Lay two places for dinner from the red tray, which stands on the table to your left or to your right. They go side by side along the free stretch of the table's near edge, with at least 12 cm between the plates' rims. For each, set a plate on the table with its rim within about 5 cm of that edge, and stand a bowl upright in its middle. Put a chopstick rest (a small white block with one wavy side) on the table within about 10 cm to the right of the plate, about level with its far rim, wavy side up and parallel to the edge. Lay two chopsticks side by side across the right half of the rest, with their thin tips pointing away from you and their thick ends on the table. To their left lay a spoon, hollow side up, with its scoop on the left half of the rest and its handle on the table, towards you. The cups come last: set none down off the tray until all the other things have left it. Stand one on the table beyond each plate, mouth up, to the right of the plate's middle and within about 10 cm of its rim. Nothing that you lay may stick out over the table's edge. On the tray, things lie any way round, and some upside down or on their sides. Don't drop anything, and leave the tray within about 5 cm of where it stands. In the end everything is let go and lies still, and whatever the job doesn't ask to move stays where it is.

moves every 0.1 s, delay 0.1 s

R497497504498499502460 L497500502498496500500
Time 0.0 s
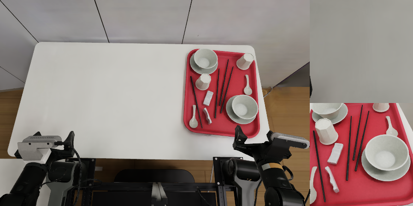C571 R581656282510555583599507484101 L419657279498556583600500503101

R494495508495498503460 L494500503497493500500
R488490520491496507460 L486499507493486500500
R484483530489495510460 L480498511490480500500
R482481549486494515469 L475496512490476498500
R483481563485494519487 L472496513490475497500
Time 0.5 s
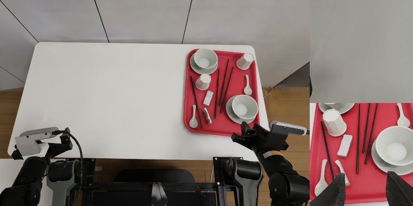C571 R576655290499569573598516487025 L412659280479566572596503526101

R487488575485497521500 L455500510488467493500
R492495580486499521500 L439504507485459491500
R498507581488501521500 L443505503489464491500
R503515579489502520500 L450504498492469494500
R508525576491504519500 L464503496496479496500
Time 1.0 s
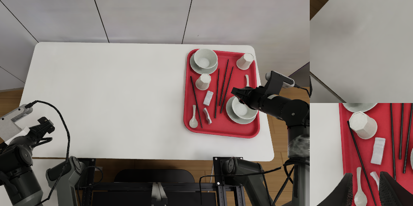C571 R573656320474581553589542480023 L393662281459582541573502568101

R511531573491506518500 L475502497498486496500
R514538568492507517500 L486499500500493498500
R516543565493508516500 L494497503
R518550558494509515500 L498497504
R519553553494509514500 L498497505
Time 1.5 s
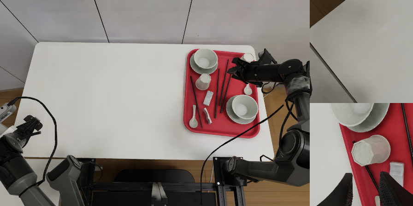C571 R577676347458580542572558463023 L387663279457584533564502577101

R517549543495509512500 L499497505
R516544535496508510500 L499497505
R512532525498506507500 L499497504
R510522519500504504500 L499498502
R507510512
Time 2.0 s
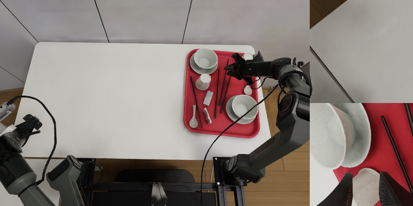C571 R582695359451577540559563450023 L386662280457584534564501577101

R505502509
R503499506
R503498506
R503498505
R503498505
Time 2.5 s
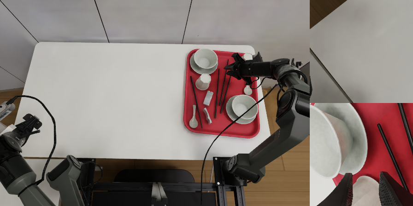C571 R583696360451577541558564450023 L386662280457584534564501577101

R502499504
R502499502
hold
hold
hold
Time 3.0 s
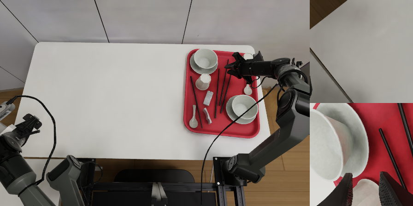C571 R583695361451577542558564450023 L386662280457584534564501577101

hold
R493512506
R486524513499500501500
R481533517
R477536518
R478531516
R480525514
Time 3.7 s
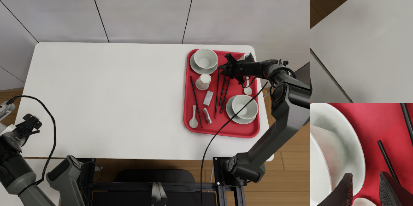C571 R578708367451577542557564449023 L386662280457584534564501577101

R486517511
R489512508
R492508506
R493507504
R493508502499499499495
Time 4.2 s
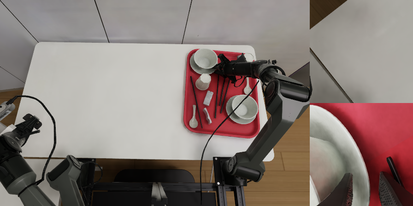C571 R574712371451576543557565450023 L386662280457584534564501577101

R492508500498499499495
R493508498
R494507497
R496507496498499500482
R496507496498499500482
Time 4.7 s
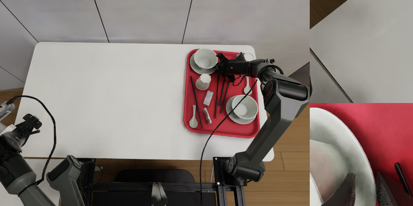C571 R573713372451576543558565451010 L386662280457584534564501577101

R496506496498499500492
R497509495497500500493
R497509495497501500493
R497509495497501500493
R497503496499500502493
R497497496500500504493
R496488496504500508493
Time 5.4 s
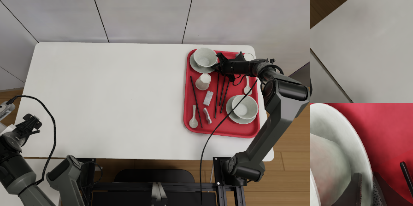C571 R573711372450575544558566453008 L386662280457584534564501577101

R495479495507499512494
R496475495507499512494
R497475495507499511500
R498482496504499507500
R496482499504498505500
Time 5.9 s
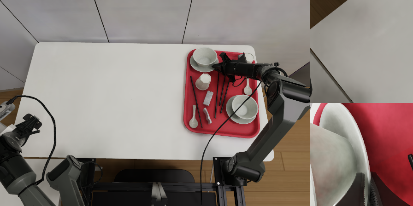C571 R573708371444567549550574456004 L386662280457584534564501577101

R493481500504497504500
R492481501504497504498
R492481501504497504498
R492481501504497504498
R494483501503498504498
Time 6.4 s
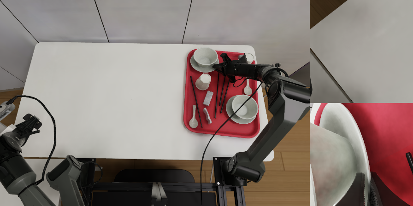C571 R572707371442565548549576457004 L386662280457584534564501577101

R497488501502499502498
R499494501
R501498501
hold
R500494501501501502498
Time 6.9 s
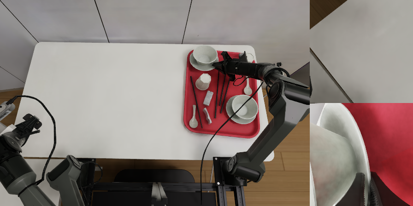C571 R571703371440563549548578459004 L386662280457584534564501577101

R499488501503501503498
R498478501504500504498
R497470501504499505498
R486464502502497504498
R475461504501495503498
R457466506501491501498
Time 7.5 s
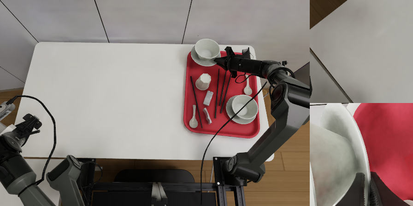C571 R569691373437557552543582462004 L386662280457584534564501577101

R439473507500487500498
R427484504500485500498
R423491502499485500498
R423497499500486499498
R425502497499486499498
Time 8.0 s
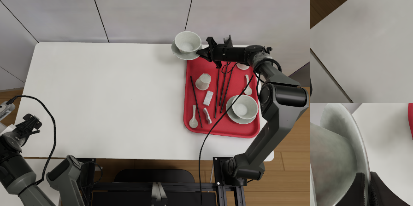C571 R544683374427556540548583472004 L386662280457584534564501577101

R426504493499487499498
R428505492500488498498
R429505489501489498498
R430504487501489498498
R431504484501490498498
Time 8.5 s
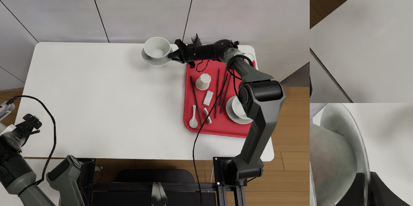C571 R513683368420556523552583481004 L386662280457584534564501577101

R432504481501490498498
R433504478502491498498
R434504475502491499498
R435503472502491499498
R436502469502491499498
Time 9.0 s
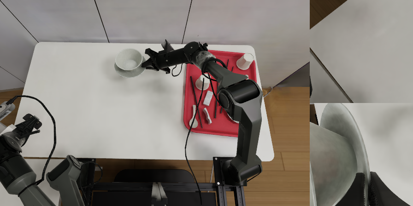C571 R482684355417556506555583491004 L386662280457584534564501577101

R438502466503491499498
R440502463503491499498
R442502461503491499498
R444502459503492499498
R446502456503492500498
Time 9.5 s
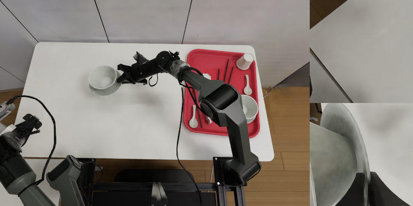C571 R459685337418556492556583500004 L386662280457584534564501577101

R447502454503492500498
R450503452504492500498
R451503450504493500498
R455506449504493501498
R457508449503493501498
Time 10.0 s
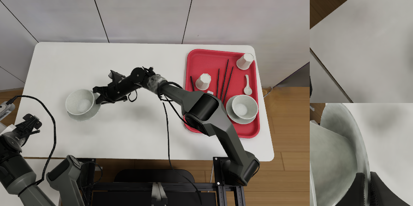C571 R438687311421557477556582511004 L386662280457584534564501577101

R463514453504494501498
R466518457503495501498
R474527471504498501498
R480533482504500501498
R487534496505502499498
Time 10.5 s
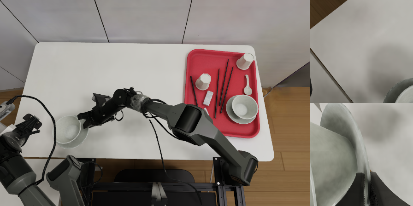C571 R428697290425557467555582518004 L386662280457584534564501577101

R492534504506503497498
R494530509506504495498
R494524511507504495498
R494516508507503496498
R494511506506503497498
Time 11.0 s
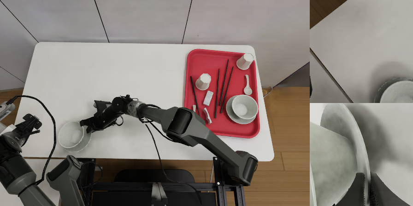C571 R428709290429563470561577519004 L386662280457584534564501577101

R493505506506503499498
R493500507505503500498
R495504507506502496514
R497508508507502492510
R499513508508503489514
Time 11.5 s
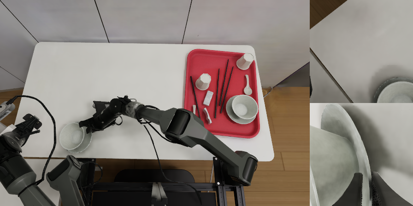C571 R427710291431567472564574521010 L386662280457584534564501577101

R502520505508502487508
R502521503506501490505
R501517502504501494500
R499513502503501497500
R498510502503501499500
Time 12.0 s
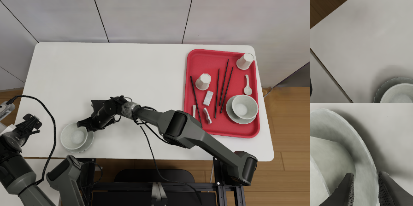C571 R428712292440576475572565524021 L386662280457584534564501577101

R497509502504501500500
R497509502504501500500
R497508502503501500500
R498507502
R499505502
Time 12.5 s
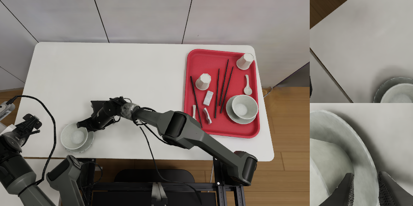C571 R427713292440577477573564525021 L386662280457584534564501577101

R500504502
R501502502
R501501501
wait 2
R504497503
R507493505
R514488514500501500500
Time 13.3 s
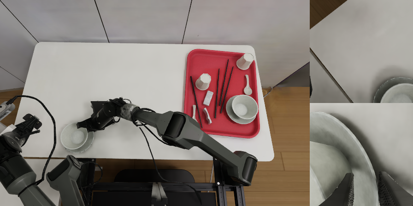C571 R427714292440577478573564525021 L386662280457584534564501577101

R520484522501502500500
R528482536501504499500
R533482544500506499500
R541483552500507499500
R548484556499507498500
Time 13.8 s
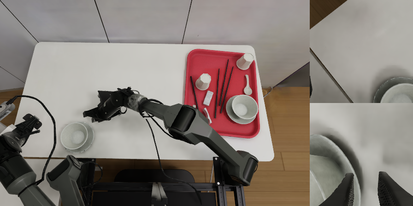C571 R437707308439578485575563521021 L386662280457584534564501577101

R554484557499508498500
R558483555498508498500
R562484551498508498500
R564484548498508498500
R567485544498509498500
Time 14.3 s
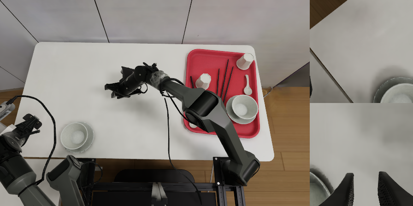C571 R460701333439579494578561510021 L386662280457584534564501577101

R568486541498509498500
R572487536498509498500
R574487532498509498500
R576488527498509498500
R577489524498509498500
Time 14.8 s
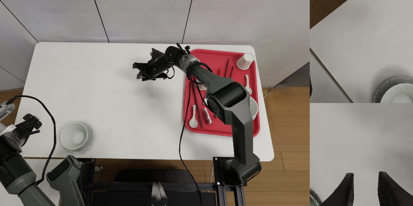C571 R490694352440580504580560496021 L386662280457584534564501577101

R580490518498509498500
R581491514498509498500
R582491507498509498500
R582492503497509499500
R582493496497509499500
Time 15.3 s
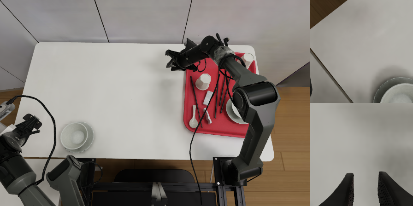C571 R520690361443581512580558483021 L386662280457584534564501577101

R582493492497510499500
R581494485497510500500
R580494480497511500500
R578496473498511500500
R575496468498512501500
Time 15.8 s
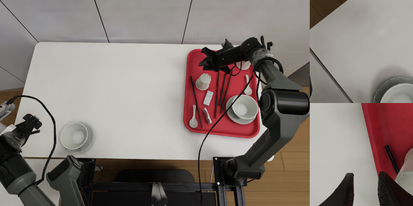C571 R559687358448583522575556466021 L386662280457584534564501577101

R572497461498512502500
R569498456498513502500
R563499450498514503500
R559499446499514504500
R552500440500515504500
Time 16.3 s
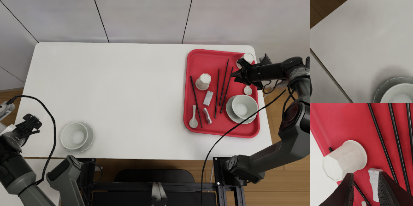C571 R591686342455583532566555449021 L386662280457584534564501577101

R547501435501516504500
R538504430502518505500
R531506427502520505500
R519509425504522505500
R510512425505523504500
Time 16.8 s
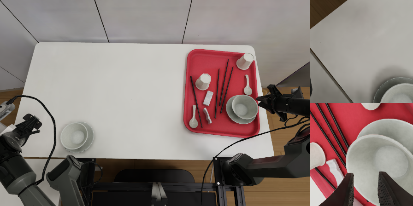C571 R611688312465582546546558433021 L386662280457584534564501577101

R498516436506522503500
R491519448507520502500
R490519468506514501500
R492518483504509500500
R495511494503504500500
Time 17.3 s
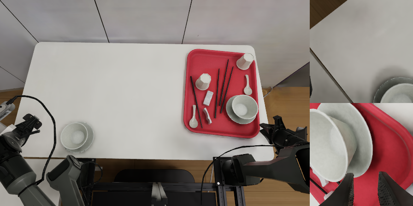C571 R610695292477578558527563427021 L386662280457584534564501577101

R495506499
R495502501
R494501501
R494501501501501503500
R494501501501501503500
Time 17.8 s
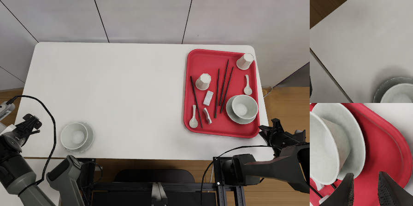C571 R610697291479578559527563427021 L386662280457584534564501577101

R495501501
R496500501
R498499501
hold
hold
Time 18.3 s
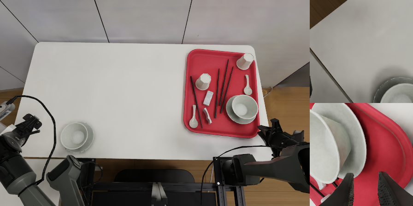C571 R609697291478577560525564427021 L386662280457584534564501577101

R497510510501499500500
R496520520502499500500
R494530524
R495535524499501498500
R496531520498501497500
R497526517498501497500
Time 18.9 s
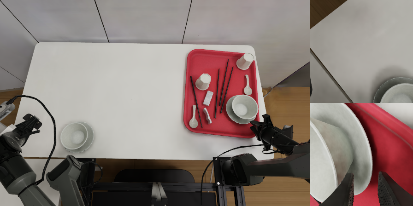C571 R606707300477576561524565428021 L386662280457584534564501577101

R498519512
R498514508
R498510505
R498508503
R497507503
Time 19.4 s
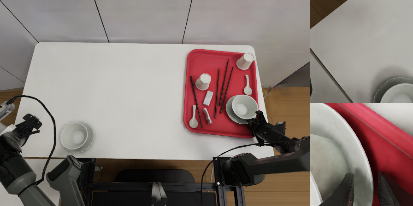C571 R605712304479576562524565428021 L386662280457584534564501577101

R496508503
R497508501497499500500
R498507498496499500500
R497507496496499500479
R497508495496499500479
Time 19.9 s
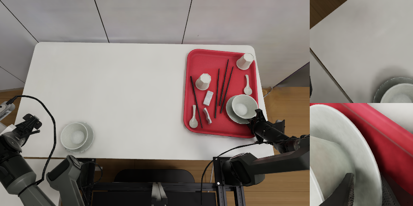C571 R605713306479576562525565428010 L386662280457584534564501577101

R497505497498499500491
R498506496496500500492
R499506496496500501492
R499506496496500501493
R498500497499500502493
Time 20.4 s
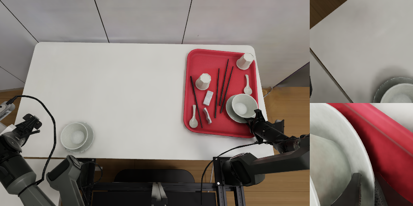C571 R605713306479575563526566430009 L386662280457584534564501577101

R499494497501500503493
R498485498507500504493
R499477498511499505493
R501476498511499504495
R502479497509499502500
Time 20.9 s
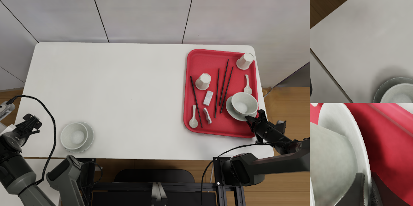C571 R604708305475568569520573435004 L386662280457584534564501577101

R500481503509498501500
R499483507508498501500
R499487507506498500498
R499489506505498500498
R499489506505498500498
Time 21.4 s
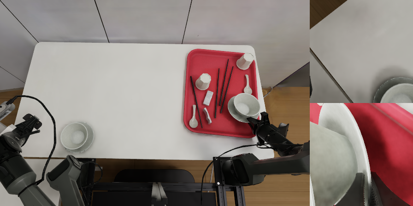C571 R605706304475565571519576437004 L386662280457584534564501577101

R499489506505498500498
R500491505504498500498
R501494503
R502497502
hold
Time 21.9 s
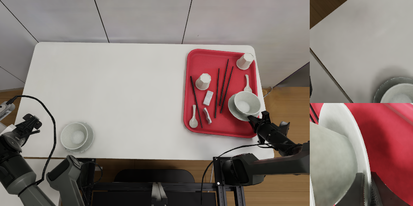C571 R604703306473562573520578441004 L386662280457584534564501577101

hold
hold
hold
R500494500502500501498
R500489500504500501498
R496478501505499502498
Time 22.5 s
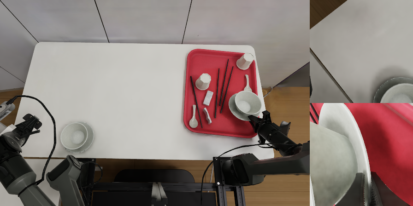C571 R605702306473561575519579442004 L386662280457584534564501577101

R492471502505496502498
R476471507504490502498
R462474511502484502498
R444483512500476501498
R432489512500471502498
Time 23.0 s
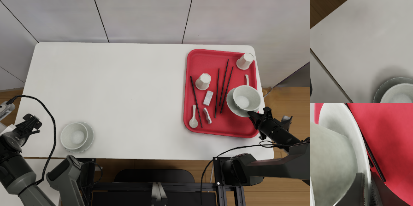C571 R594691309460557572527582450004 L386662280457584534564501577101

R426495507500467501498
R423499502499466501498
R423502496499465501498
R424503492498464501498
R428504490499464501498
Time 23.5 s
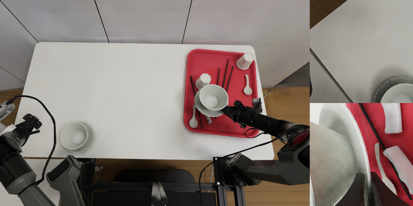C571 R563689310429556542548583471004 L386662280457584534564501577101

R432505491499464500498
R433505492499465500498
R431505494500466499498
R429506494500468499498
R428507494500470499498
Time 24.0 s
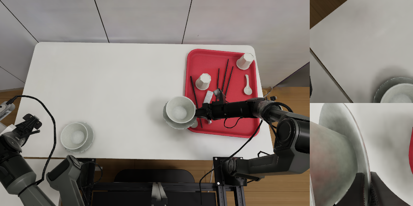C571 R533690304417556497556583501004 L386662280457584534564501577101

R429508492500474499498
R430508490500476499498
R435510487500480499498
R439512486501483499498
R450520487501488499498
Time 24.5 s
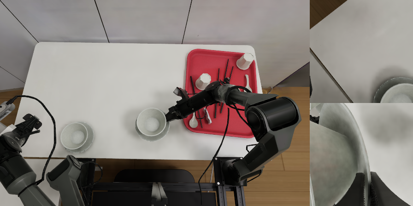C571 R505693297425556464551583522004 L386662280457584534564501577101

R458527489501491499498
R473533495503496497498
R485536501505499495498
R493533505507502494498
R496530507507502493498
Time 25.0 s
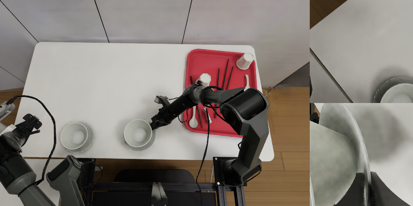C571 R495705292432560457553580528004 L386662280457584534564501577101

R497523507506502494498
R498518506505502495498
R497511506504502497498
R497506505504502498498
R498507506505502495514
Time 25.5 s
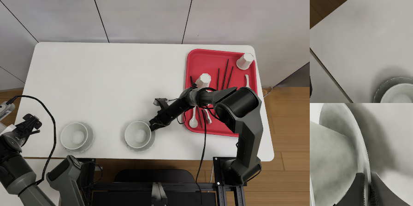C571 R495711293435565460557576531004 L386662280457584534564501577101

R499510506507502492510
R501513508509502489514
R503516509511502486507
R503514509509502489500
R502510509507502493500
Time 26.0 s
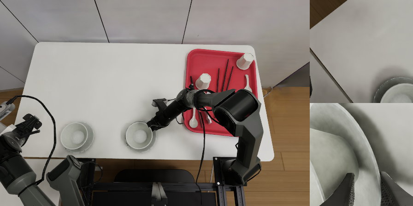C571 R495713292442573463564569534021 L386662280457584534564501577101

R501507509505502497500
R501506509505502498500
R501506509505502498500
R501506509505502498500
R500505508504501498500
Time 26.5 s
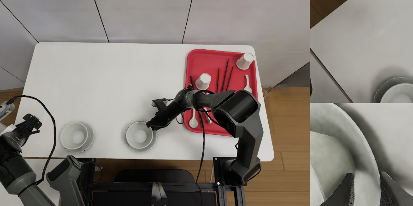C571 R496714293444575466567566536021 L386662280457584534564501577101

R500503505503501499500
R500502503
R501502501
R501502500
hold
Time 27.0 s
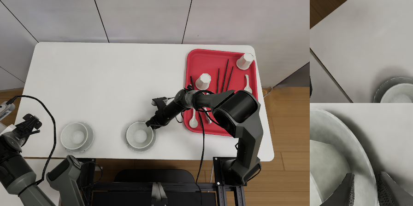C571 R495715295444577468567564537021 L386662280457584534564501577101

hold
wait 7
R504496501
R507492503
R517485506501500498500
R526480507502500496500
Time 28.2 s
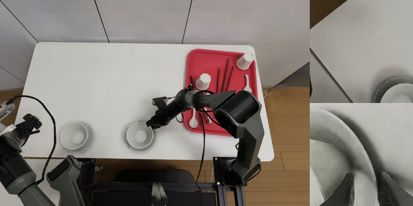C571 R497713296444577470568563538021 L386662280457584534564501577101

R541479507504502492516
R552481506506503488516
R566482506510506484508
R575484508514508481500
R581485510518511480500
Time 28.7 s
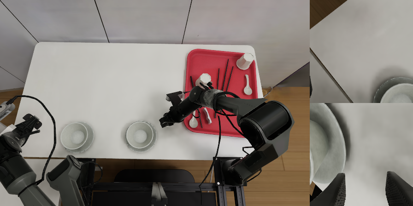C571 R518704298456588482578548540036 L386662280457584534564501577101

R584486511520513480500
R585487510523514480500
R584488511525515480500
R574496509524515483500
R564502508523514486500
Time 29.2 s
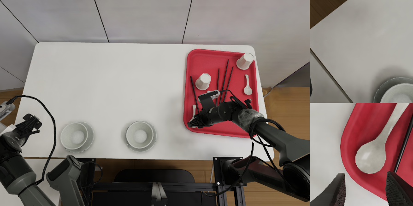C571 R552699300481597516593512534036 L386662280457584534564501577101

R542509507517509491500
R523512506511505495500
R509507507506502498500
R504502506504501500500
R502501505
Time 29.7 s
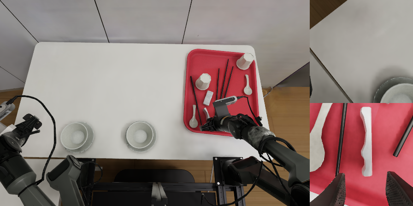C571 R562702301491595531596500528036 L386662280457584534564501577101

R502501503
R501500503
R501500503
R501500502
hold
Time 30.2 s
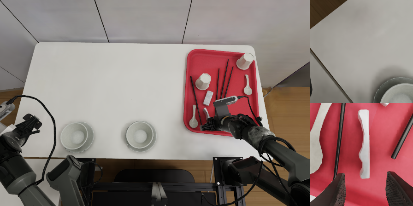C571 R562703301491594532596500528036 L386662280457584534564501577101

hold
hold
hold
R502507505500501498500 L502498508500503499460
R505514509501503497500 L505495517501506497460
R502518510502503498500 L511491533501513494470
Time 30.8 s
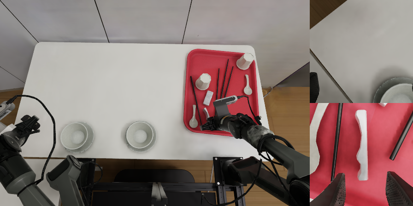C571 R563704302492595532596499527036 L386662281458584535565501576077

R499520509 L518489545502518492489
R495519505500500501500 L529488557502523489500
R493516502499499503500 L537488563501526488500
R493512500 L546490564500527487500
R494509498 L552492562499527487500
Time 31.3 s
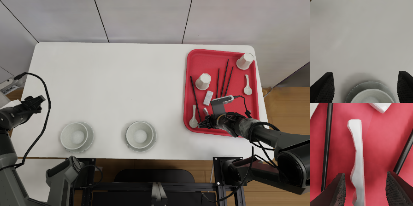C571 R563711306493594533597498526036 L395656303480586546583490555058

R497505498 L559494556498526487500
R499503498 L564496552497525487500
R500502497 L569499545496525488500
R500501497 L572500540496524489500
R500501497 L576502533496524489500
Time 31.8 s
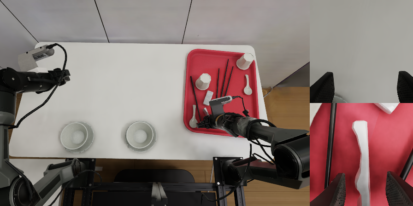C571 R562713306492594533597499526036 L419655327513589545594475522058

R500501497 L578503528496523489500
R499501498500500500464 L580505521495523490500
R499501499500500500464 L581506515494522491500
R499495500502500501480 L581508508494521491500
R500489500505500502490 L580509503494520492500
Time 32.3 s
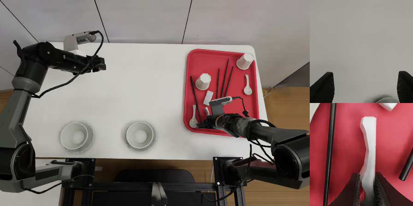C571 R562713305492594533597499525011 L454658340539587530592462492058

R495481504509500504490 L568514499495516494500
R491474510513500507490 L555518498496513495500
R474473522513500512490 L535518499498507497500
R461474532512501516490 L522515501500503498500
R445473541512501521490 L512508501
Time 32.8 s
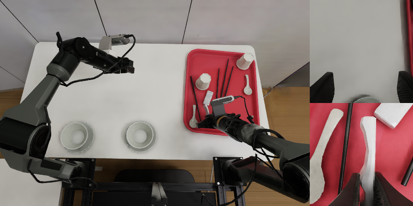C571 R556706309483588544596505527011 L474665341548586518587456480058

R436471547512502524490 L506505499
R430470546510501526490 L503503497
R428469544509501527490 L503502496
R425469538508500528490 L503502496
R423468534507499528490 L503501496
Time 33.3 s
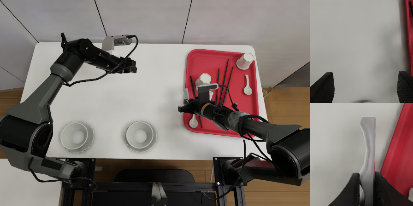C571 R532698324459574553591531527011 L475666341548586519587456479058

R422466529505499530490 L502501497
R421465525504499531490 L501500498
R423465519503498531490
R426466514502498530490
R437468510501498527490
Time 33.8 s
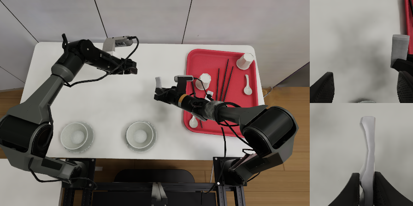C571 R497688333431548554569565531011 L476666341548586518587455479057

R446471507500498523490
R461476505500498518490
R471479504501499514490
R483483504501500510490
R490486504502500506490
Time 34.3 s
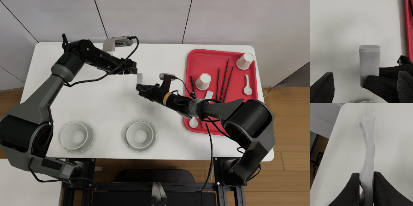C571 R482683333421534551554578532011 L476666341548586518587455479057

R495488505502500504490
R496489505502500504490
R496489505502501503490
R496488505502501503490
R497490504502500502490
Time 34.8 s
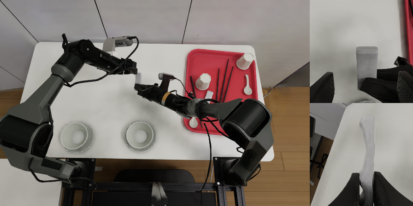C571 R481682334420532551552579532011 L476666341548586518587455479057

R498493502
R499496501
R500497501
R500498501
R500498500
hold
L505508502
L511516504
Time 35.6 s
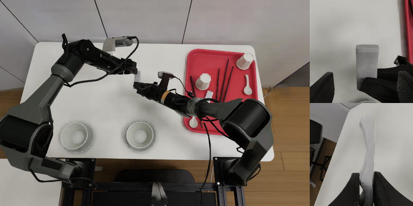C571 R480680334420530552551580532011 L476666341548586518587455479057

L514522505500501500500
L515527506
L513527506
L512524506
L509519504499501501500
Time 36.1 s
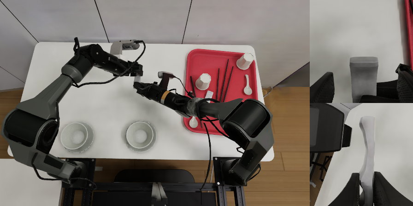C571 R480680334420530552551580532011 L481674342549585519587455478057

L506515503
L503511502
L502508501
L501507501
L501506501
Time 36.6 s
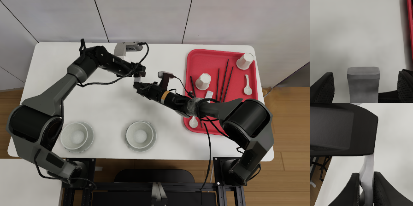C571 R480680334420530552551580532011 L483676343549585518586455477057

L500506501
L500506501
L500504501499500500460
L500502501499500500460
L500501501500500500460
L500500501500500500473
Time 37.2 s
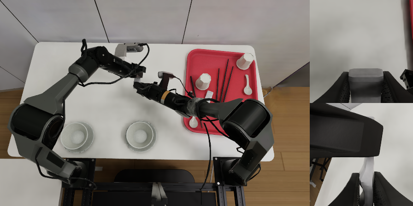C571 R480680334420530552551580532011 L483678343549586517587455477028

L500500501500500500473
L500500501500500500473
R500500500500500500518
R500500500500500500518
R500500500500500500513
hold
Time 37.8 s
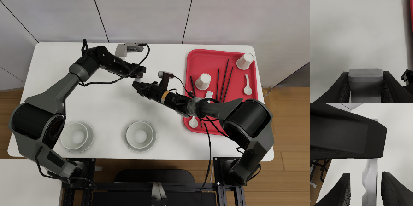C571 R480680334420530552551580533028 L483678343549586517587455477028

L499498500
L499498500
R505500497
R510498495
R521497497500503497500 L496498497501502502490
R530499502499505494500 L493498493501504503490
R541504518498510487517 L489510485502510509490
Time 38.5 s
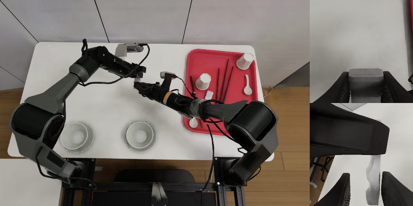C571 R483677333420529553551580533028 L483678343548586517587456477028

R548511531497514480517 L485521477502516514490
R559516539493518474508 L479536468503525520490
R567516544490520471500 L477544461503531524490
R576516538484520470500 L472546456503538526490
R582517528480519470500 L468546456504542527490
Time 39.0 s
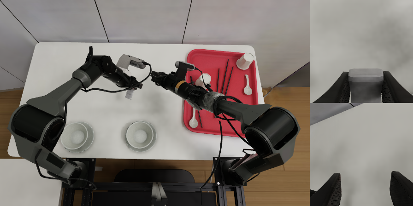C571 R508680349448556565579560512044 L475691331529595506582478447028

R586519511474518472500 L467540460504543525490
R588520497470515473500 L467536463503543523490
R585521480465513478500 L469529468502540520490
R581522468462512481500 L470525472501538518490
R573526456460510485500 L473520476500534516490
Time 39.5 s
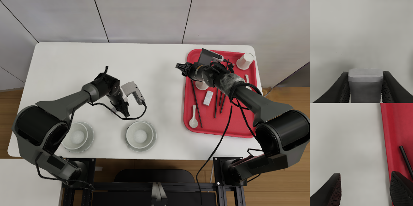C571 R539685351484587547593529478044 L463705316503600498546497411028

R567529449459509488500 L475517479499531514490
R550539454465507492500 L479516482499527512490
R535545461472505496500 L481516484499524510490
R518540475483503498500 L485519488499519508490
R508535481489501499500 L489521490498514506490
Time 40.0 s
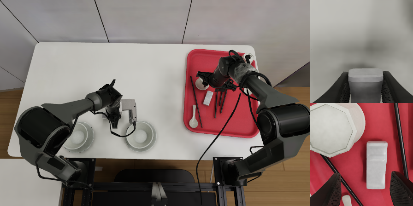C571 R563698336501600505592501460044 L454712309486599500507501400028

R503523487493501500500 L493520493498509504490
R501513492496500501500 L495517494499505503490
R501508493497500501500 L496511495499503502490
R501506493497500500500 L496507495499502502490
R501506492497501500500 L496505495499502502490
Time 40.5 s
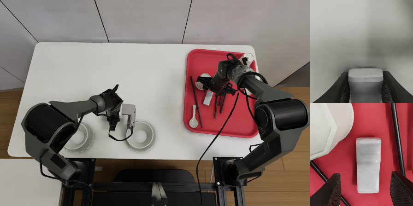C571 R564703334501600503592500461044 L454716309485599501500501400028

R501506492496501500500 L495504494498501502490
R500505494497501500500 L495504494498501502490
R500503496 L495504494498501503490
R500502497 L496503495
R500501497 L498502496
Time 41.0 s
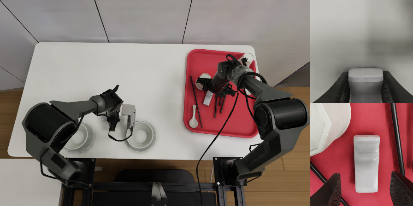C571 R564704333501600501592500460044 L453717308484599501500501400028

L498502497
L498502497
L498502497
L498502497
L498501497
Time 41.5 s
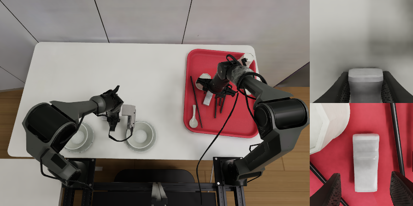C571 R564704333501600501592500460044 L453717308483599501499501400028

L498501498
L498501498
L498501498
R501511499 L499501498499500500514
R501521498 L499501498499500500513
R500527499 L499496498499500500510
R500500500500500500500 L500500500500500500500
R500500500 L500500500
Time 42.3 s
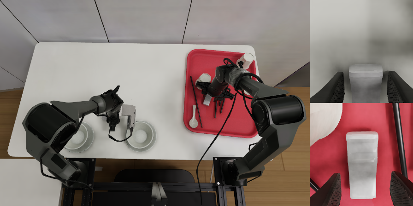C571 R564710331501600498592498460044 L453717308482598501499501400038

L502499501
R500499503 L502499501
R500499502 L502499501
R500507505 L502494501
R500515507 L503489501
R500517508502500501500 L503478502502497498500
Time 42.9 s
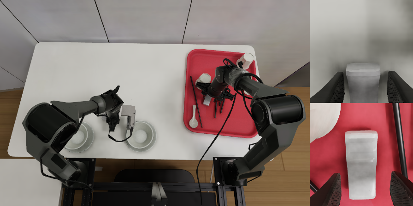C571 R564711330501600497592498460044 L452717307481598500499499400038

R500514509503500501500 L505468505504495496500
R500508508503500501500 L502456509509486492500
R500504505 L498448512512478489500
R501501504 L492442512516469485500
R501501503 L485439508517464483500
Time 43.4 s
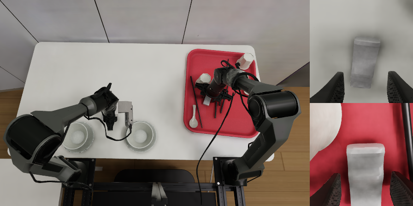C571 R564715332501600498591499460044 L451704308486599504514506401038

R501501503 L481438502517460481500
R501501503 L479439498518459480500
R501501503502499500460 L478441493518459478500
R500501503502499500460 L477443489518460477500
R499494502501499500472 L478447484518461476500
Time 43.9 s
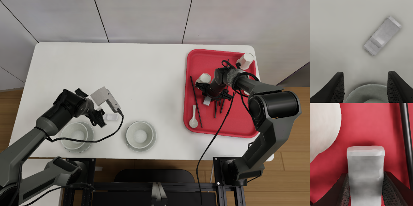C571 R564715332500600499591499459028 L441680306503596526570517431038

R498488501501499500474 L479450481518462476500
R490482499500491500474 L483458482517467478500
R483476498500482499474 L486464483515471479500
R471477494500471499490 L491472487512479484500
R463480493500463499490 L495478490510484487500
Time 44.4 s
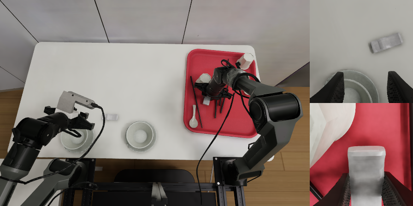C571 R560711331500600500597500474028 L433666297510587547596504472038

R457484490500455499490 L498483496508491492500
R454486488500451499490 L499487500506495495500
R454487484501449499490 L500489502505498497500
R454488482501449500490 L501489502505499497500
R455488480501449500490 L501490502505499497500
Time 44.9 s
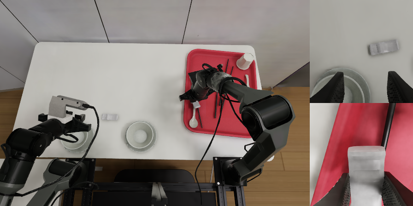C571 R544708326500600500594500533028 L432664296511585551598500479038

R456489477500449499490 L501490502505500498500
R459489476500451499490 L501491503504500499500
R461489476501453499490 L501493503503500499500
R465491477501457499490 L501494503
R468491477501460500490 L501495503
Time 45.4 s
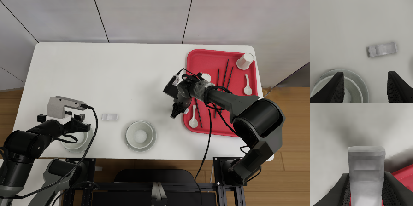C571 R526707315500600500545500589028 L432663296512584553598499480038

R472495479501464500490 L501496502
R475499481501467500490 L500498502
R482509486501476500490
R488520490500484499490
R493524495500492500490
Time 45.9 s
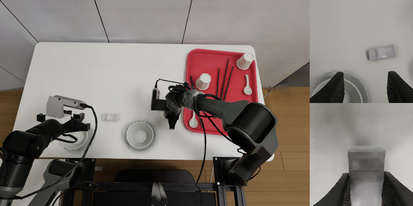C571 R518710308500600500506500600028 L432662296512583554598499480038

R497524497500496500490
R498517498
R498512499
R498505499
R498501499
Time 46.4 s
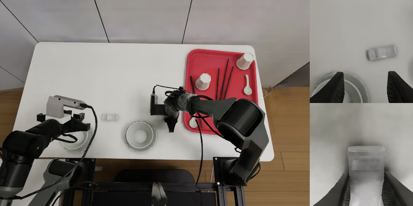C571 R518717307500600500503500600028 L433662296512583554598499480038

R498501499
R498501499
R498501499
R498501499
R498501499
R498501499
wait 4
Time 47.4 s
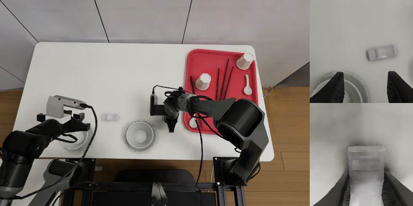C571 R518717307500600500502500600028 L433662296512583554598499480038

R499500500500500500514 L493500501500496500500
R499499500500500500513 L486500502500492500500
R499493501500500500511 L471501503500483500500
R501488502 L459501503500475501500
R503479509500506500500 L446501497499467501500
R505470517501510501500 L436501492499462500500
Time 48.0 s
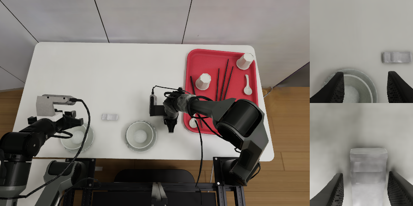C571 R517717307500600500502500600040 L423662297501583556600498501038

R511463531502519501479 L439501486499464501500
R518460541502527501479 L448501483498469501500
R528458551502535502489 L466501486499478500500
R536456556502539502500 L475501488499484500500
R546457557503542503500 L486501493499491500500
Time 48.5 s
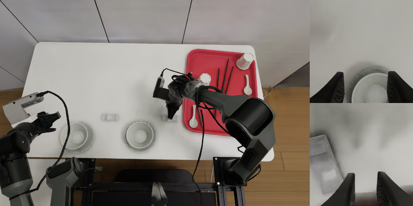C571 R521705321498600503532498595019 L401662292476583550589499545038

R553459556503544503500 L493501497498496501500
R560463552503545503500 L498501499
R564466549503546503500
R570472544503546503500 L498501499
R573478540503546502500 L498502499
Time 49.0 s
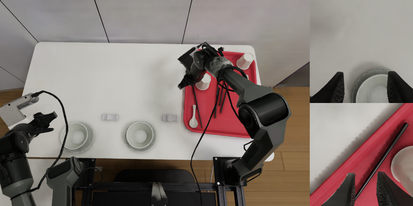C571 R545692347497599511585497553019 L399662291472583549586499550038

R578487535503545502500
R580492531503545502500
R580502525503543502500
R579510520504541502500
R564520514504532501500
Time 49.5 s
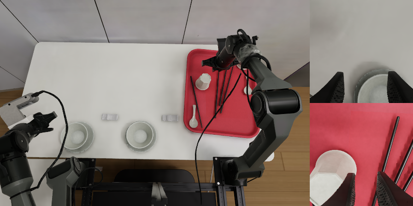C571 R575694359502599513600499494019 L399662291472583548586500551038

R550527512505525501500
R530525506503515500500
R517521501501508500500
R509509499501504500500
R507501499
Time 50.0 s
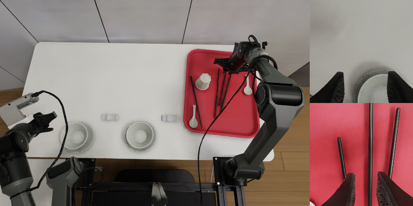C571 R586705362504599516596500473019 L399662291472583548586500551038

R507496499
R507495498
R507494498
R506494498
R505494498
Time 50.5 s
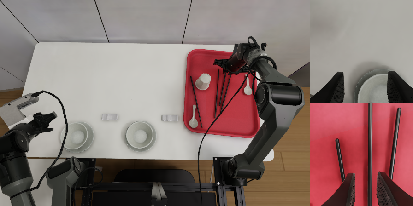C571 R587706362504599517596501472019 L399662291472584547586500551038

R503495499
R502496499
R501498498
R501499498
hold
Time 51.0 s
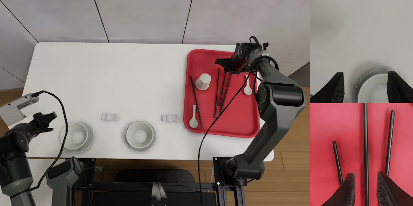C571 R588704362505598518596501471019 L399662291472584547586500551039

hold
hold
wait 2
R500511500499499499500
R501521500
R501528501
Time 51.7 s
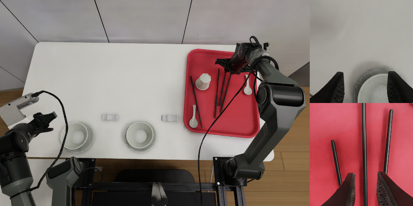C571 R588706362505599516596500472019 L399662291472584547586500551039

R501531504
R501525506
R501518506
R500511505
R500507504
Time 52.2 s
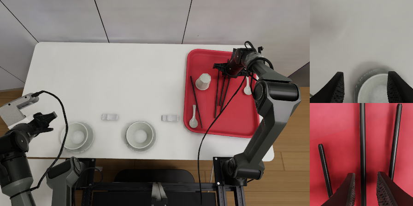C571 R588714362505599515596499472019 L399662291472584547586500551039

R500505503
R500504503
R500504503
R500505503
R500504502501500500482
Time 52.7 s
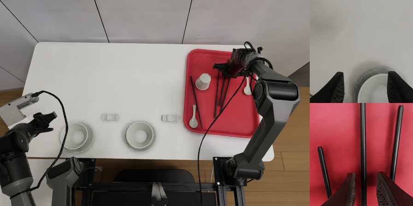C571 R588714362505599516596499472019 L399662291472584547586500551039

R500502502500500500482
R499502500500500500495
R499502500
R499502500
R499502500
R499496500
R499489500
R500475501
R500461501
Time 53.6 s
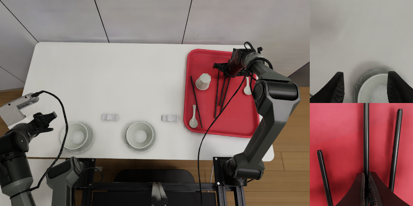C571 R589714363506599516596499471004 L399662291472584547586500551039

R488445505501500501498
R475435509503499501498
R450442512505497502498
R432451513506496503498
R420462510506496504498
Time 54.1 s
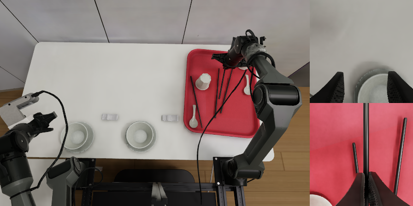C571 R577696367505598519597500474004 L399662291472584547586500551039

R417468507506496505498
R417473501506497505498
R417476497506497505498
R418481492505497505498
R418484488504496505498
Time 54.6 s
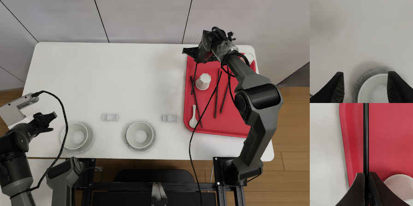C571 R541689368497596527598508481004 L399662291472584547586500551039

R419488483503496506498
R420490479503496506498
R422493474502496506498
R422494471502496506498
R424497467502496506498
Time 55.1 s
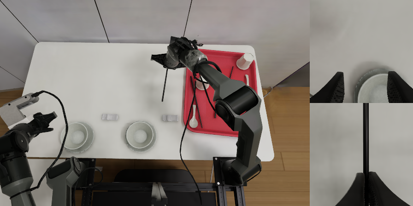C571 R508690358489596527598515487004 L399662291472584547586500551039

R425498464501496506498
R428500460501496506498
R430502456501496505498
R433504452500496505498
R435505449500496505498
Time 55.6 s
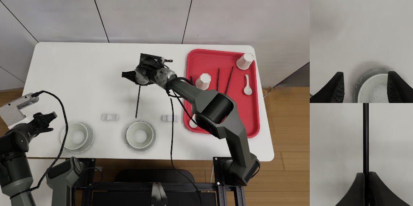C571 R479695339483595525598519493004 L399662291472584547586500551039

R439508446499496505498
R443509444499497505498
R450511446499497505498
R456512449499497504498
R468515463500498504498
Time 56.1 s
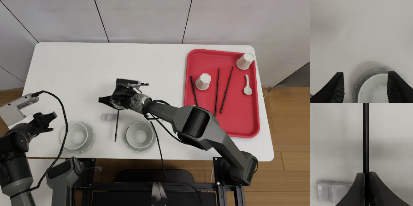C571 R457704315479595521597522498004 L399662291472584547586500551039

R478518476501499503498
R488515490501499503498
R495512497
R499504500
R499497501
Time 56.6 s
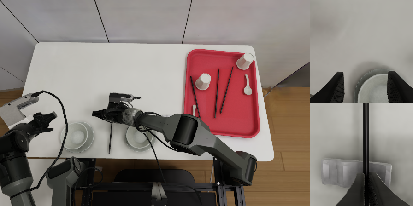C571 R452713308476595521597524500004 L399662291472584547586500551039

R499493502
R499493502
R499493502
R499493502
R500493502
R499494501
R499494501
R500495501
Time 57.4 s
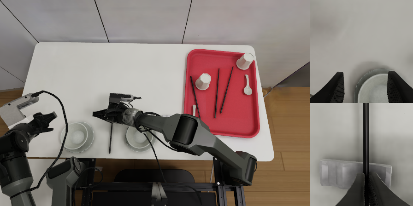C571 R452713309476595521597525500004 L399662291472584547586500551039

R500497501
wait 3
R500505500
R500509501
R500510501
R499512500
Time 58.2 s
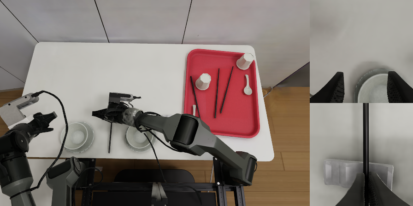C571 R451712309475594522597526500004 L399662291472584547586500551039

R500511500
R501509500
R501507499500501500514
R501507499500501500510
R501507499500500500505
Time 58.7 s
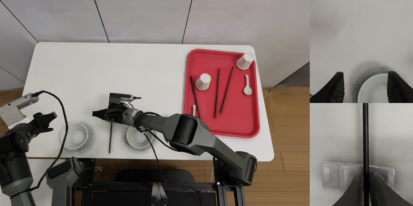C571 R452714309475594522597526499014 L399662291472584547586500551039

R500505499
R500505499
R500504499
R502498498
R503492497
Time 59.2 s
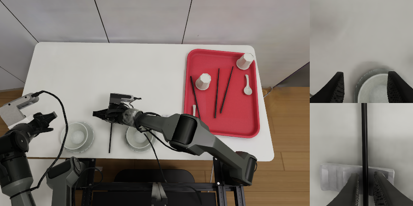C571 R451714309475594522596526499013 L399662291472584547586500551039

R510486501500500498500
R516480505
R528481517500499496500
R539486528500499494500
R552492537499498491511
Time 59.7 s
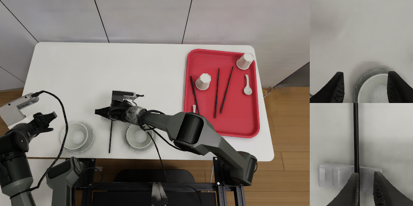C571 R458709314476594523597524501013 L399662291472584547586500551039

R560495540498498490511
R567495538497498490506
R570495535496498491500
R573495530496497491500
R574495526495497492500
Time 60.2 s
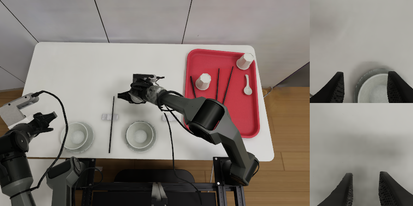C571 R485708331488597520599511503023 L399662291472584547586500551039

R576495520494496492500
R577495515493496493500
R578495508493496494500
R579495503492496494500
R578495496492496495500
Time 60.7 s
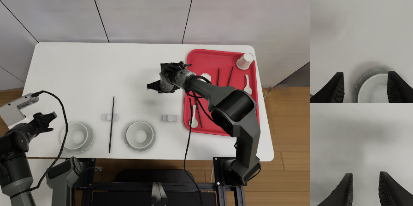C571 R515707338496599513600503507023 L399662291472584547586500551039

R577495492491496496500
R567496487492496498500
R557496484492497499500
R540497485494498499500
R528497486495498500500
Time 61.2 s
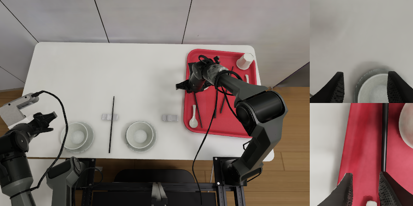C571 R546706336501600503599498512023 L399662291472584547586500551039

R514497490496499501500
R505497493
R501497495
R499497495
R500497495
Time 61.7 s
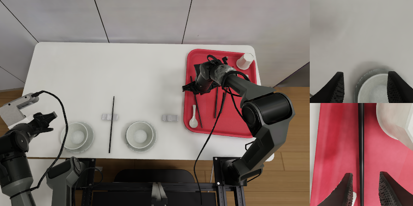C571 R549706334501600501599499514023 L399662291472584547586500551039

R500497496
R500498496
R500499498
hold
hold
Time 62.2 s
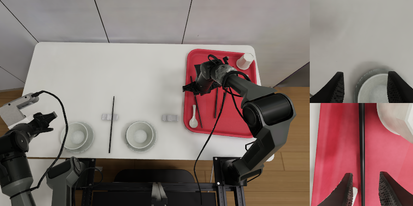C571 R549705333500600499599500513023 L399662291472584547586500551039

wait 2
R499510500
R499520500
R499527501
R498530502
R498524503
R499519503
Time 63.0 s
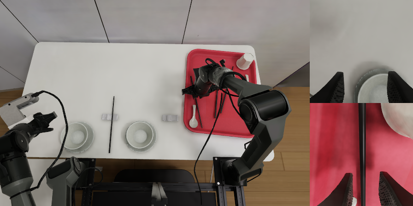C571 R549713332501600498599500513023 L399662291472584547586500551039

R499512503
R499508503
R499505502
R499504502
R499504502
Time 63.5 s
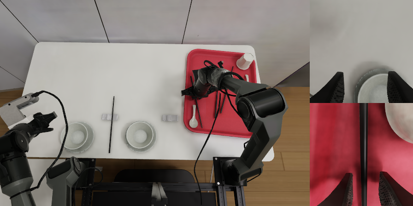C571 R549715332500600498599500513023 L399662291472584547586500551039

R499504502
R500504502501500500477
R499503502501500500477
R499503500501500499491
R500503499
R501503500
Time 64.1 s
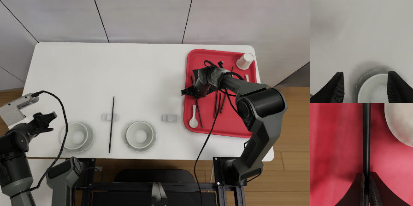C571 R549715333500600499599500513004 L399662291472584547586500551039

R500503500
R500497500
R500491500500499500497
R492481502502492501497
R484471505503485501497
R470463508507474502497
R460459510509466502497
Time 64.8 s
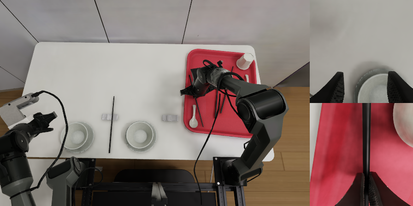C571 R545710334499600503597500525004 L399662291472584547586500551039

R451458509511458502497
R446456507512454502497
R443457503513452501497
R442458499513451501497
R441462494513451500497
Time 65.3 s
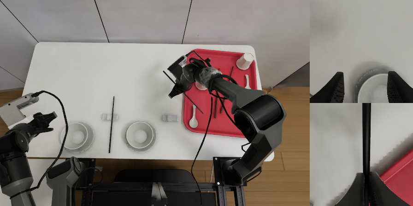C571 R524698337491598515563494577004 L399662291472584547586500551039

R441464491513451500497
R440468487512451499497
R440471484512451498497
R440480480511451497497
R441488476511451496497
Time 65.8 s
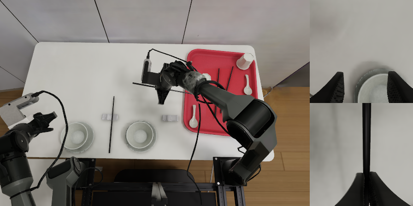C571 R499689332479596521500479598004 L399662291472584547586500551039

R442496471510451495497
R442500469510451494497
R442506465510451494497
R444511462509451494497
R447518457509452493497
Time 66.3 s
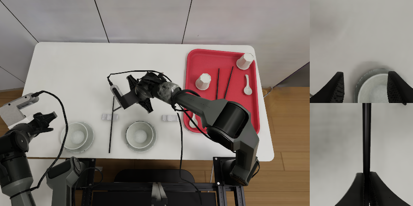C571 R475694320473595516436470571004 L399662291472584547586500551039

R449522455509452493497
R455524455508455494497
R460523457507458494497
R469520463506465496497
R475516469504471497497
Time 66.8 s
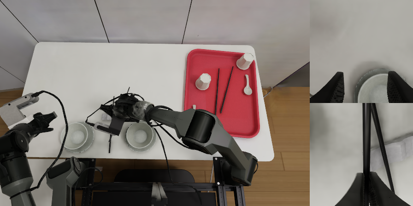C571 R458708302475596508405474517004 L399662291472584547586500551039

R484510479503481498497
R489505488502489500497
R493498494501495501497
R494493498501497502497
R495490500
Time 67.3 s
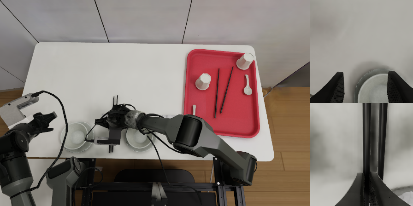C571 R455714297477597506403477501004 L399662291472584547586500551039

R495490499
R495490499
R495490499
R496491499
R497492499
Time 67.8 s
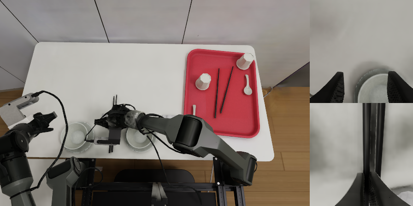C571 R454714297476597506403476500004 L399662291472584547586500551039

R498494499
R499495500
R500498500
R501499500
R502500500
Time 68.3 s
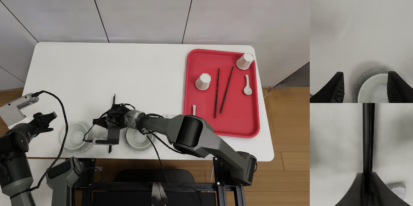C571 R453712297474596506403474500004 L399662291472584547586500551039

hold
R501505500
R501511499
R501512499
R502514499
R502513499
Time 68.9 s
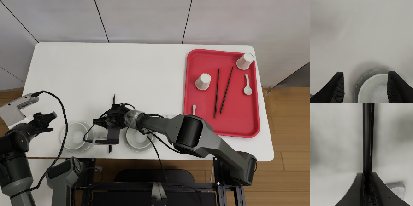C571 R453712297474596506403474500004 L399662291472584547586500551039

R501511499
R501510499500500499514
R501509499500500499510
R501508500500500500505
R501508500
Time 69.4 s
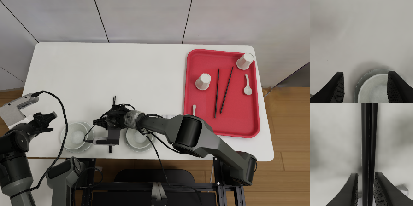C571 R453713296475597506403475500014 L399662291472584547586500551039

R501507500
R502506500
R503498500
R504491501499501499500
R510483509499507500500
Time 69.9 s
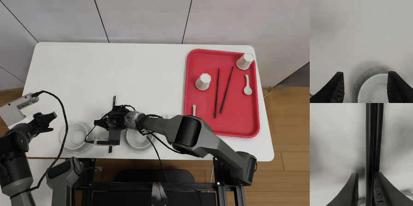C571 R454715296475597506403475500013 L399662291472584547586500551039

R517477517498513500500
R527475529496523500511
R536478541494530500511
R547480549493538500506
R554481553492543500500
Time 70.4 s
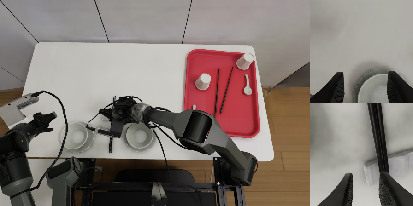C571 R461708305475596508407474524023 L399662291472584547586500551039

R559481552492547501500
R562482550492549501500
R565483546493549502500
R567483543493549502500
R569484537494549502500
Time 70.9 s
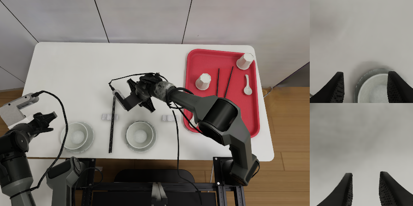C571 R484701326480597513443478579024 L399662291472584547586500551039

R570485533494549502500
R571486528494549503500
R572486524494549503500
R573487519495549503500
R572487515495549503500
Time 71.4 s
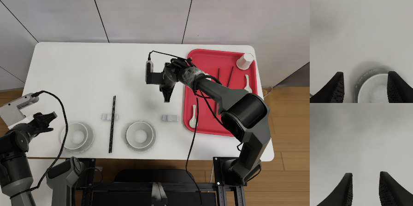C571 R512696338487598516509485598024 L399662291472584547586500551039

R572489510496549504500
R571490506496549504500
R570492501497550504500
R569493499497550504500
R568496495498549504500
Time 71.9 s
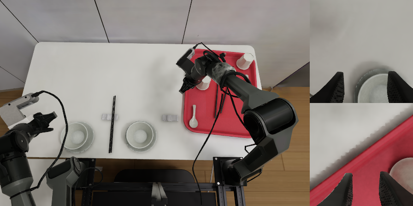C571 R543693341494598517577493564024 L399662291472584547586500551039

R566498492499549504500
R563504488500548503500
R561509487500548503500
R551519487501541503500
R542526488502535502500
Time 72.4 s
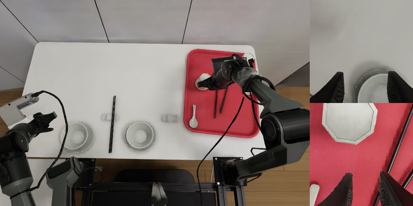C571 R566696337501599515600498507024 L399662291472584547586500551039

R526525492502522501500
R515521497502512501500
R508513500502505500500
R505506501
R504502501
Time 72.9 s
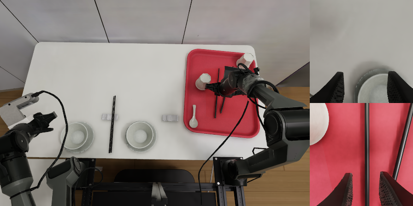C571 R574704334503599516598500482024 L399662291472584547586500551039

R504501501
R504501500
R504501500
R503501500
hold
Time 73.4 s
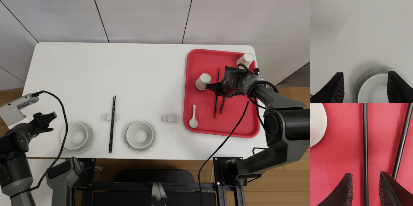C571 R574704334503599517598500481024 L399662291472584547586500551039

hold
hold
hold
R500510502
R501520504
R501525505
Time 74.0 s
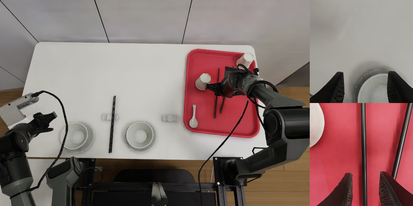C571 R575706334504599517598499481024 L399662291472584547586500551039

R501525505
R501519504
R501514504
R501507502
R500502501
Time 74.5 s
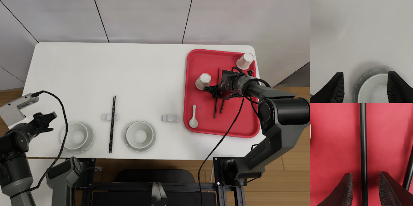C571 R575715335504599517598499481024 L399662291472584547586500551039

R500502501
R500502500
R500502500
R500502500
R500502500499499500477
R500502500499499500477
R499502499499499500491
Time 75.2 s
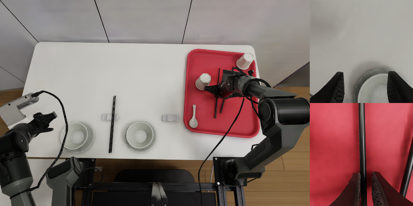C571 R576715336504598517598499481004 L399662291472584547586500551039

R498502499
R498502499
R498502499
R498496499
R498489499
R498476500
R498462501
R489446501
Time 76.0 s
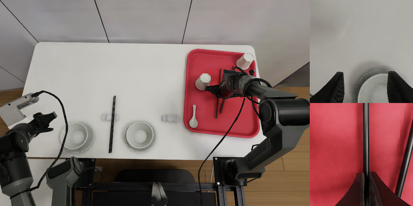C571 R576711335504599516598499481004 L399662291472584547586500551039

R480437500
R458444490500498500497
R440454481500497501497
R429470471500497500497
R428481466501497499497
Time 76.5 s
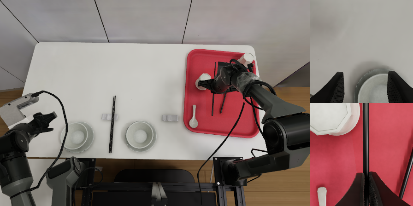C571 R562694332504599515599498485004 L399662291472584547586500551039

R432496461502497499497
R437507455503497499497
R444519450503497499497
R448525450504497501497
R457529453504496502497
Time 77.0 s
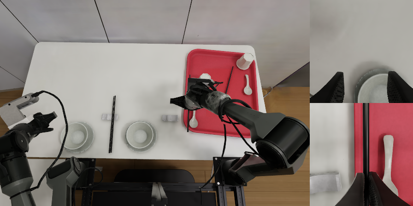C571 R532698312506598518600496492004 L399662291472584547586500551039

R465530454503496503497
R475526461502496503497
R481523467501497503497
R488517479
R493514488
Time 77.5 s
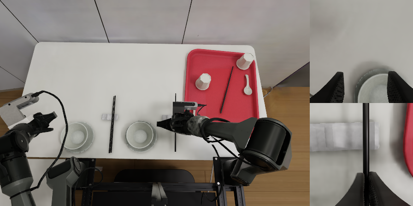C571 R522710296502598521600499497004 L399662291472584547586500551039

R497507495
R499501498
R499498499
R500497499
R500497499
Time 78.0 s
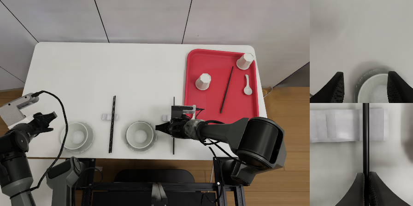C571 R522713295501598521600499497004 L399662291472584547586500551039

R500497499
R500498499
R500498500
R500498500
R500498500
hold
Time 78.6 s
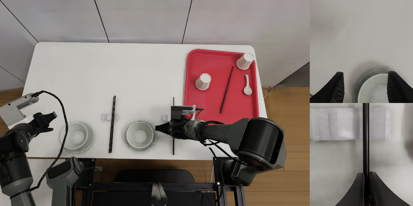C571 R521712295501598521600500497004 L399662291472584547586500551039

hold
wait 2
R501505500
R501509500
R500510500
R500510500
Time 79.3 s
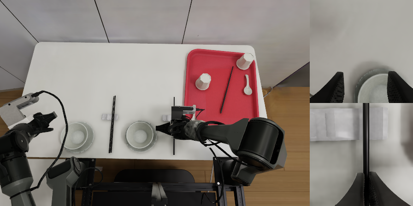C571 R522713295501598522600499497004 L399662291472584547586500551039

R499508500
R499505500
R499504500500499500514
R500503500500499500510
R500503499499500500505
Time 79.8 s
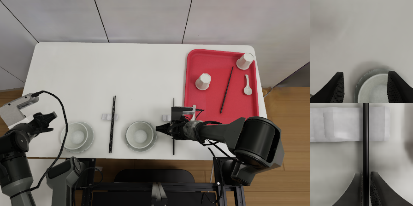C571 R522715295501597522600499498014 L399662291472584547586500551039

R500503499
R500503499
R499502500
R499496499
R500489499
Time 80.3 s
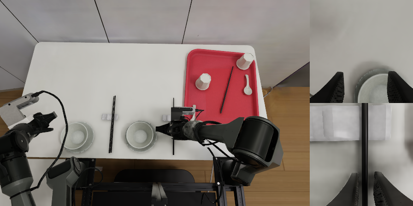C571 R522715295501598522600499498013 L399662291472584547586500551039

R502480507500502499500
R506473516501503497500
R513470531500506495511
R519469541498508495511
R530468550496510494506
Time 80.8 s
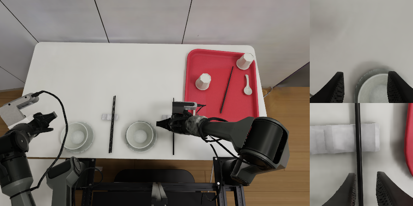C571 R525707302506598520600496492023 L399662291472584547586500551039

R538467554493510494500
R548469555491510496500
R554473552489510497500
R561482546488509500500
R565487542488508502500
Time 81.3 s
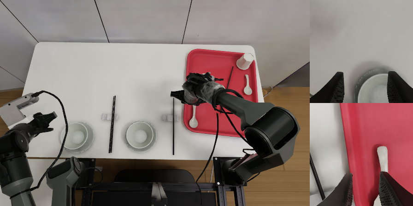C571 R544697325512599507597490477024 L399662291472584547586500551039

R569494537488507505500
R570498533489506506500
R571505526490505508500
R571509521492505509500
R561514514493504509500
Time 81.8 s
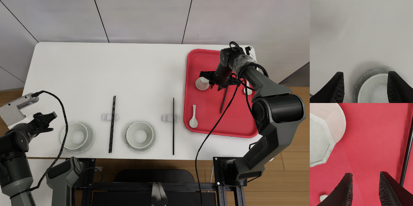C571 R571698339505600493595493469024 L399662291472584547586500551039

R551517509494503508500
R532517505494502505500
R517515503495501504500
R506507501497500502500
hold
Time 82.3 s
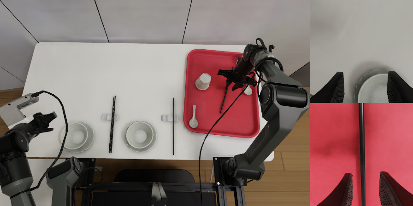C571 R588706341496599484593498464024 L399662291472584547586500551039

R501496501
R501496502
R501496502
R500497501
R500498500
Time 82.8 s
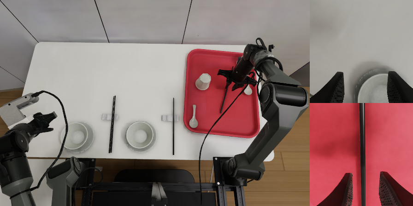C571 R588706342495599484594499465024 L399662291472584547586500551039

hold
hold
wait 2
R499508499
R499517498
R499523498
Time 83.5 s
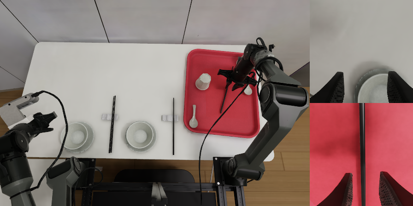C571 R588707341495598483594499465024 L399662291472584547586500551039

R498527497
R498522497
R499517498
R499511499
R499507499
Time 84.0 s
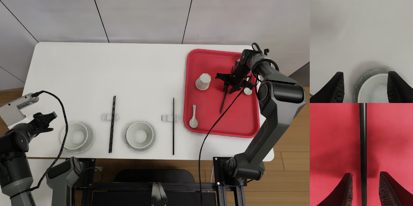C571 R587714341495599483594499465024 L399662291472584547586500551039

R499505498
R499505498
R499505498
R499504498
R499504498500499500477
R499503499500499500477
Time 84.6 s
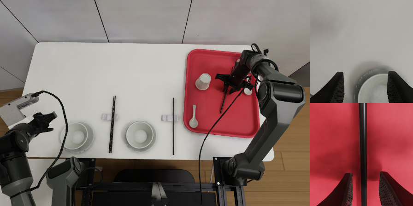C571 R587714341495598483594499465010 L399662291472584547586500551039

R499503499500500500491
R499503499
R499503499
R500503499
R499497499
R499491499
R492481499502499501497
R485470500504498501497
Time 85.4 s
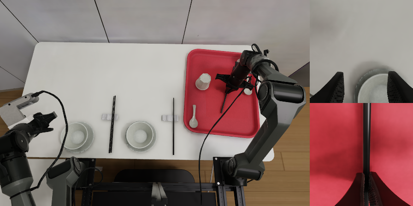C571 R587714340495599484594499465004 L399662291472584547586500551039

R471459500508496502497
R460453498511494503498
R448451492513492505498
R441450489515492507498
R436456482516491508498
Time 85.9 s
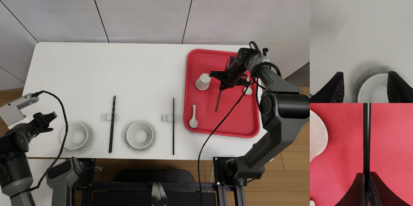C571 R571697338491600497596508475004 L399662291472584547586500551039

R434461477516491510498
R433473469513491511498
R433483464509490511498
R437500458503491510498
R442513455499491508498
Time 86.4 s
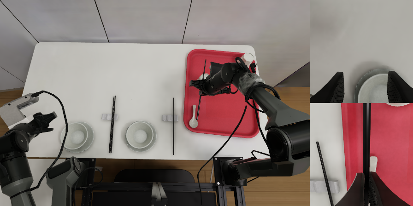C571 R546688326478597509597523490004 L399662291472584547586500551039

R450525452495492506498
R457532451492493504498
R467534454491495501498
R475536457490496499498
R483531465492497498498
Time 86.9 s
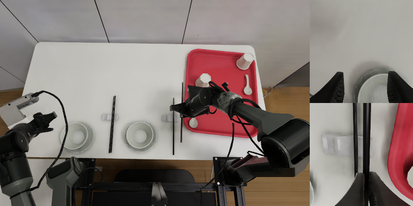C571 R528701304473596496596527500004 L399662291472584547586500551039

R488527471493498498498
R492519483496499499498
R495515491
R496507497
R497502499
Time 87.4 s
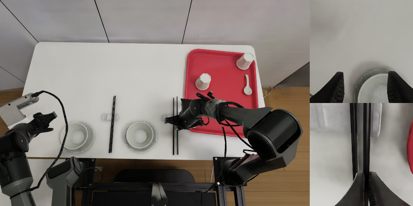C571 R525712295476596488597524499004 L399662291472584547586500551039

R497499500
R498499500
R498499500
R498499500
R498499500
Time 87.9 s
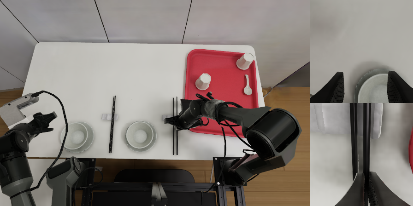C571 R525712295475596489597525499004 L399662291472584547586500551039

hold
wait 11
R499505499 L506499503501504500500
R498509498 L512499506501508499500
R499510498 L523499511500515500500
R500509499 L532498514500521500500
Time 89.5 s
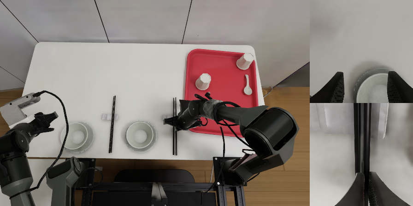C571 R524713294475596488597525500004 L402662292476584549590500544039

R502506499 L529498511501518499500
R503504498 L522498507500514499500
R503503497499500499514 L514499504500508500500
R503503497499500499510 L509499502500505500500
R503502497499500499506 L504499501
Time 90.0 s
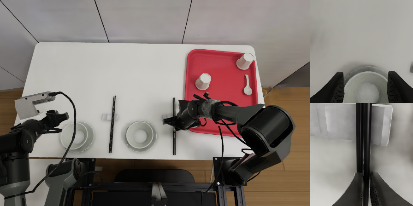C571 R523715295475596489597525500014 L410662296486583553596499527039

R503502498 L500499500
R503502498 L500499499
R502501498
R503495500
R504489501
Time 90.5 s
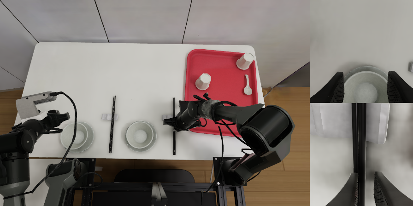C571 R524715294475596488597525500014 L410662295486584553596500526039

R509482507499501498500
R514476513498502496500
R526476526497504491520
R535479536496506487520
R543482538496507485509
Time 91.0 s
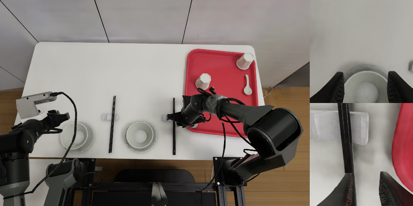C571 R529709299481597486598519497028 L410662295486584553597500526039

R546485535495508483500
R539489526496506486500
R530491519497505489500
R518494510498503493500
R509495505499502496500
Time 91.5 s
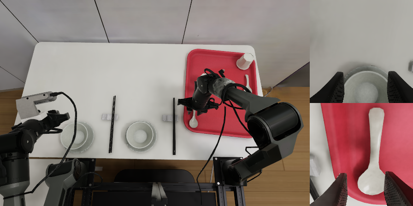C571 R544705311497598482599501488033 L410662295486584553597500526039

R504496503
R502497503
R502497503
R502497503
R502497502
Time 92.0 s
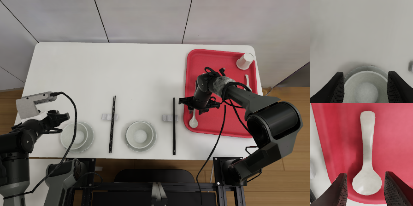C571 R545704311498598482599499488033 L410662295486584553597500526039

R501498502
hold
hold
hold
hold
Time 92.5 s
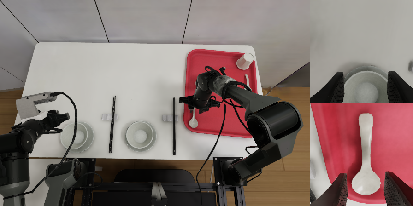C571 R545704312499598482599499487033 L410662295486584553597500526039

R501511498
R501521497
R501527496
R500529496
R500523497
R499517497
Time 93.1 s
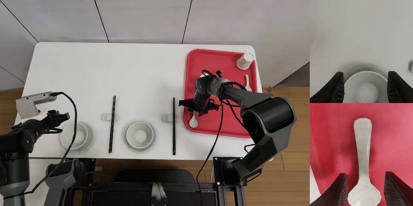C571 R546712311500598481599498487033 L410662295486584553597500526039

R499510497
R499506497
R499504498
R499503498
R499503498
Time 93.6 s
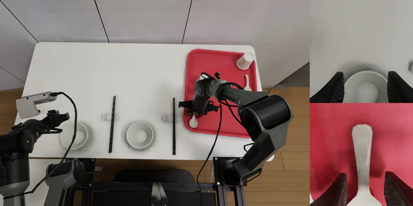C571 R546714310500598482599498487033 L410662295486584553597500526039

R499502499
R499501499500500501468
R499500499500500500468
R499500499500500500483
R500500500500500500488
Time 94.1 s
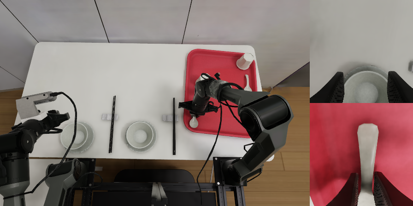C571 R546714310499598482599498487014 L410662295486584553597500526039

R501500500500500500488
R500500500500500500488
R500494500
R499488501
R492482506502492501490
R486476512504484502490
R475474520506473503490
R469475524508466504490
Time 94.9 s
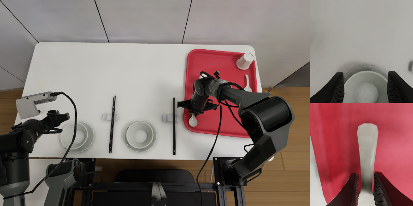C571 R542710313499599484600501500013 L410662295486584553597500526039

R462477526509459503490
R457480525510454503490
R453482523510452502490
R451482521510451501490
R449482517511451500490
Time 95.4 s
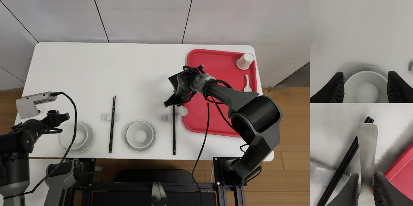C571 R525704322498600495585504553013 L410662295486584553597500526039

R447483515511451500490
R445484511511451499490
R444485508511451498490
R443487503511451497490
R442488500511451497490
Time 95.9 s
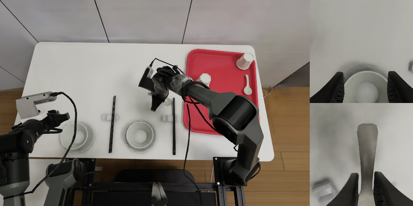C571 R500700326495600508525493597013 L410662295486584553597500526039

R441490496511452496490
R440492493512452496490
R441495488512452495490
R441497485512452495490
R442500480513452494490
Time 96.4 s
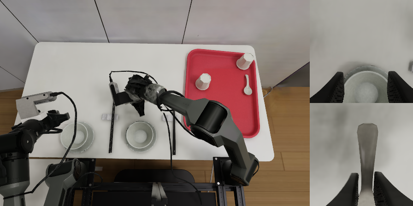C571 R477701322491598516464482591013 L410662295486584553597500526039

R443502477513452494490
R444504472513453493490
R446506469513453493490
R452507468513457493490
R458507468513460494490
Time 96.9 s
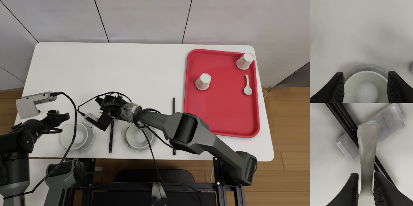C571 R454706310485596522414476544013 L410662295486584553597500526039

R467506473511468495490
R473505477510473496490
R482503486507483497490
R489502493505489499490
R494497499503495500490
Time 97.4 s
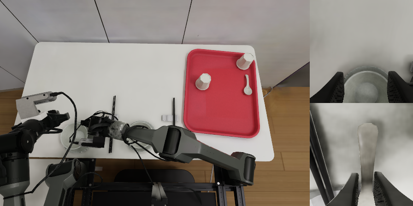C571 R442714298482595525402481503013 L410662295486584553597500526039

R497493503503498501490
R497492503
R497491503
R497491503
R497492502
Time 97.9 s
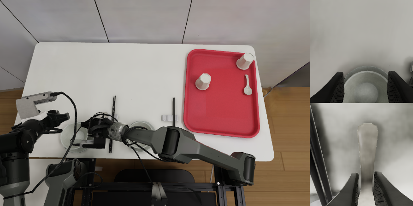C571 R442715299482595526402482501013 L410662295486584553597500526039

R497492501
R497492501
R498494500
R498496500
R499498500
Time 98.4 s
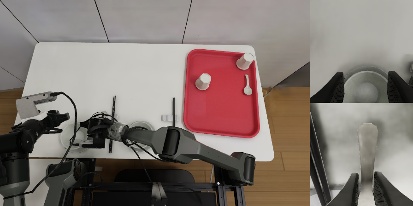C571 R442713299481594527402481500013 L410662295486584553597500526039

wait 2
R499504500
R499510500500500499490
R499511500
R500512500
R501510500
R500507500
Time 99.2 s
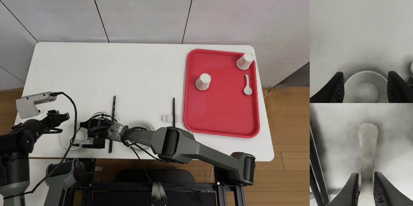C571 R441715299482594528402481500013 L410662295486584553597500526039

R500506500499500500514
R500505500499500500510
R501505500500500500507
R501506500
R502506500
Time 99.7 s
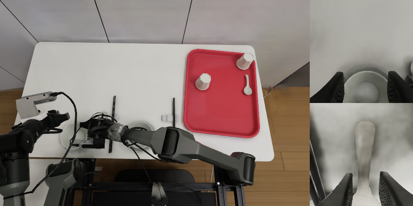C571 R441715299480594528402480499023 L410662295486584553597500526039

R503504500
R504499499
R505493499499501499500
R509485509499506500500
R514477518498510502500
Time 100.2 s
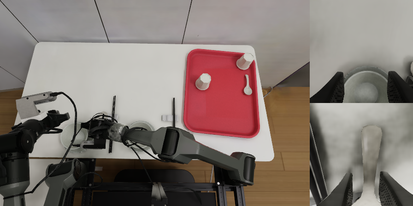C571 R441715299481594527402480500023 L410662295486584553597500526039

R523476532497517502510
R531478544496521502510
R540480554494527503505
R546481559494530504500
R551482560493532505500
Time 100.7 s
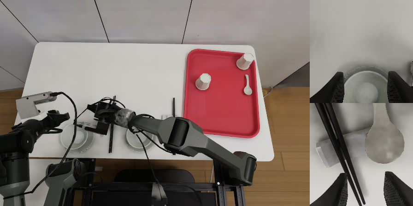C571 R453706317484594529407476528032 L410662295486584553597500526039

R554482559494533505500
R558483556494534505500
R561484553494534506500
R564485549494534506500
R566486547494535506500
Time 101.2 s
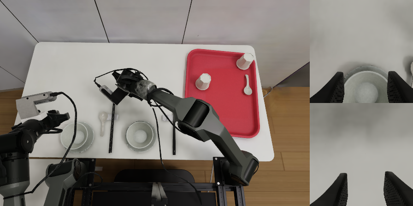C571 R473700340490595529429473565032 L410662295486584553597500526039

R569487543494535506500
R571488539494535506500
R574490534494536506500
R575491530494536506500
R577493525494537506500
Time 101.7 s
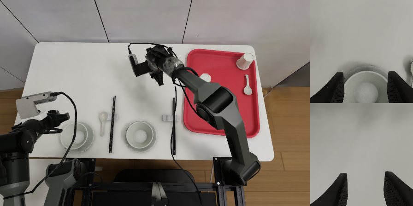C571 R505696360497596527477473594032 L410662295486584553597500526039

R578494522495537506500
R580495516495538506500
R580495513495538507500
R581496507495538507500
R581497504495539507500
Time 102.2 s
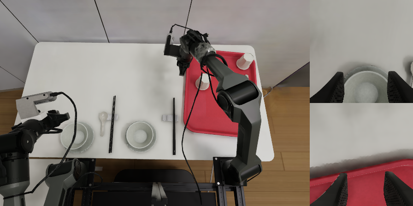C571 R539694369503598522530479593032 L410662295486584553597500526039

R581499498495539507500
R581500494495540507500
R580501487496540506500
R579502483496541506500
R577503478496542507500
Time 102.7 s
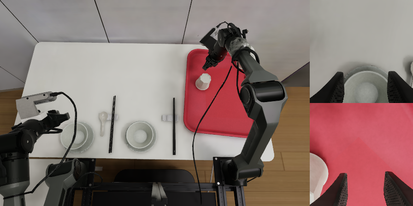C571 R573695367506599514577486562032 L410662295486584553597500526039

R576504476496542507500
R573507471495542507500
R570509467495542507500
R558512466495537506500
R548513469495532506500
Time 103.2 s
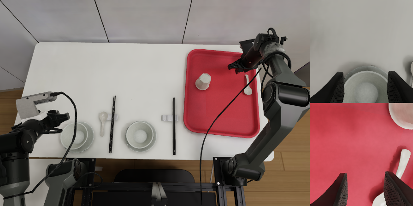C571 R605699356505600505599495509032 L410662295486584553597500526039

R530513478495522505500
R516514485495514504500
R505511491496507503500
R500507494497504502500
R498503496498502502500
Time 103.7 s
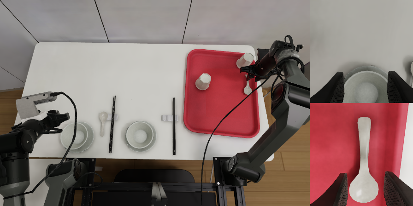C571 R613703352503600501599497489032 L410662295486584553597500526039

R498502496
R498501496
R498502496
R498502496
R499501497
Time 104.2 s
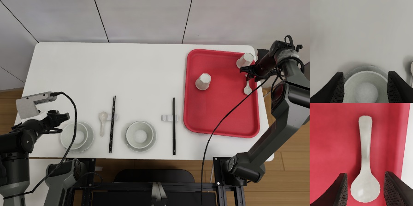C571 R613703351502600500599498488032 L410662295486584553597500526039

R500501498
hold
hold
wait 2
R501510500
R503520501
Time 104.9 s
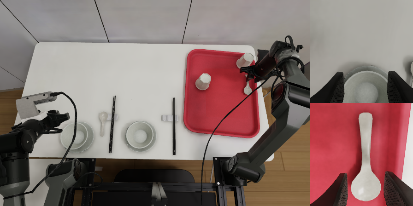C571 R613704350501600499599499488032 L410662295486584553597500526039

R503527502
R503527504
R503521505503500499500
R502514506503500499500
R502507506503500499500
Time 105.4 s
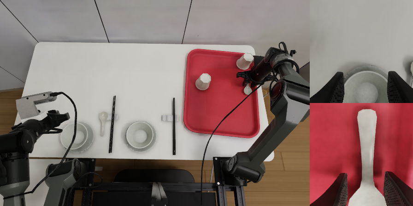C571 R613713349500600496599500487032 L410662295486584553597500526039

R502502505503500499500
R502500505
R502500505
R502500505
R502500505
R501500504502500499468
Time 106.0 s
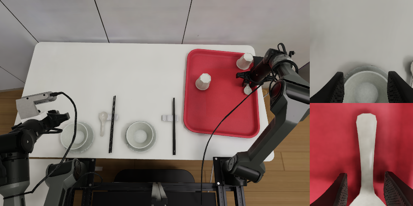C571 R613715350500600498599499487032 L410662295486584553597500526039

R501500502501500499468
R500500500500500500483
R500500500500500500488
R500500500500500500488
R500500500500500500488
R499494500
R499488500500499500490
R489479503501493499490
R480469506502487498490
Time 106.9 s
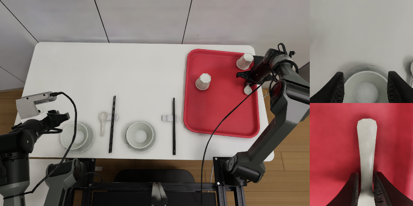C571 R614713351501600500599499488013 L410662295486584553597500526039

R464462507504476497490
R451461507504467496490
R439461504505458495490
R433461502506453494490
R431464497506451493490
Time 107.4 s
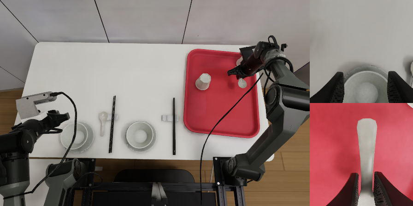C571 R593699354503600508595495531013 L410662295486584553597500526039

R432467494507450492490
R433473490507450492490
R434476488507450492490
R436481483506450492490
R437485480506450492490
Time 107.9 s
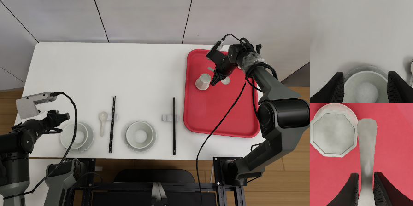C571 R564689348501598518552484584013 L410662295486584553597500526039

R440492476505450492490
R442496473505450492490
R444502470503450491490
R446506467503450491490
R450510464502450491490
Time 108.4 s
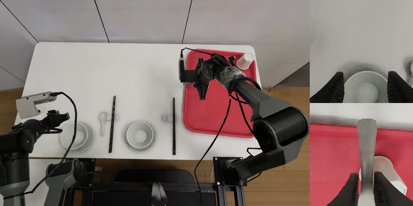C571 R542689337497598520491480597013 L410662295486584553597500526039

R453514462501450491490
R456517459500451490490
R459520457500451490490
R464526454499451489490
R468529453498451489490
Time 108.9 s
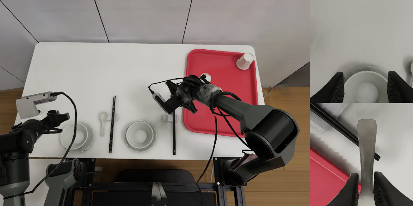C571 R522698317496599515424487564013 L410662295486584553597500526039

R475528455498454489490
R480526458498457490490
R486523465498464492490
R489521470499470493490
R493517481500480496490
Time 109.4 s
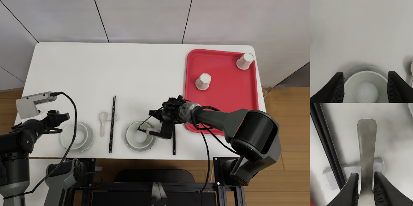C571 R514709300500600510401499514013 L410662295486584553597500526039

R496515489500487497490
R499509496500492498490
R500504498500495499490
R500501499501496499490
R500500499501497499490
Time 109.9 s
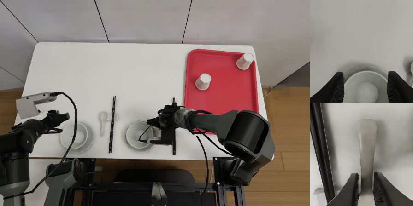C571 R513712297501600509400500504013 L410662295486584553597500526039

hold
hold
hold
hold
hold
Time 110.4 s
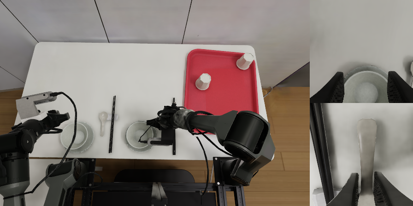C571 R513712297501599510400501502013 L410662295486584553597500526039

hold
R499505500
R498510499
R499511499
R499509500
R499506500
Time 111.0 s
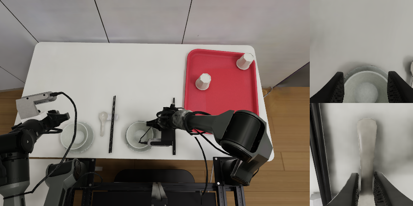C571 R513715297502599510400502501013 L410662295486584553597500526039

R500503500
R500502500500501500514
R500501500499501500510
R500501500499501500507
hold
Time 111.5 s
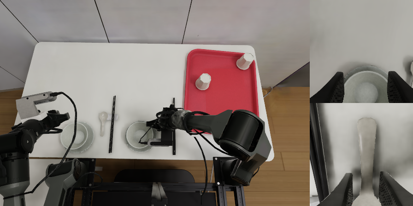C571 R513716297502599510400502501023 L410662295486584553597500526039

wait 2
R499495499
R499490499
R501480503501502500500
R505472507503503499500
R514467520506508496540
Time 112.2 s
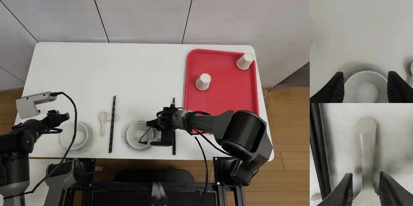C571 R513712297502599510400502502023 L410662295486584553597500526039

R522466531509512493540
R534465544513517490540
R542464551517521488530
R549469556521524488517
R554473560524526488505
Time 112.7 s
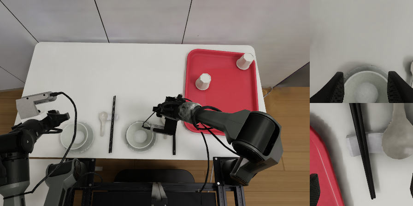C571 R525700313519595525404512526087 L410662295486584553597500526039

R555480561527526489500
R555484562529526490500
R548491555528522492500
R542496548525518493500
R531498535519512495500
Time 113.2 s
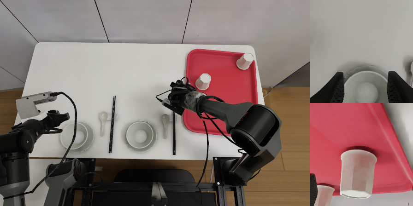C571 R545696336541578547420506560087 L410662295486584553597500526039

R524500525514508497500
R515499513509504498500
R508499506505502498500
R504499503
R503499501
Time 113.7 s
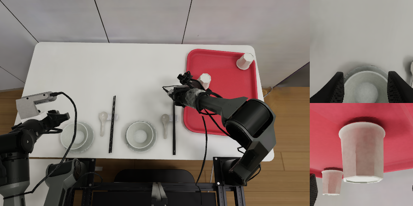C571 R550696342546571553425500566087 L410662295486584553597500526039

R502498501
R502498501
R502499501
R502499500
R502499500
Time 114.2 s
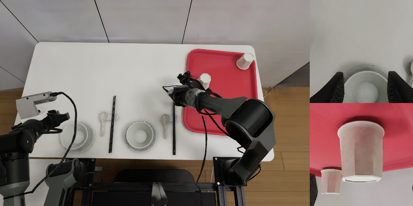C571 R550696342546571554424500565087 L410662295486584553597500526039

R502499499
hold
hold
hold
hold
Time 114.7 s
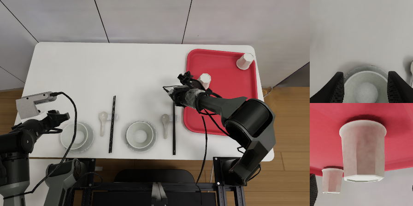C571 R551696342547570553425501566087 L410662295486584553597500526039

hold
R506508508 L507504504498501496540
R512515515 L515508507496503492540
R516522520 L531516512492506483540
R515526521 L544522516488509476526
R512525519 L561523521485511467513
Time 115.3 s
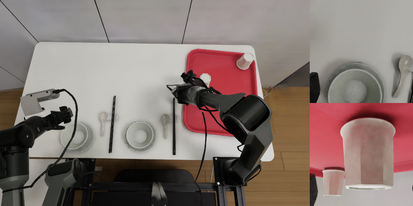C571 R556701346549569553425502567087 L416664298497587549597490523090

R509522517501499503500 L572522523483511461500
R505516513501499503500 L577517527483509457500
R502512510 L578513529483507455500
R499507506 L574508534485502455500
R497504504 L570505538485498455500
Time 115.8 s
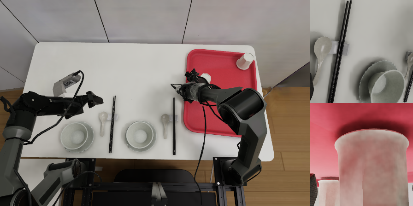C571 R561708351549569553425501566087 L447674311556579524576439523098

R496502503 L559507535489496465500
R496502502 L550510530491495473500
R496502502500499502460 L536511519495497485500
R496502502500499502460 L525512512498498493500
R498495502500499501460 L514509505
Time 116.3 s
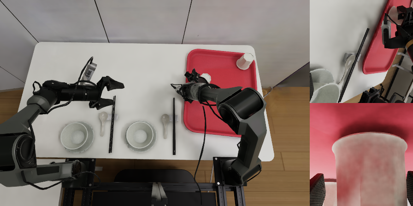C571 R560708352547570554425501566066 L464677322579558521550420535098

R499488501500500500460 L508506501
R492481502501500506460 L504504498
R486475503504501511460 L503504497
R470475505507502523490 L503504497
R457479506510503532490 L503504497
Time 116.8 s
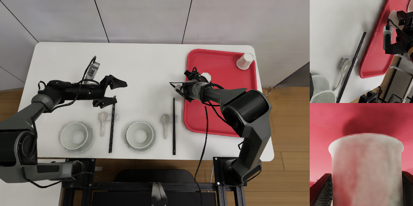C571 R557704352540573555425492566059 L466678323579557522549420534098

R444479503510504541490 L503504497
R437477500509505546490 L501503497
R432475494506505549490 L501502498
R429474490503505551490
R427477485498504551490
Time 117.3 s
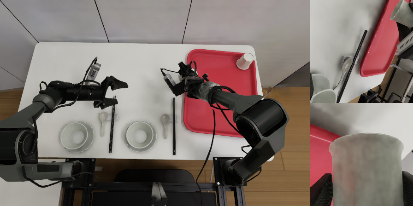C571 R534696353498578562451445568059 L467679323579557521549420535098

R425479481494503551490
R426483476488503550490
R427484473483503549490
R431486470478503547490
R433489467474502545490
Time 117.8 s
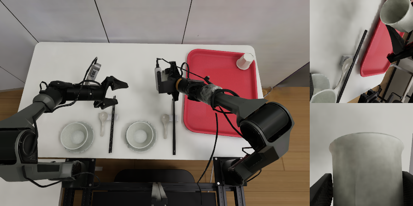C571 R506691345451570552499440580059 L467679323579557521549420535098

R438491464471500542490
R442490464469500541490
R449488465467501538490
R454487466466500536490
R463487471469499530490
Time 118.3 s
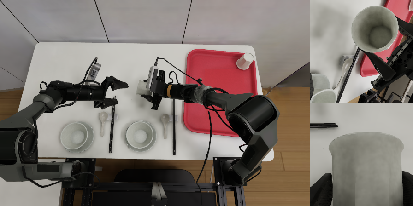C571 R485692331419553526522486596059 L467679323579557521549420535098

R470486475473499526490
R478486483480499520490
R482485488486499515490
R488486494492500510490
R491486498497500507490
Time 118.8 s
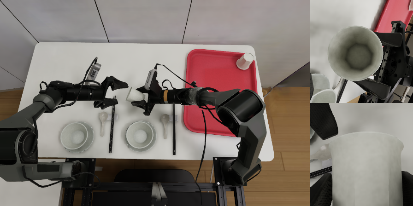C571 R478692324410541513523519596059 L467679323579557521549420535098

R493486500500500506490
R493487500501500505490
R493487500501500505490
R494488500501500505490
R495489501501499504490
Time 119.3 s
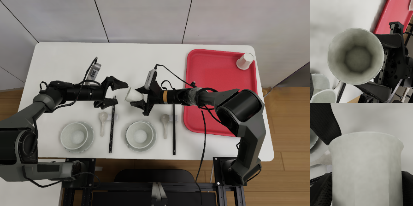C571 R477690323408538513523522595059 L467679323579557521549420535098

R496492501502499502490
R498495501
hold
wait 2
L508507502
L516514505499501499500
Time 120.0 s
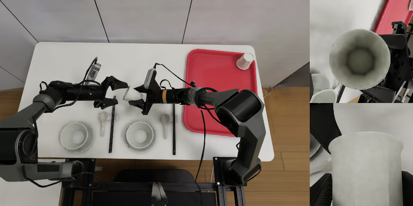C571 R476688323407536513522522595059 L468679323579557521549420535098

L520518506
L520518507
L516512507
L512508506501500499500
L506504504
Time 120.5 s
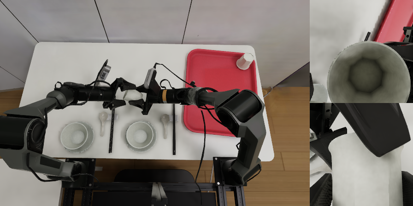C571 R476688323407535513521521595059 L475687324580557519548420537098

L503501503
L501499503
L500498502
L500498502501500500460
L500498502501500500460
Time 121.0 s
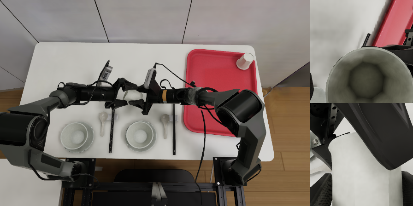C571 R476688323407536513521521595059 L476687325580556519548420537091

L500498502501500500460
L500498501501500500460
L499499501501500500460
L499499501501500500460
L499499501501500500460
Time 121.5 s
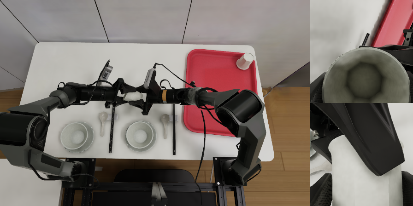C571 R476688323408536513521521595059 L476687325580556519547420536062

R500500500500501501516
R500500500500501501516
R500500500500500500513
R500502499
R501503499
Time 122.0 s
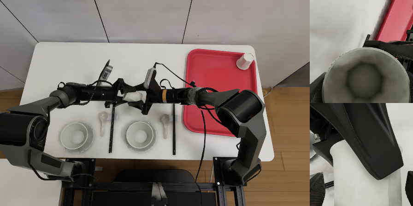C571 R475687324407535513521520596073 L476687325580557520548420535062

R501503499
R506501498
R512498498
R523495499499501500500 L496498496499501501490
R532493501499503500500 L490497493499501503490
R537495519500510500512 L480501486500503512490
R539497536502516500512 L471506479501506519490
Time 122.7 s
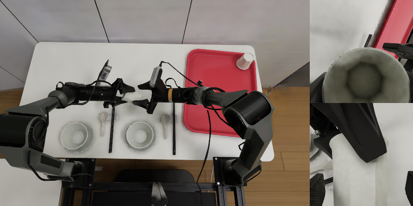C571 R484684325408534517525520595079 L473687324578559519551421535062

R546499552503523500505 L455515479505506530490
R553501561504528499500 L442522482508504537490
R561504563504531498500 L432523494515501541490
R566506562503532496500 L428522503520500541490
R572508556502532496500 L433520512523501538490
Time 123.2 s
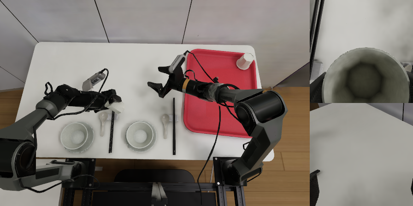C571 R504682350420531551557515581084 L452693317545586523584450522062

R576509552500531495500 L439518516525503534490
R580511544499531495500 L448515517524505530490
R583512539498531494500 L454512515522507527490
R585514531498530494500 L462509513519508524490
R587515526497530494500 L466509511516508523490
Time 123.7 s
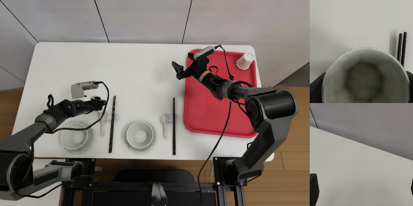C571 R535684369451533581587510549084 L433701320513588545598483505062

R589516517495530494500 L475512508509506518490
R590517511494530495500 L482516506504504513490
R591519503493530495500 L489515504500503508490
R591519498492529496500 L493512504499502505490
R590520489491529496500 L496507504500501503490
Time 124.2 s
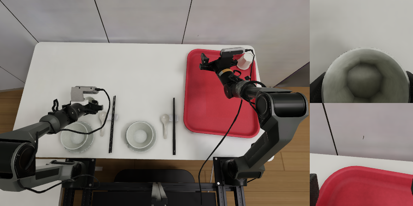C571 R572688376490538592600505509084 L427707320503588548600498498062

R588521483490529497500 L496502505
R578521478490526498500 L496500506503500502490
R569520476490523499500 L497500506503500502490
R551517478492517500500 L497500505502500502490
R537514480493513500500 L497500505
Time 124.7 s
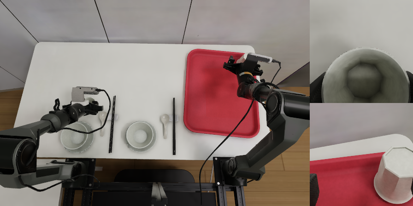C571 R603693370524546585596501473084 L426707321502588548600499498062

R519511486495507500500 L497500504
R508509490496503500500 L498500503
R503508493496501500500 L499500502
R501508494497500500500
R501507494497500500500
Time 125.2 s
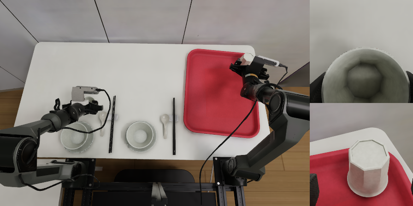C571 R607694369529548583594500467084 L426707322501587549600500498062

R501507494497500501500
R501506495
R500504497
R499502499
hold
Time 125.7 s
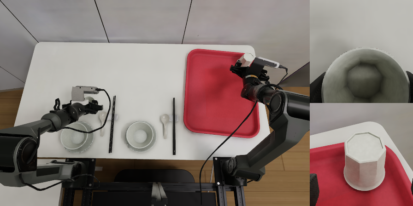C571 R608695367529550582594500467084 L426707322501587549600500498062

hold
hold
hold
hold
R504504510 L500500499500500500521
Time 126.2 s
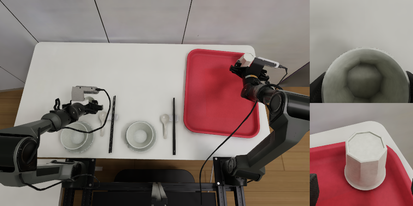C571 R608695367528550582594500467084 L426707322501587549600500498062

R509509519501500499500 L500500500500500500521
R512514528 L500495497502500500517
R513516532 L500490494504500499500
R511514530 L500480489507500499500
R510512526 L500472485510500498500
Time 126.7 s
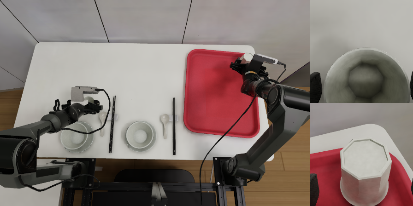C571 R612701376529550582594500467084 L425705321501585552600500498081

R507509519 L505462488515500496515
R506507514 L510455493519499494515
R503504509 L528455507518496485507
R502502506 L545458520516494478500
R501500504 L559461525512491470500
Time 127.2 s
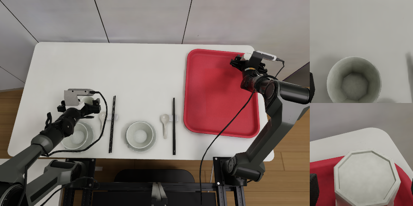C571 R613704380529550582594500467084 L430691321506572569600492500095

R502500504 L566461527509489466500
R501500504501501500460 L570466521504489464500
R501499504501501500460 L573471515501490463500
R501494503501501500460 L576475505497491463500
R500488502500501501460 L577476499495492463500
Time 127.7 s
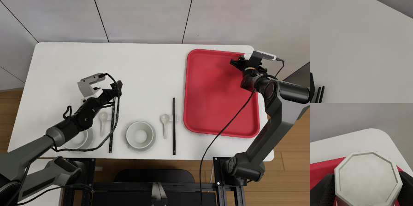C571 R613704381529550582594500467054 L458677331525557578585448510095

R490482502499502508460 L576479492493493464500
R480477501498503515460 L575482487491493465500
R464478500497506525490 L565489490491494471500
R450481499495508532490 L556495494492495477500
R437486492491511539490 L537501502495497486500
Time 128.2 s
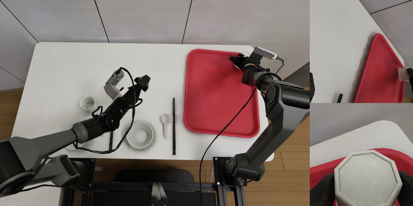C571 R604699380520561576590519461054 L491671329542549576550417526095

R428490486488513543490 L524504507497499492500
R422492479485513544490 L512502505499501496500
R419492475484513543490 L507498502
R419491471482512540490 L504496500
R420490469481510537490 L503496499
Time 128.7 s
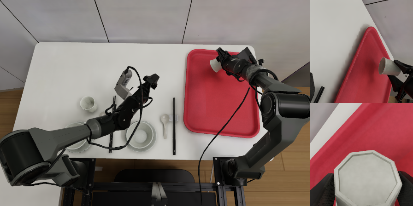C571 R573698370491581558558552437054 L496673331544548576544415529095

R420488468481508536490 L503497499
R420485467481507535490 L503497499
R419481466481505534490 L503498499
R419478466481503534490 L502499499
R420473465482502534490 L501499499
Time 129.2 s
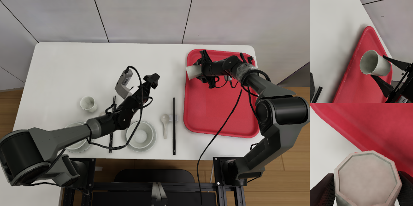C571 R545695358461584538528551419054 L497672331544548576544415528095

R421469465482501535490
R425466465482500534490
R429465465482499533490
R440470468484499530490
R449475472486499527490
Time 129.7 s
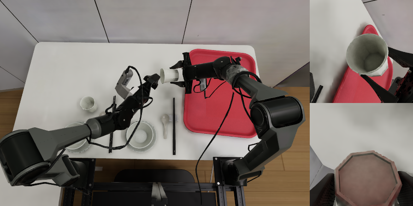C571 R513683345425563520504535407054 L497672331545548575544415528095

R464487479490499520490
R475498485493499514490
R486501490496499508490
R492500493498499505490
R495498493499498504490
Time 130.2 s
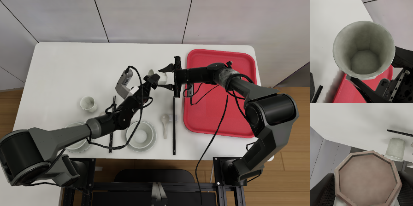C571 R505681341416551517498528404054 L497672331545548575544415529095

R495498493499498503490
R495498493498498503490
R496498494498498503490
R496498495499499502490
R497499496
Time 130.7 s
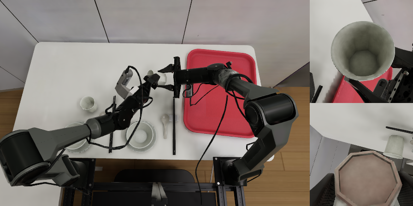C571 R504681340415550515498527404054 L497672331545548575544415528095

R499499498
hold
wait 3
L503505508
L507511517501499499500
L509515521501499498500
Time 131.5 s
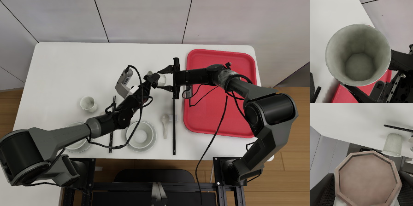C571 R503681339414549515498526404054 L497672332545547576544414528095

L509518522
L507514518500499498500
L505510514
L502507509
L501505505
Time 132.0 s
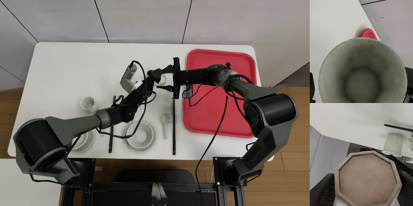C571 R503681339414549515498527404054 L500677339546547575542413528095

L500504503
L500504502
L499504502500499500460
L499504502500499500460
L500503502500499500460
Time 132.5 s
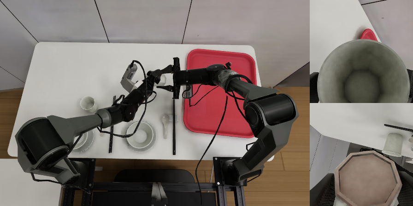C571 R503681339414549515498527404054 L500678339546547576541413528063

L500502501500500500460
L500501501501500500460
L500501501500500500460
L499501500500500500460
R499500499499499500517
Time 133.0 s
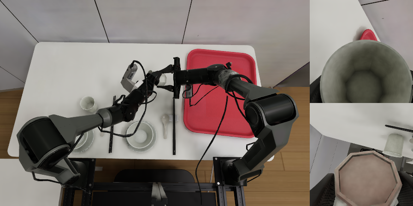C571 R504681339414549516498527404054 L501678340546546576541413528062

R499500499499499500517
R499500499499499500514
hold
L500498500
L500498500
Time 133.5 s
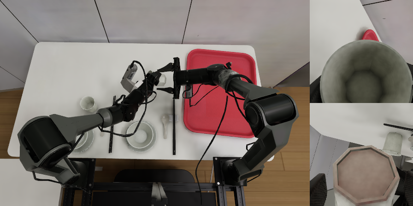C571 R504680339414549515499526403070 L500679340546547576541413528062

R504498500 L500498500
R509496499 L500498500
R518490497 L498498496501501502490
R526485495502500500500 L497497492502503503490
R529484483509494495471 L497502489504508510490
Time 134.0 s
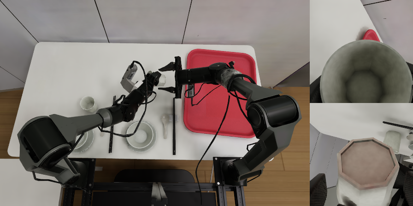C571 R507677339414549514500528404070 L500679339546547575543414528062

R527485471515487489471 L499505489507512515490
R527486461522480483484 L502512487510518523490
R528488457527477480500 L503517485512523528490
R533492456529475478500 L503523483513528533490
R536495457530475476500 L502528482514531535490
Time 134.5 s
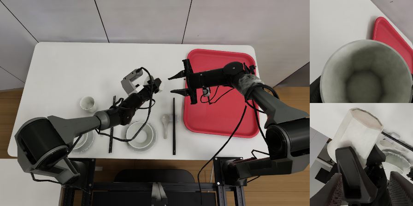C571 R518668324422562510531553421042 L500683334549552570571429502062

R540498460531475474500 L501531481514532535490
R543500463531476473500 L498533481513531534490
R546501467530476472500 L497531482512529531490
R548502470530476471500 L495529483511528529490
R551502473529477469500 L495527485510525525490
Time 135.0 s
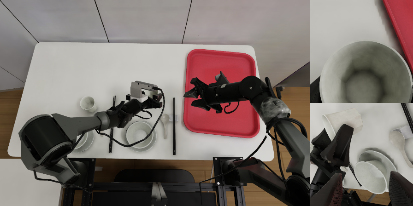C571 R535664309444580519573559466042 L499694327552563558585469457062

R553502476529478468500 L494526486509523523490
R555501480528480467500 L494525487507520519490
R556499483527481466500 L494525488506518517490
R552498487524484469500 L495525491504513513490
R547497490521486471500 L496526493502509509490
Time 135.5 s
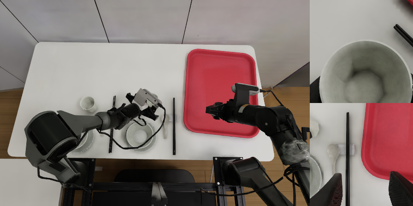C571 R554662301470587539595530505042 L497702322551569551574494433062

R535499493515490478500 L498521497501505505490
R526499496511493483500 L499515499
R515501499506496490500 L500508500
R507503500503498495500 L500504500
R503503501501498498500 L499504499
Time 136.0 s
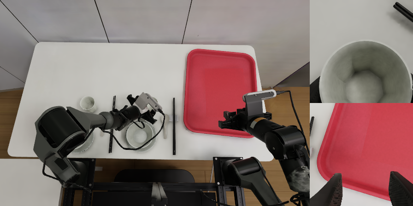C571 R566660298487584553598504519042 L497708321550571549570500428062

R501503501 L498504499
R500503501 L498504499
R499503501 L499504499
R499502501 L499504499
L498504499
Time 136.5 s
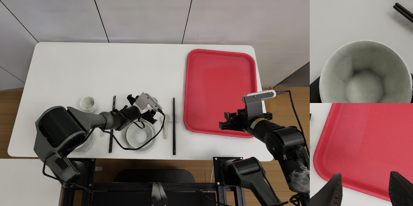C571 R567661297487584553598502521042 L497708321551571549570500428062

R500500502 L498504499
R500499502 L499503499
L499503499
L499503499
L499503499
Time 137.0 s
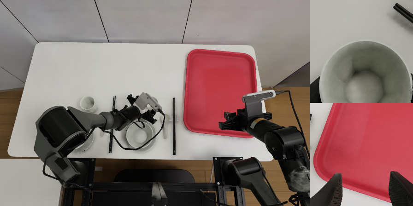C571 R567661298487584553598502521042 L497708321551571549570500428062

L499503499
L499503499500500501520
L499502499500500501520
L499502499499500501516
L499498501
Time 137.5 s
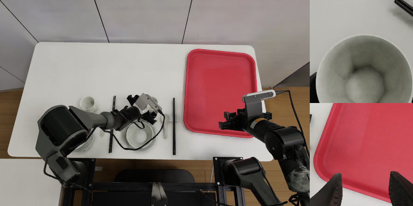C571 R567661298487584553598502521042 L496710321550572549569501428079

L500497501
L501496501
L501496500
L498492498
L496488495
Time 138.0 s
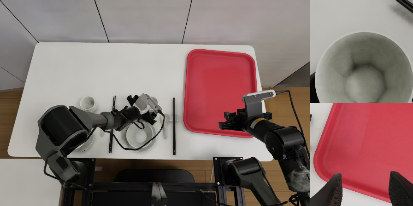C571 R567661298487584553598502521042 L496710321549572548570500428080

L489480490
L484475485
L477465493500496500490
L472459502499494500490
L457458514498488501495
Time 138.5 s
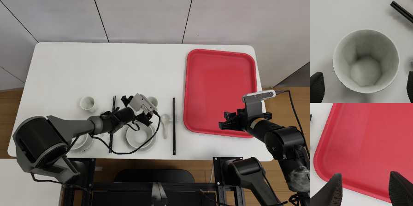C571 R567661298487584553598502521042 L491699318549572549571500430074

L444459522496483501500
L435461522496481502500
L431462520496479502500
L427464511496478502500
L425465505495477501500
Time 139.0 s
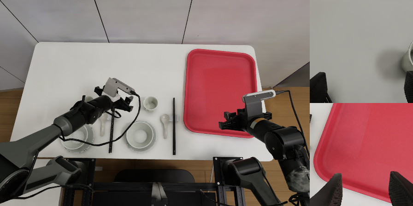C571 R567661298487584553598502521042 L462682326531576557589497455071

L424467495496477502500
L426467488496477502500
L428469477496476502500
L429470470495475502500
L433472460495474502500
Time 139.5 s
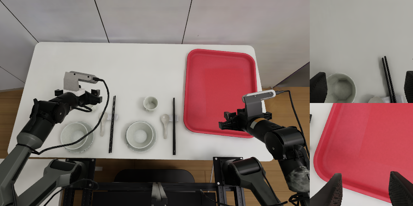C571 R567661298487584553598502521042 L431669320508580559599497490071

L437473453495474502500
L448478451495476502500
L458481451496478502500
L472486460497483501500
L481489469498487501500
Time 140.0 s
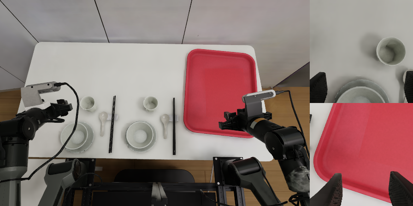C571 R567661298487584553598502521042 L411661302489584554598498522071

L489493483499492501500
L494495493500496501500
L497495499
L498495500
L498495500
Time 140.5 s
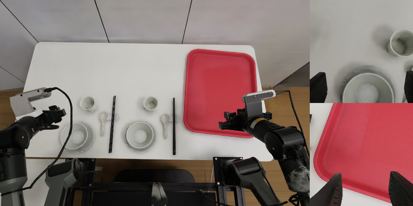C571 R567661298487584553598502521042 L408659296484584552595499531071

L498496500
L498497501
L499498501
hold
hold
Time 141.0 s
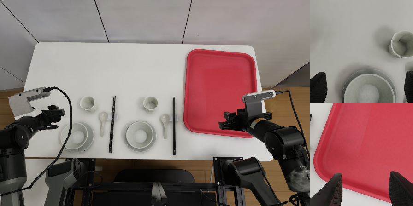C571 R567661298487584553598502521042 L408658296483584552595499532071

hold
hold
hold
hold
hold
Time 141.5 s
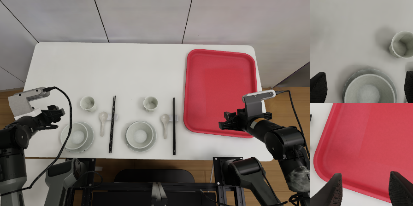C571 R567661298487584553598502521042 L407658296483584552595499532071

hold
hold
hold
hold
hold
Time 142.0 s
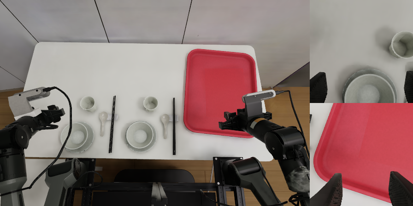C571 R567661298487584553598502521042 L407658296483584552595499532071

hold
hold
hold
hold
hold
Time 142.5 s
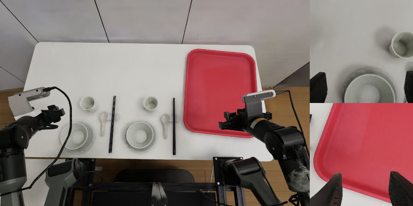C571 R567661298487584553598502521042 L407658296483584552595499532071

done
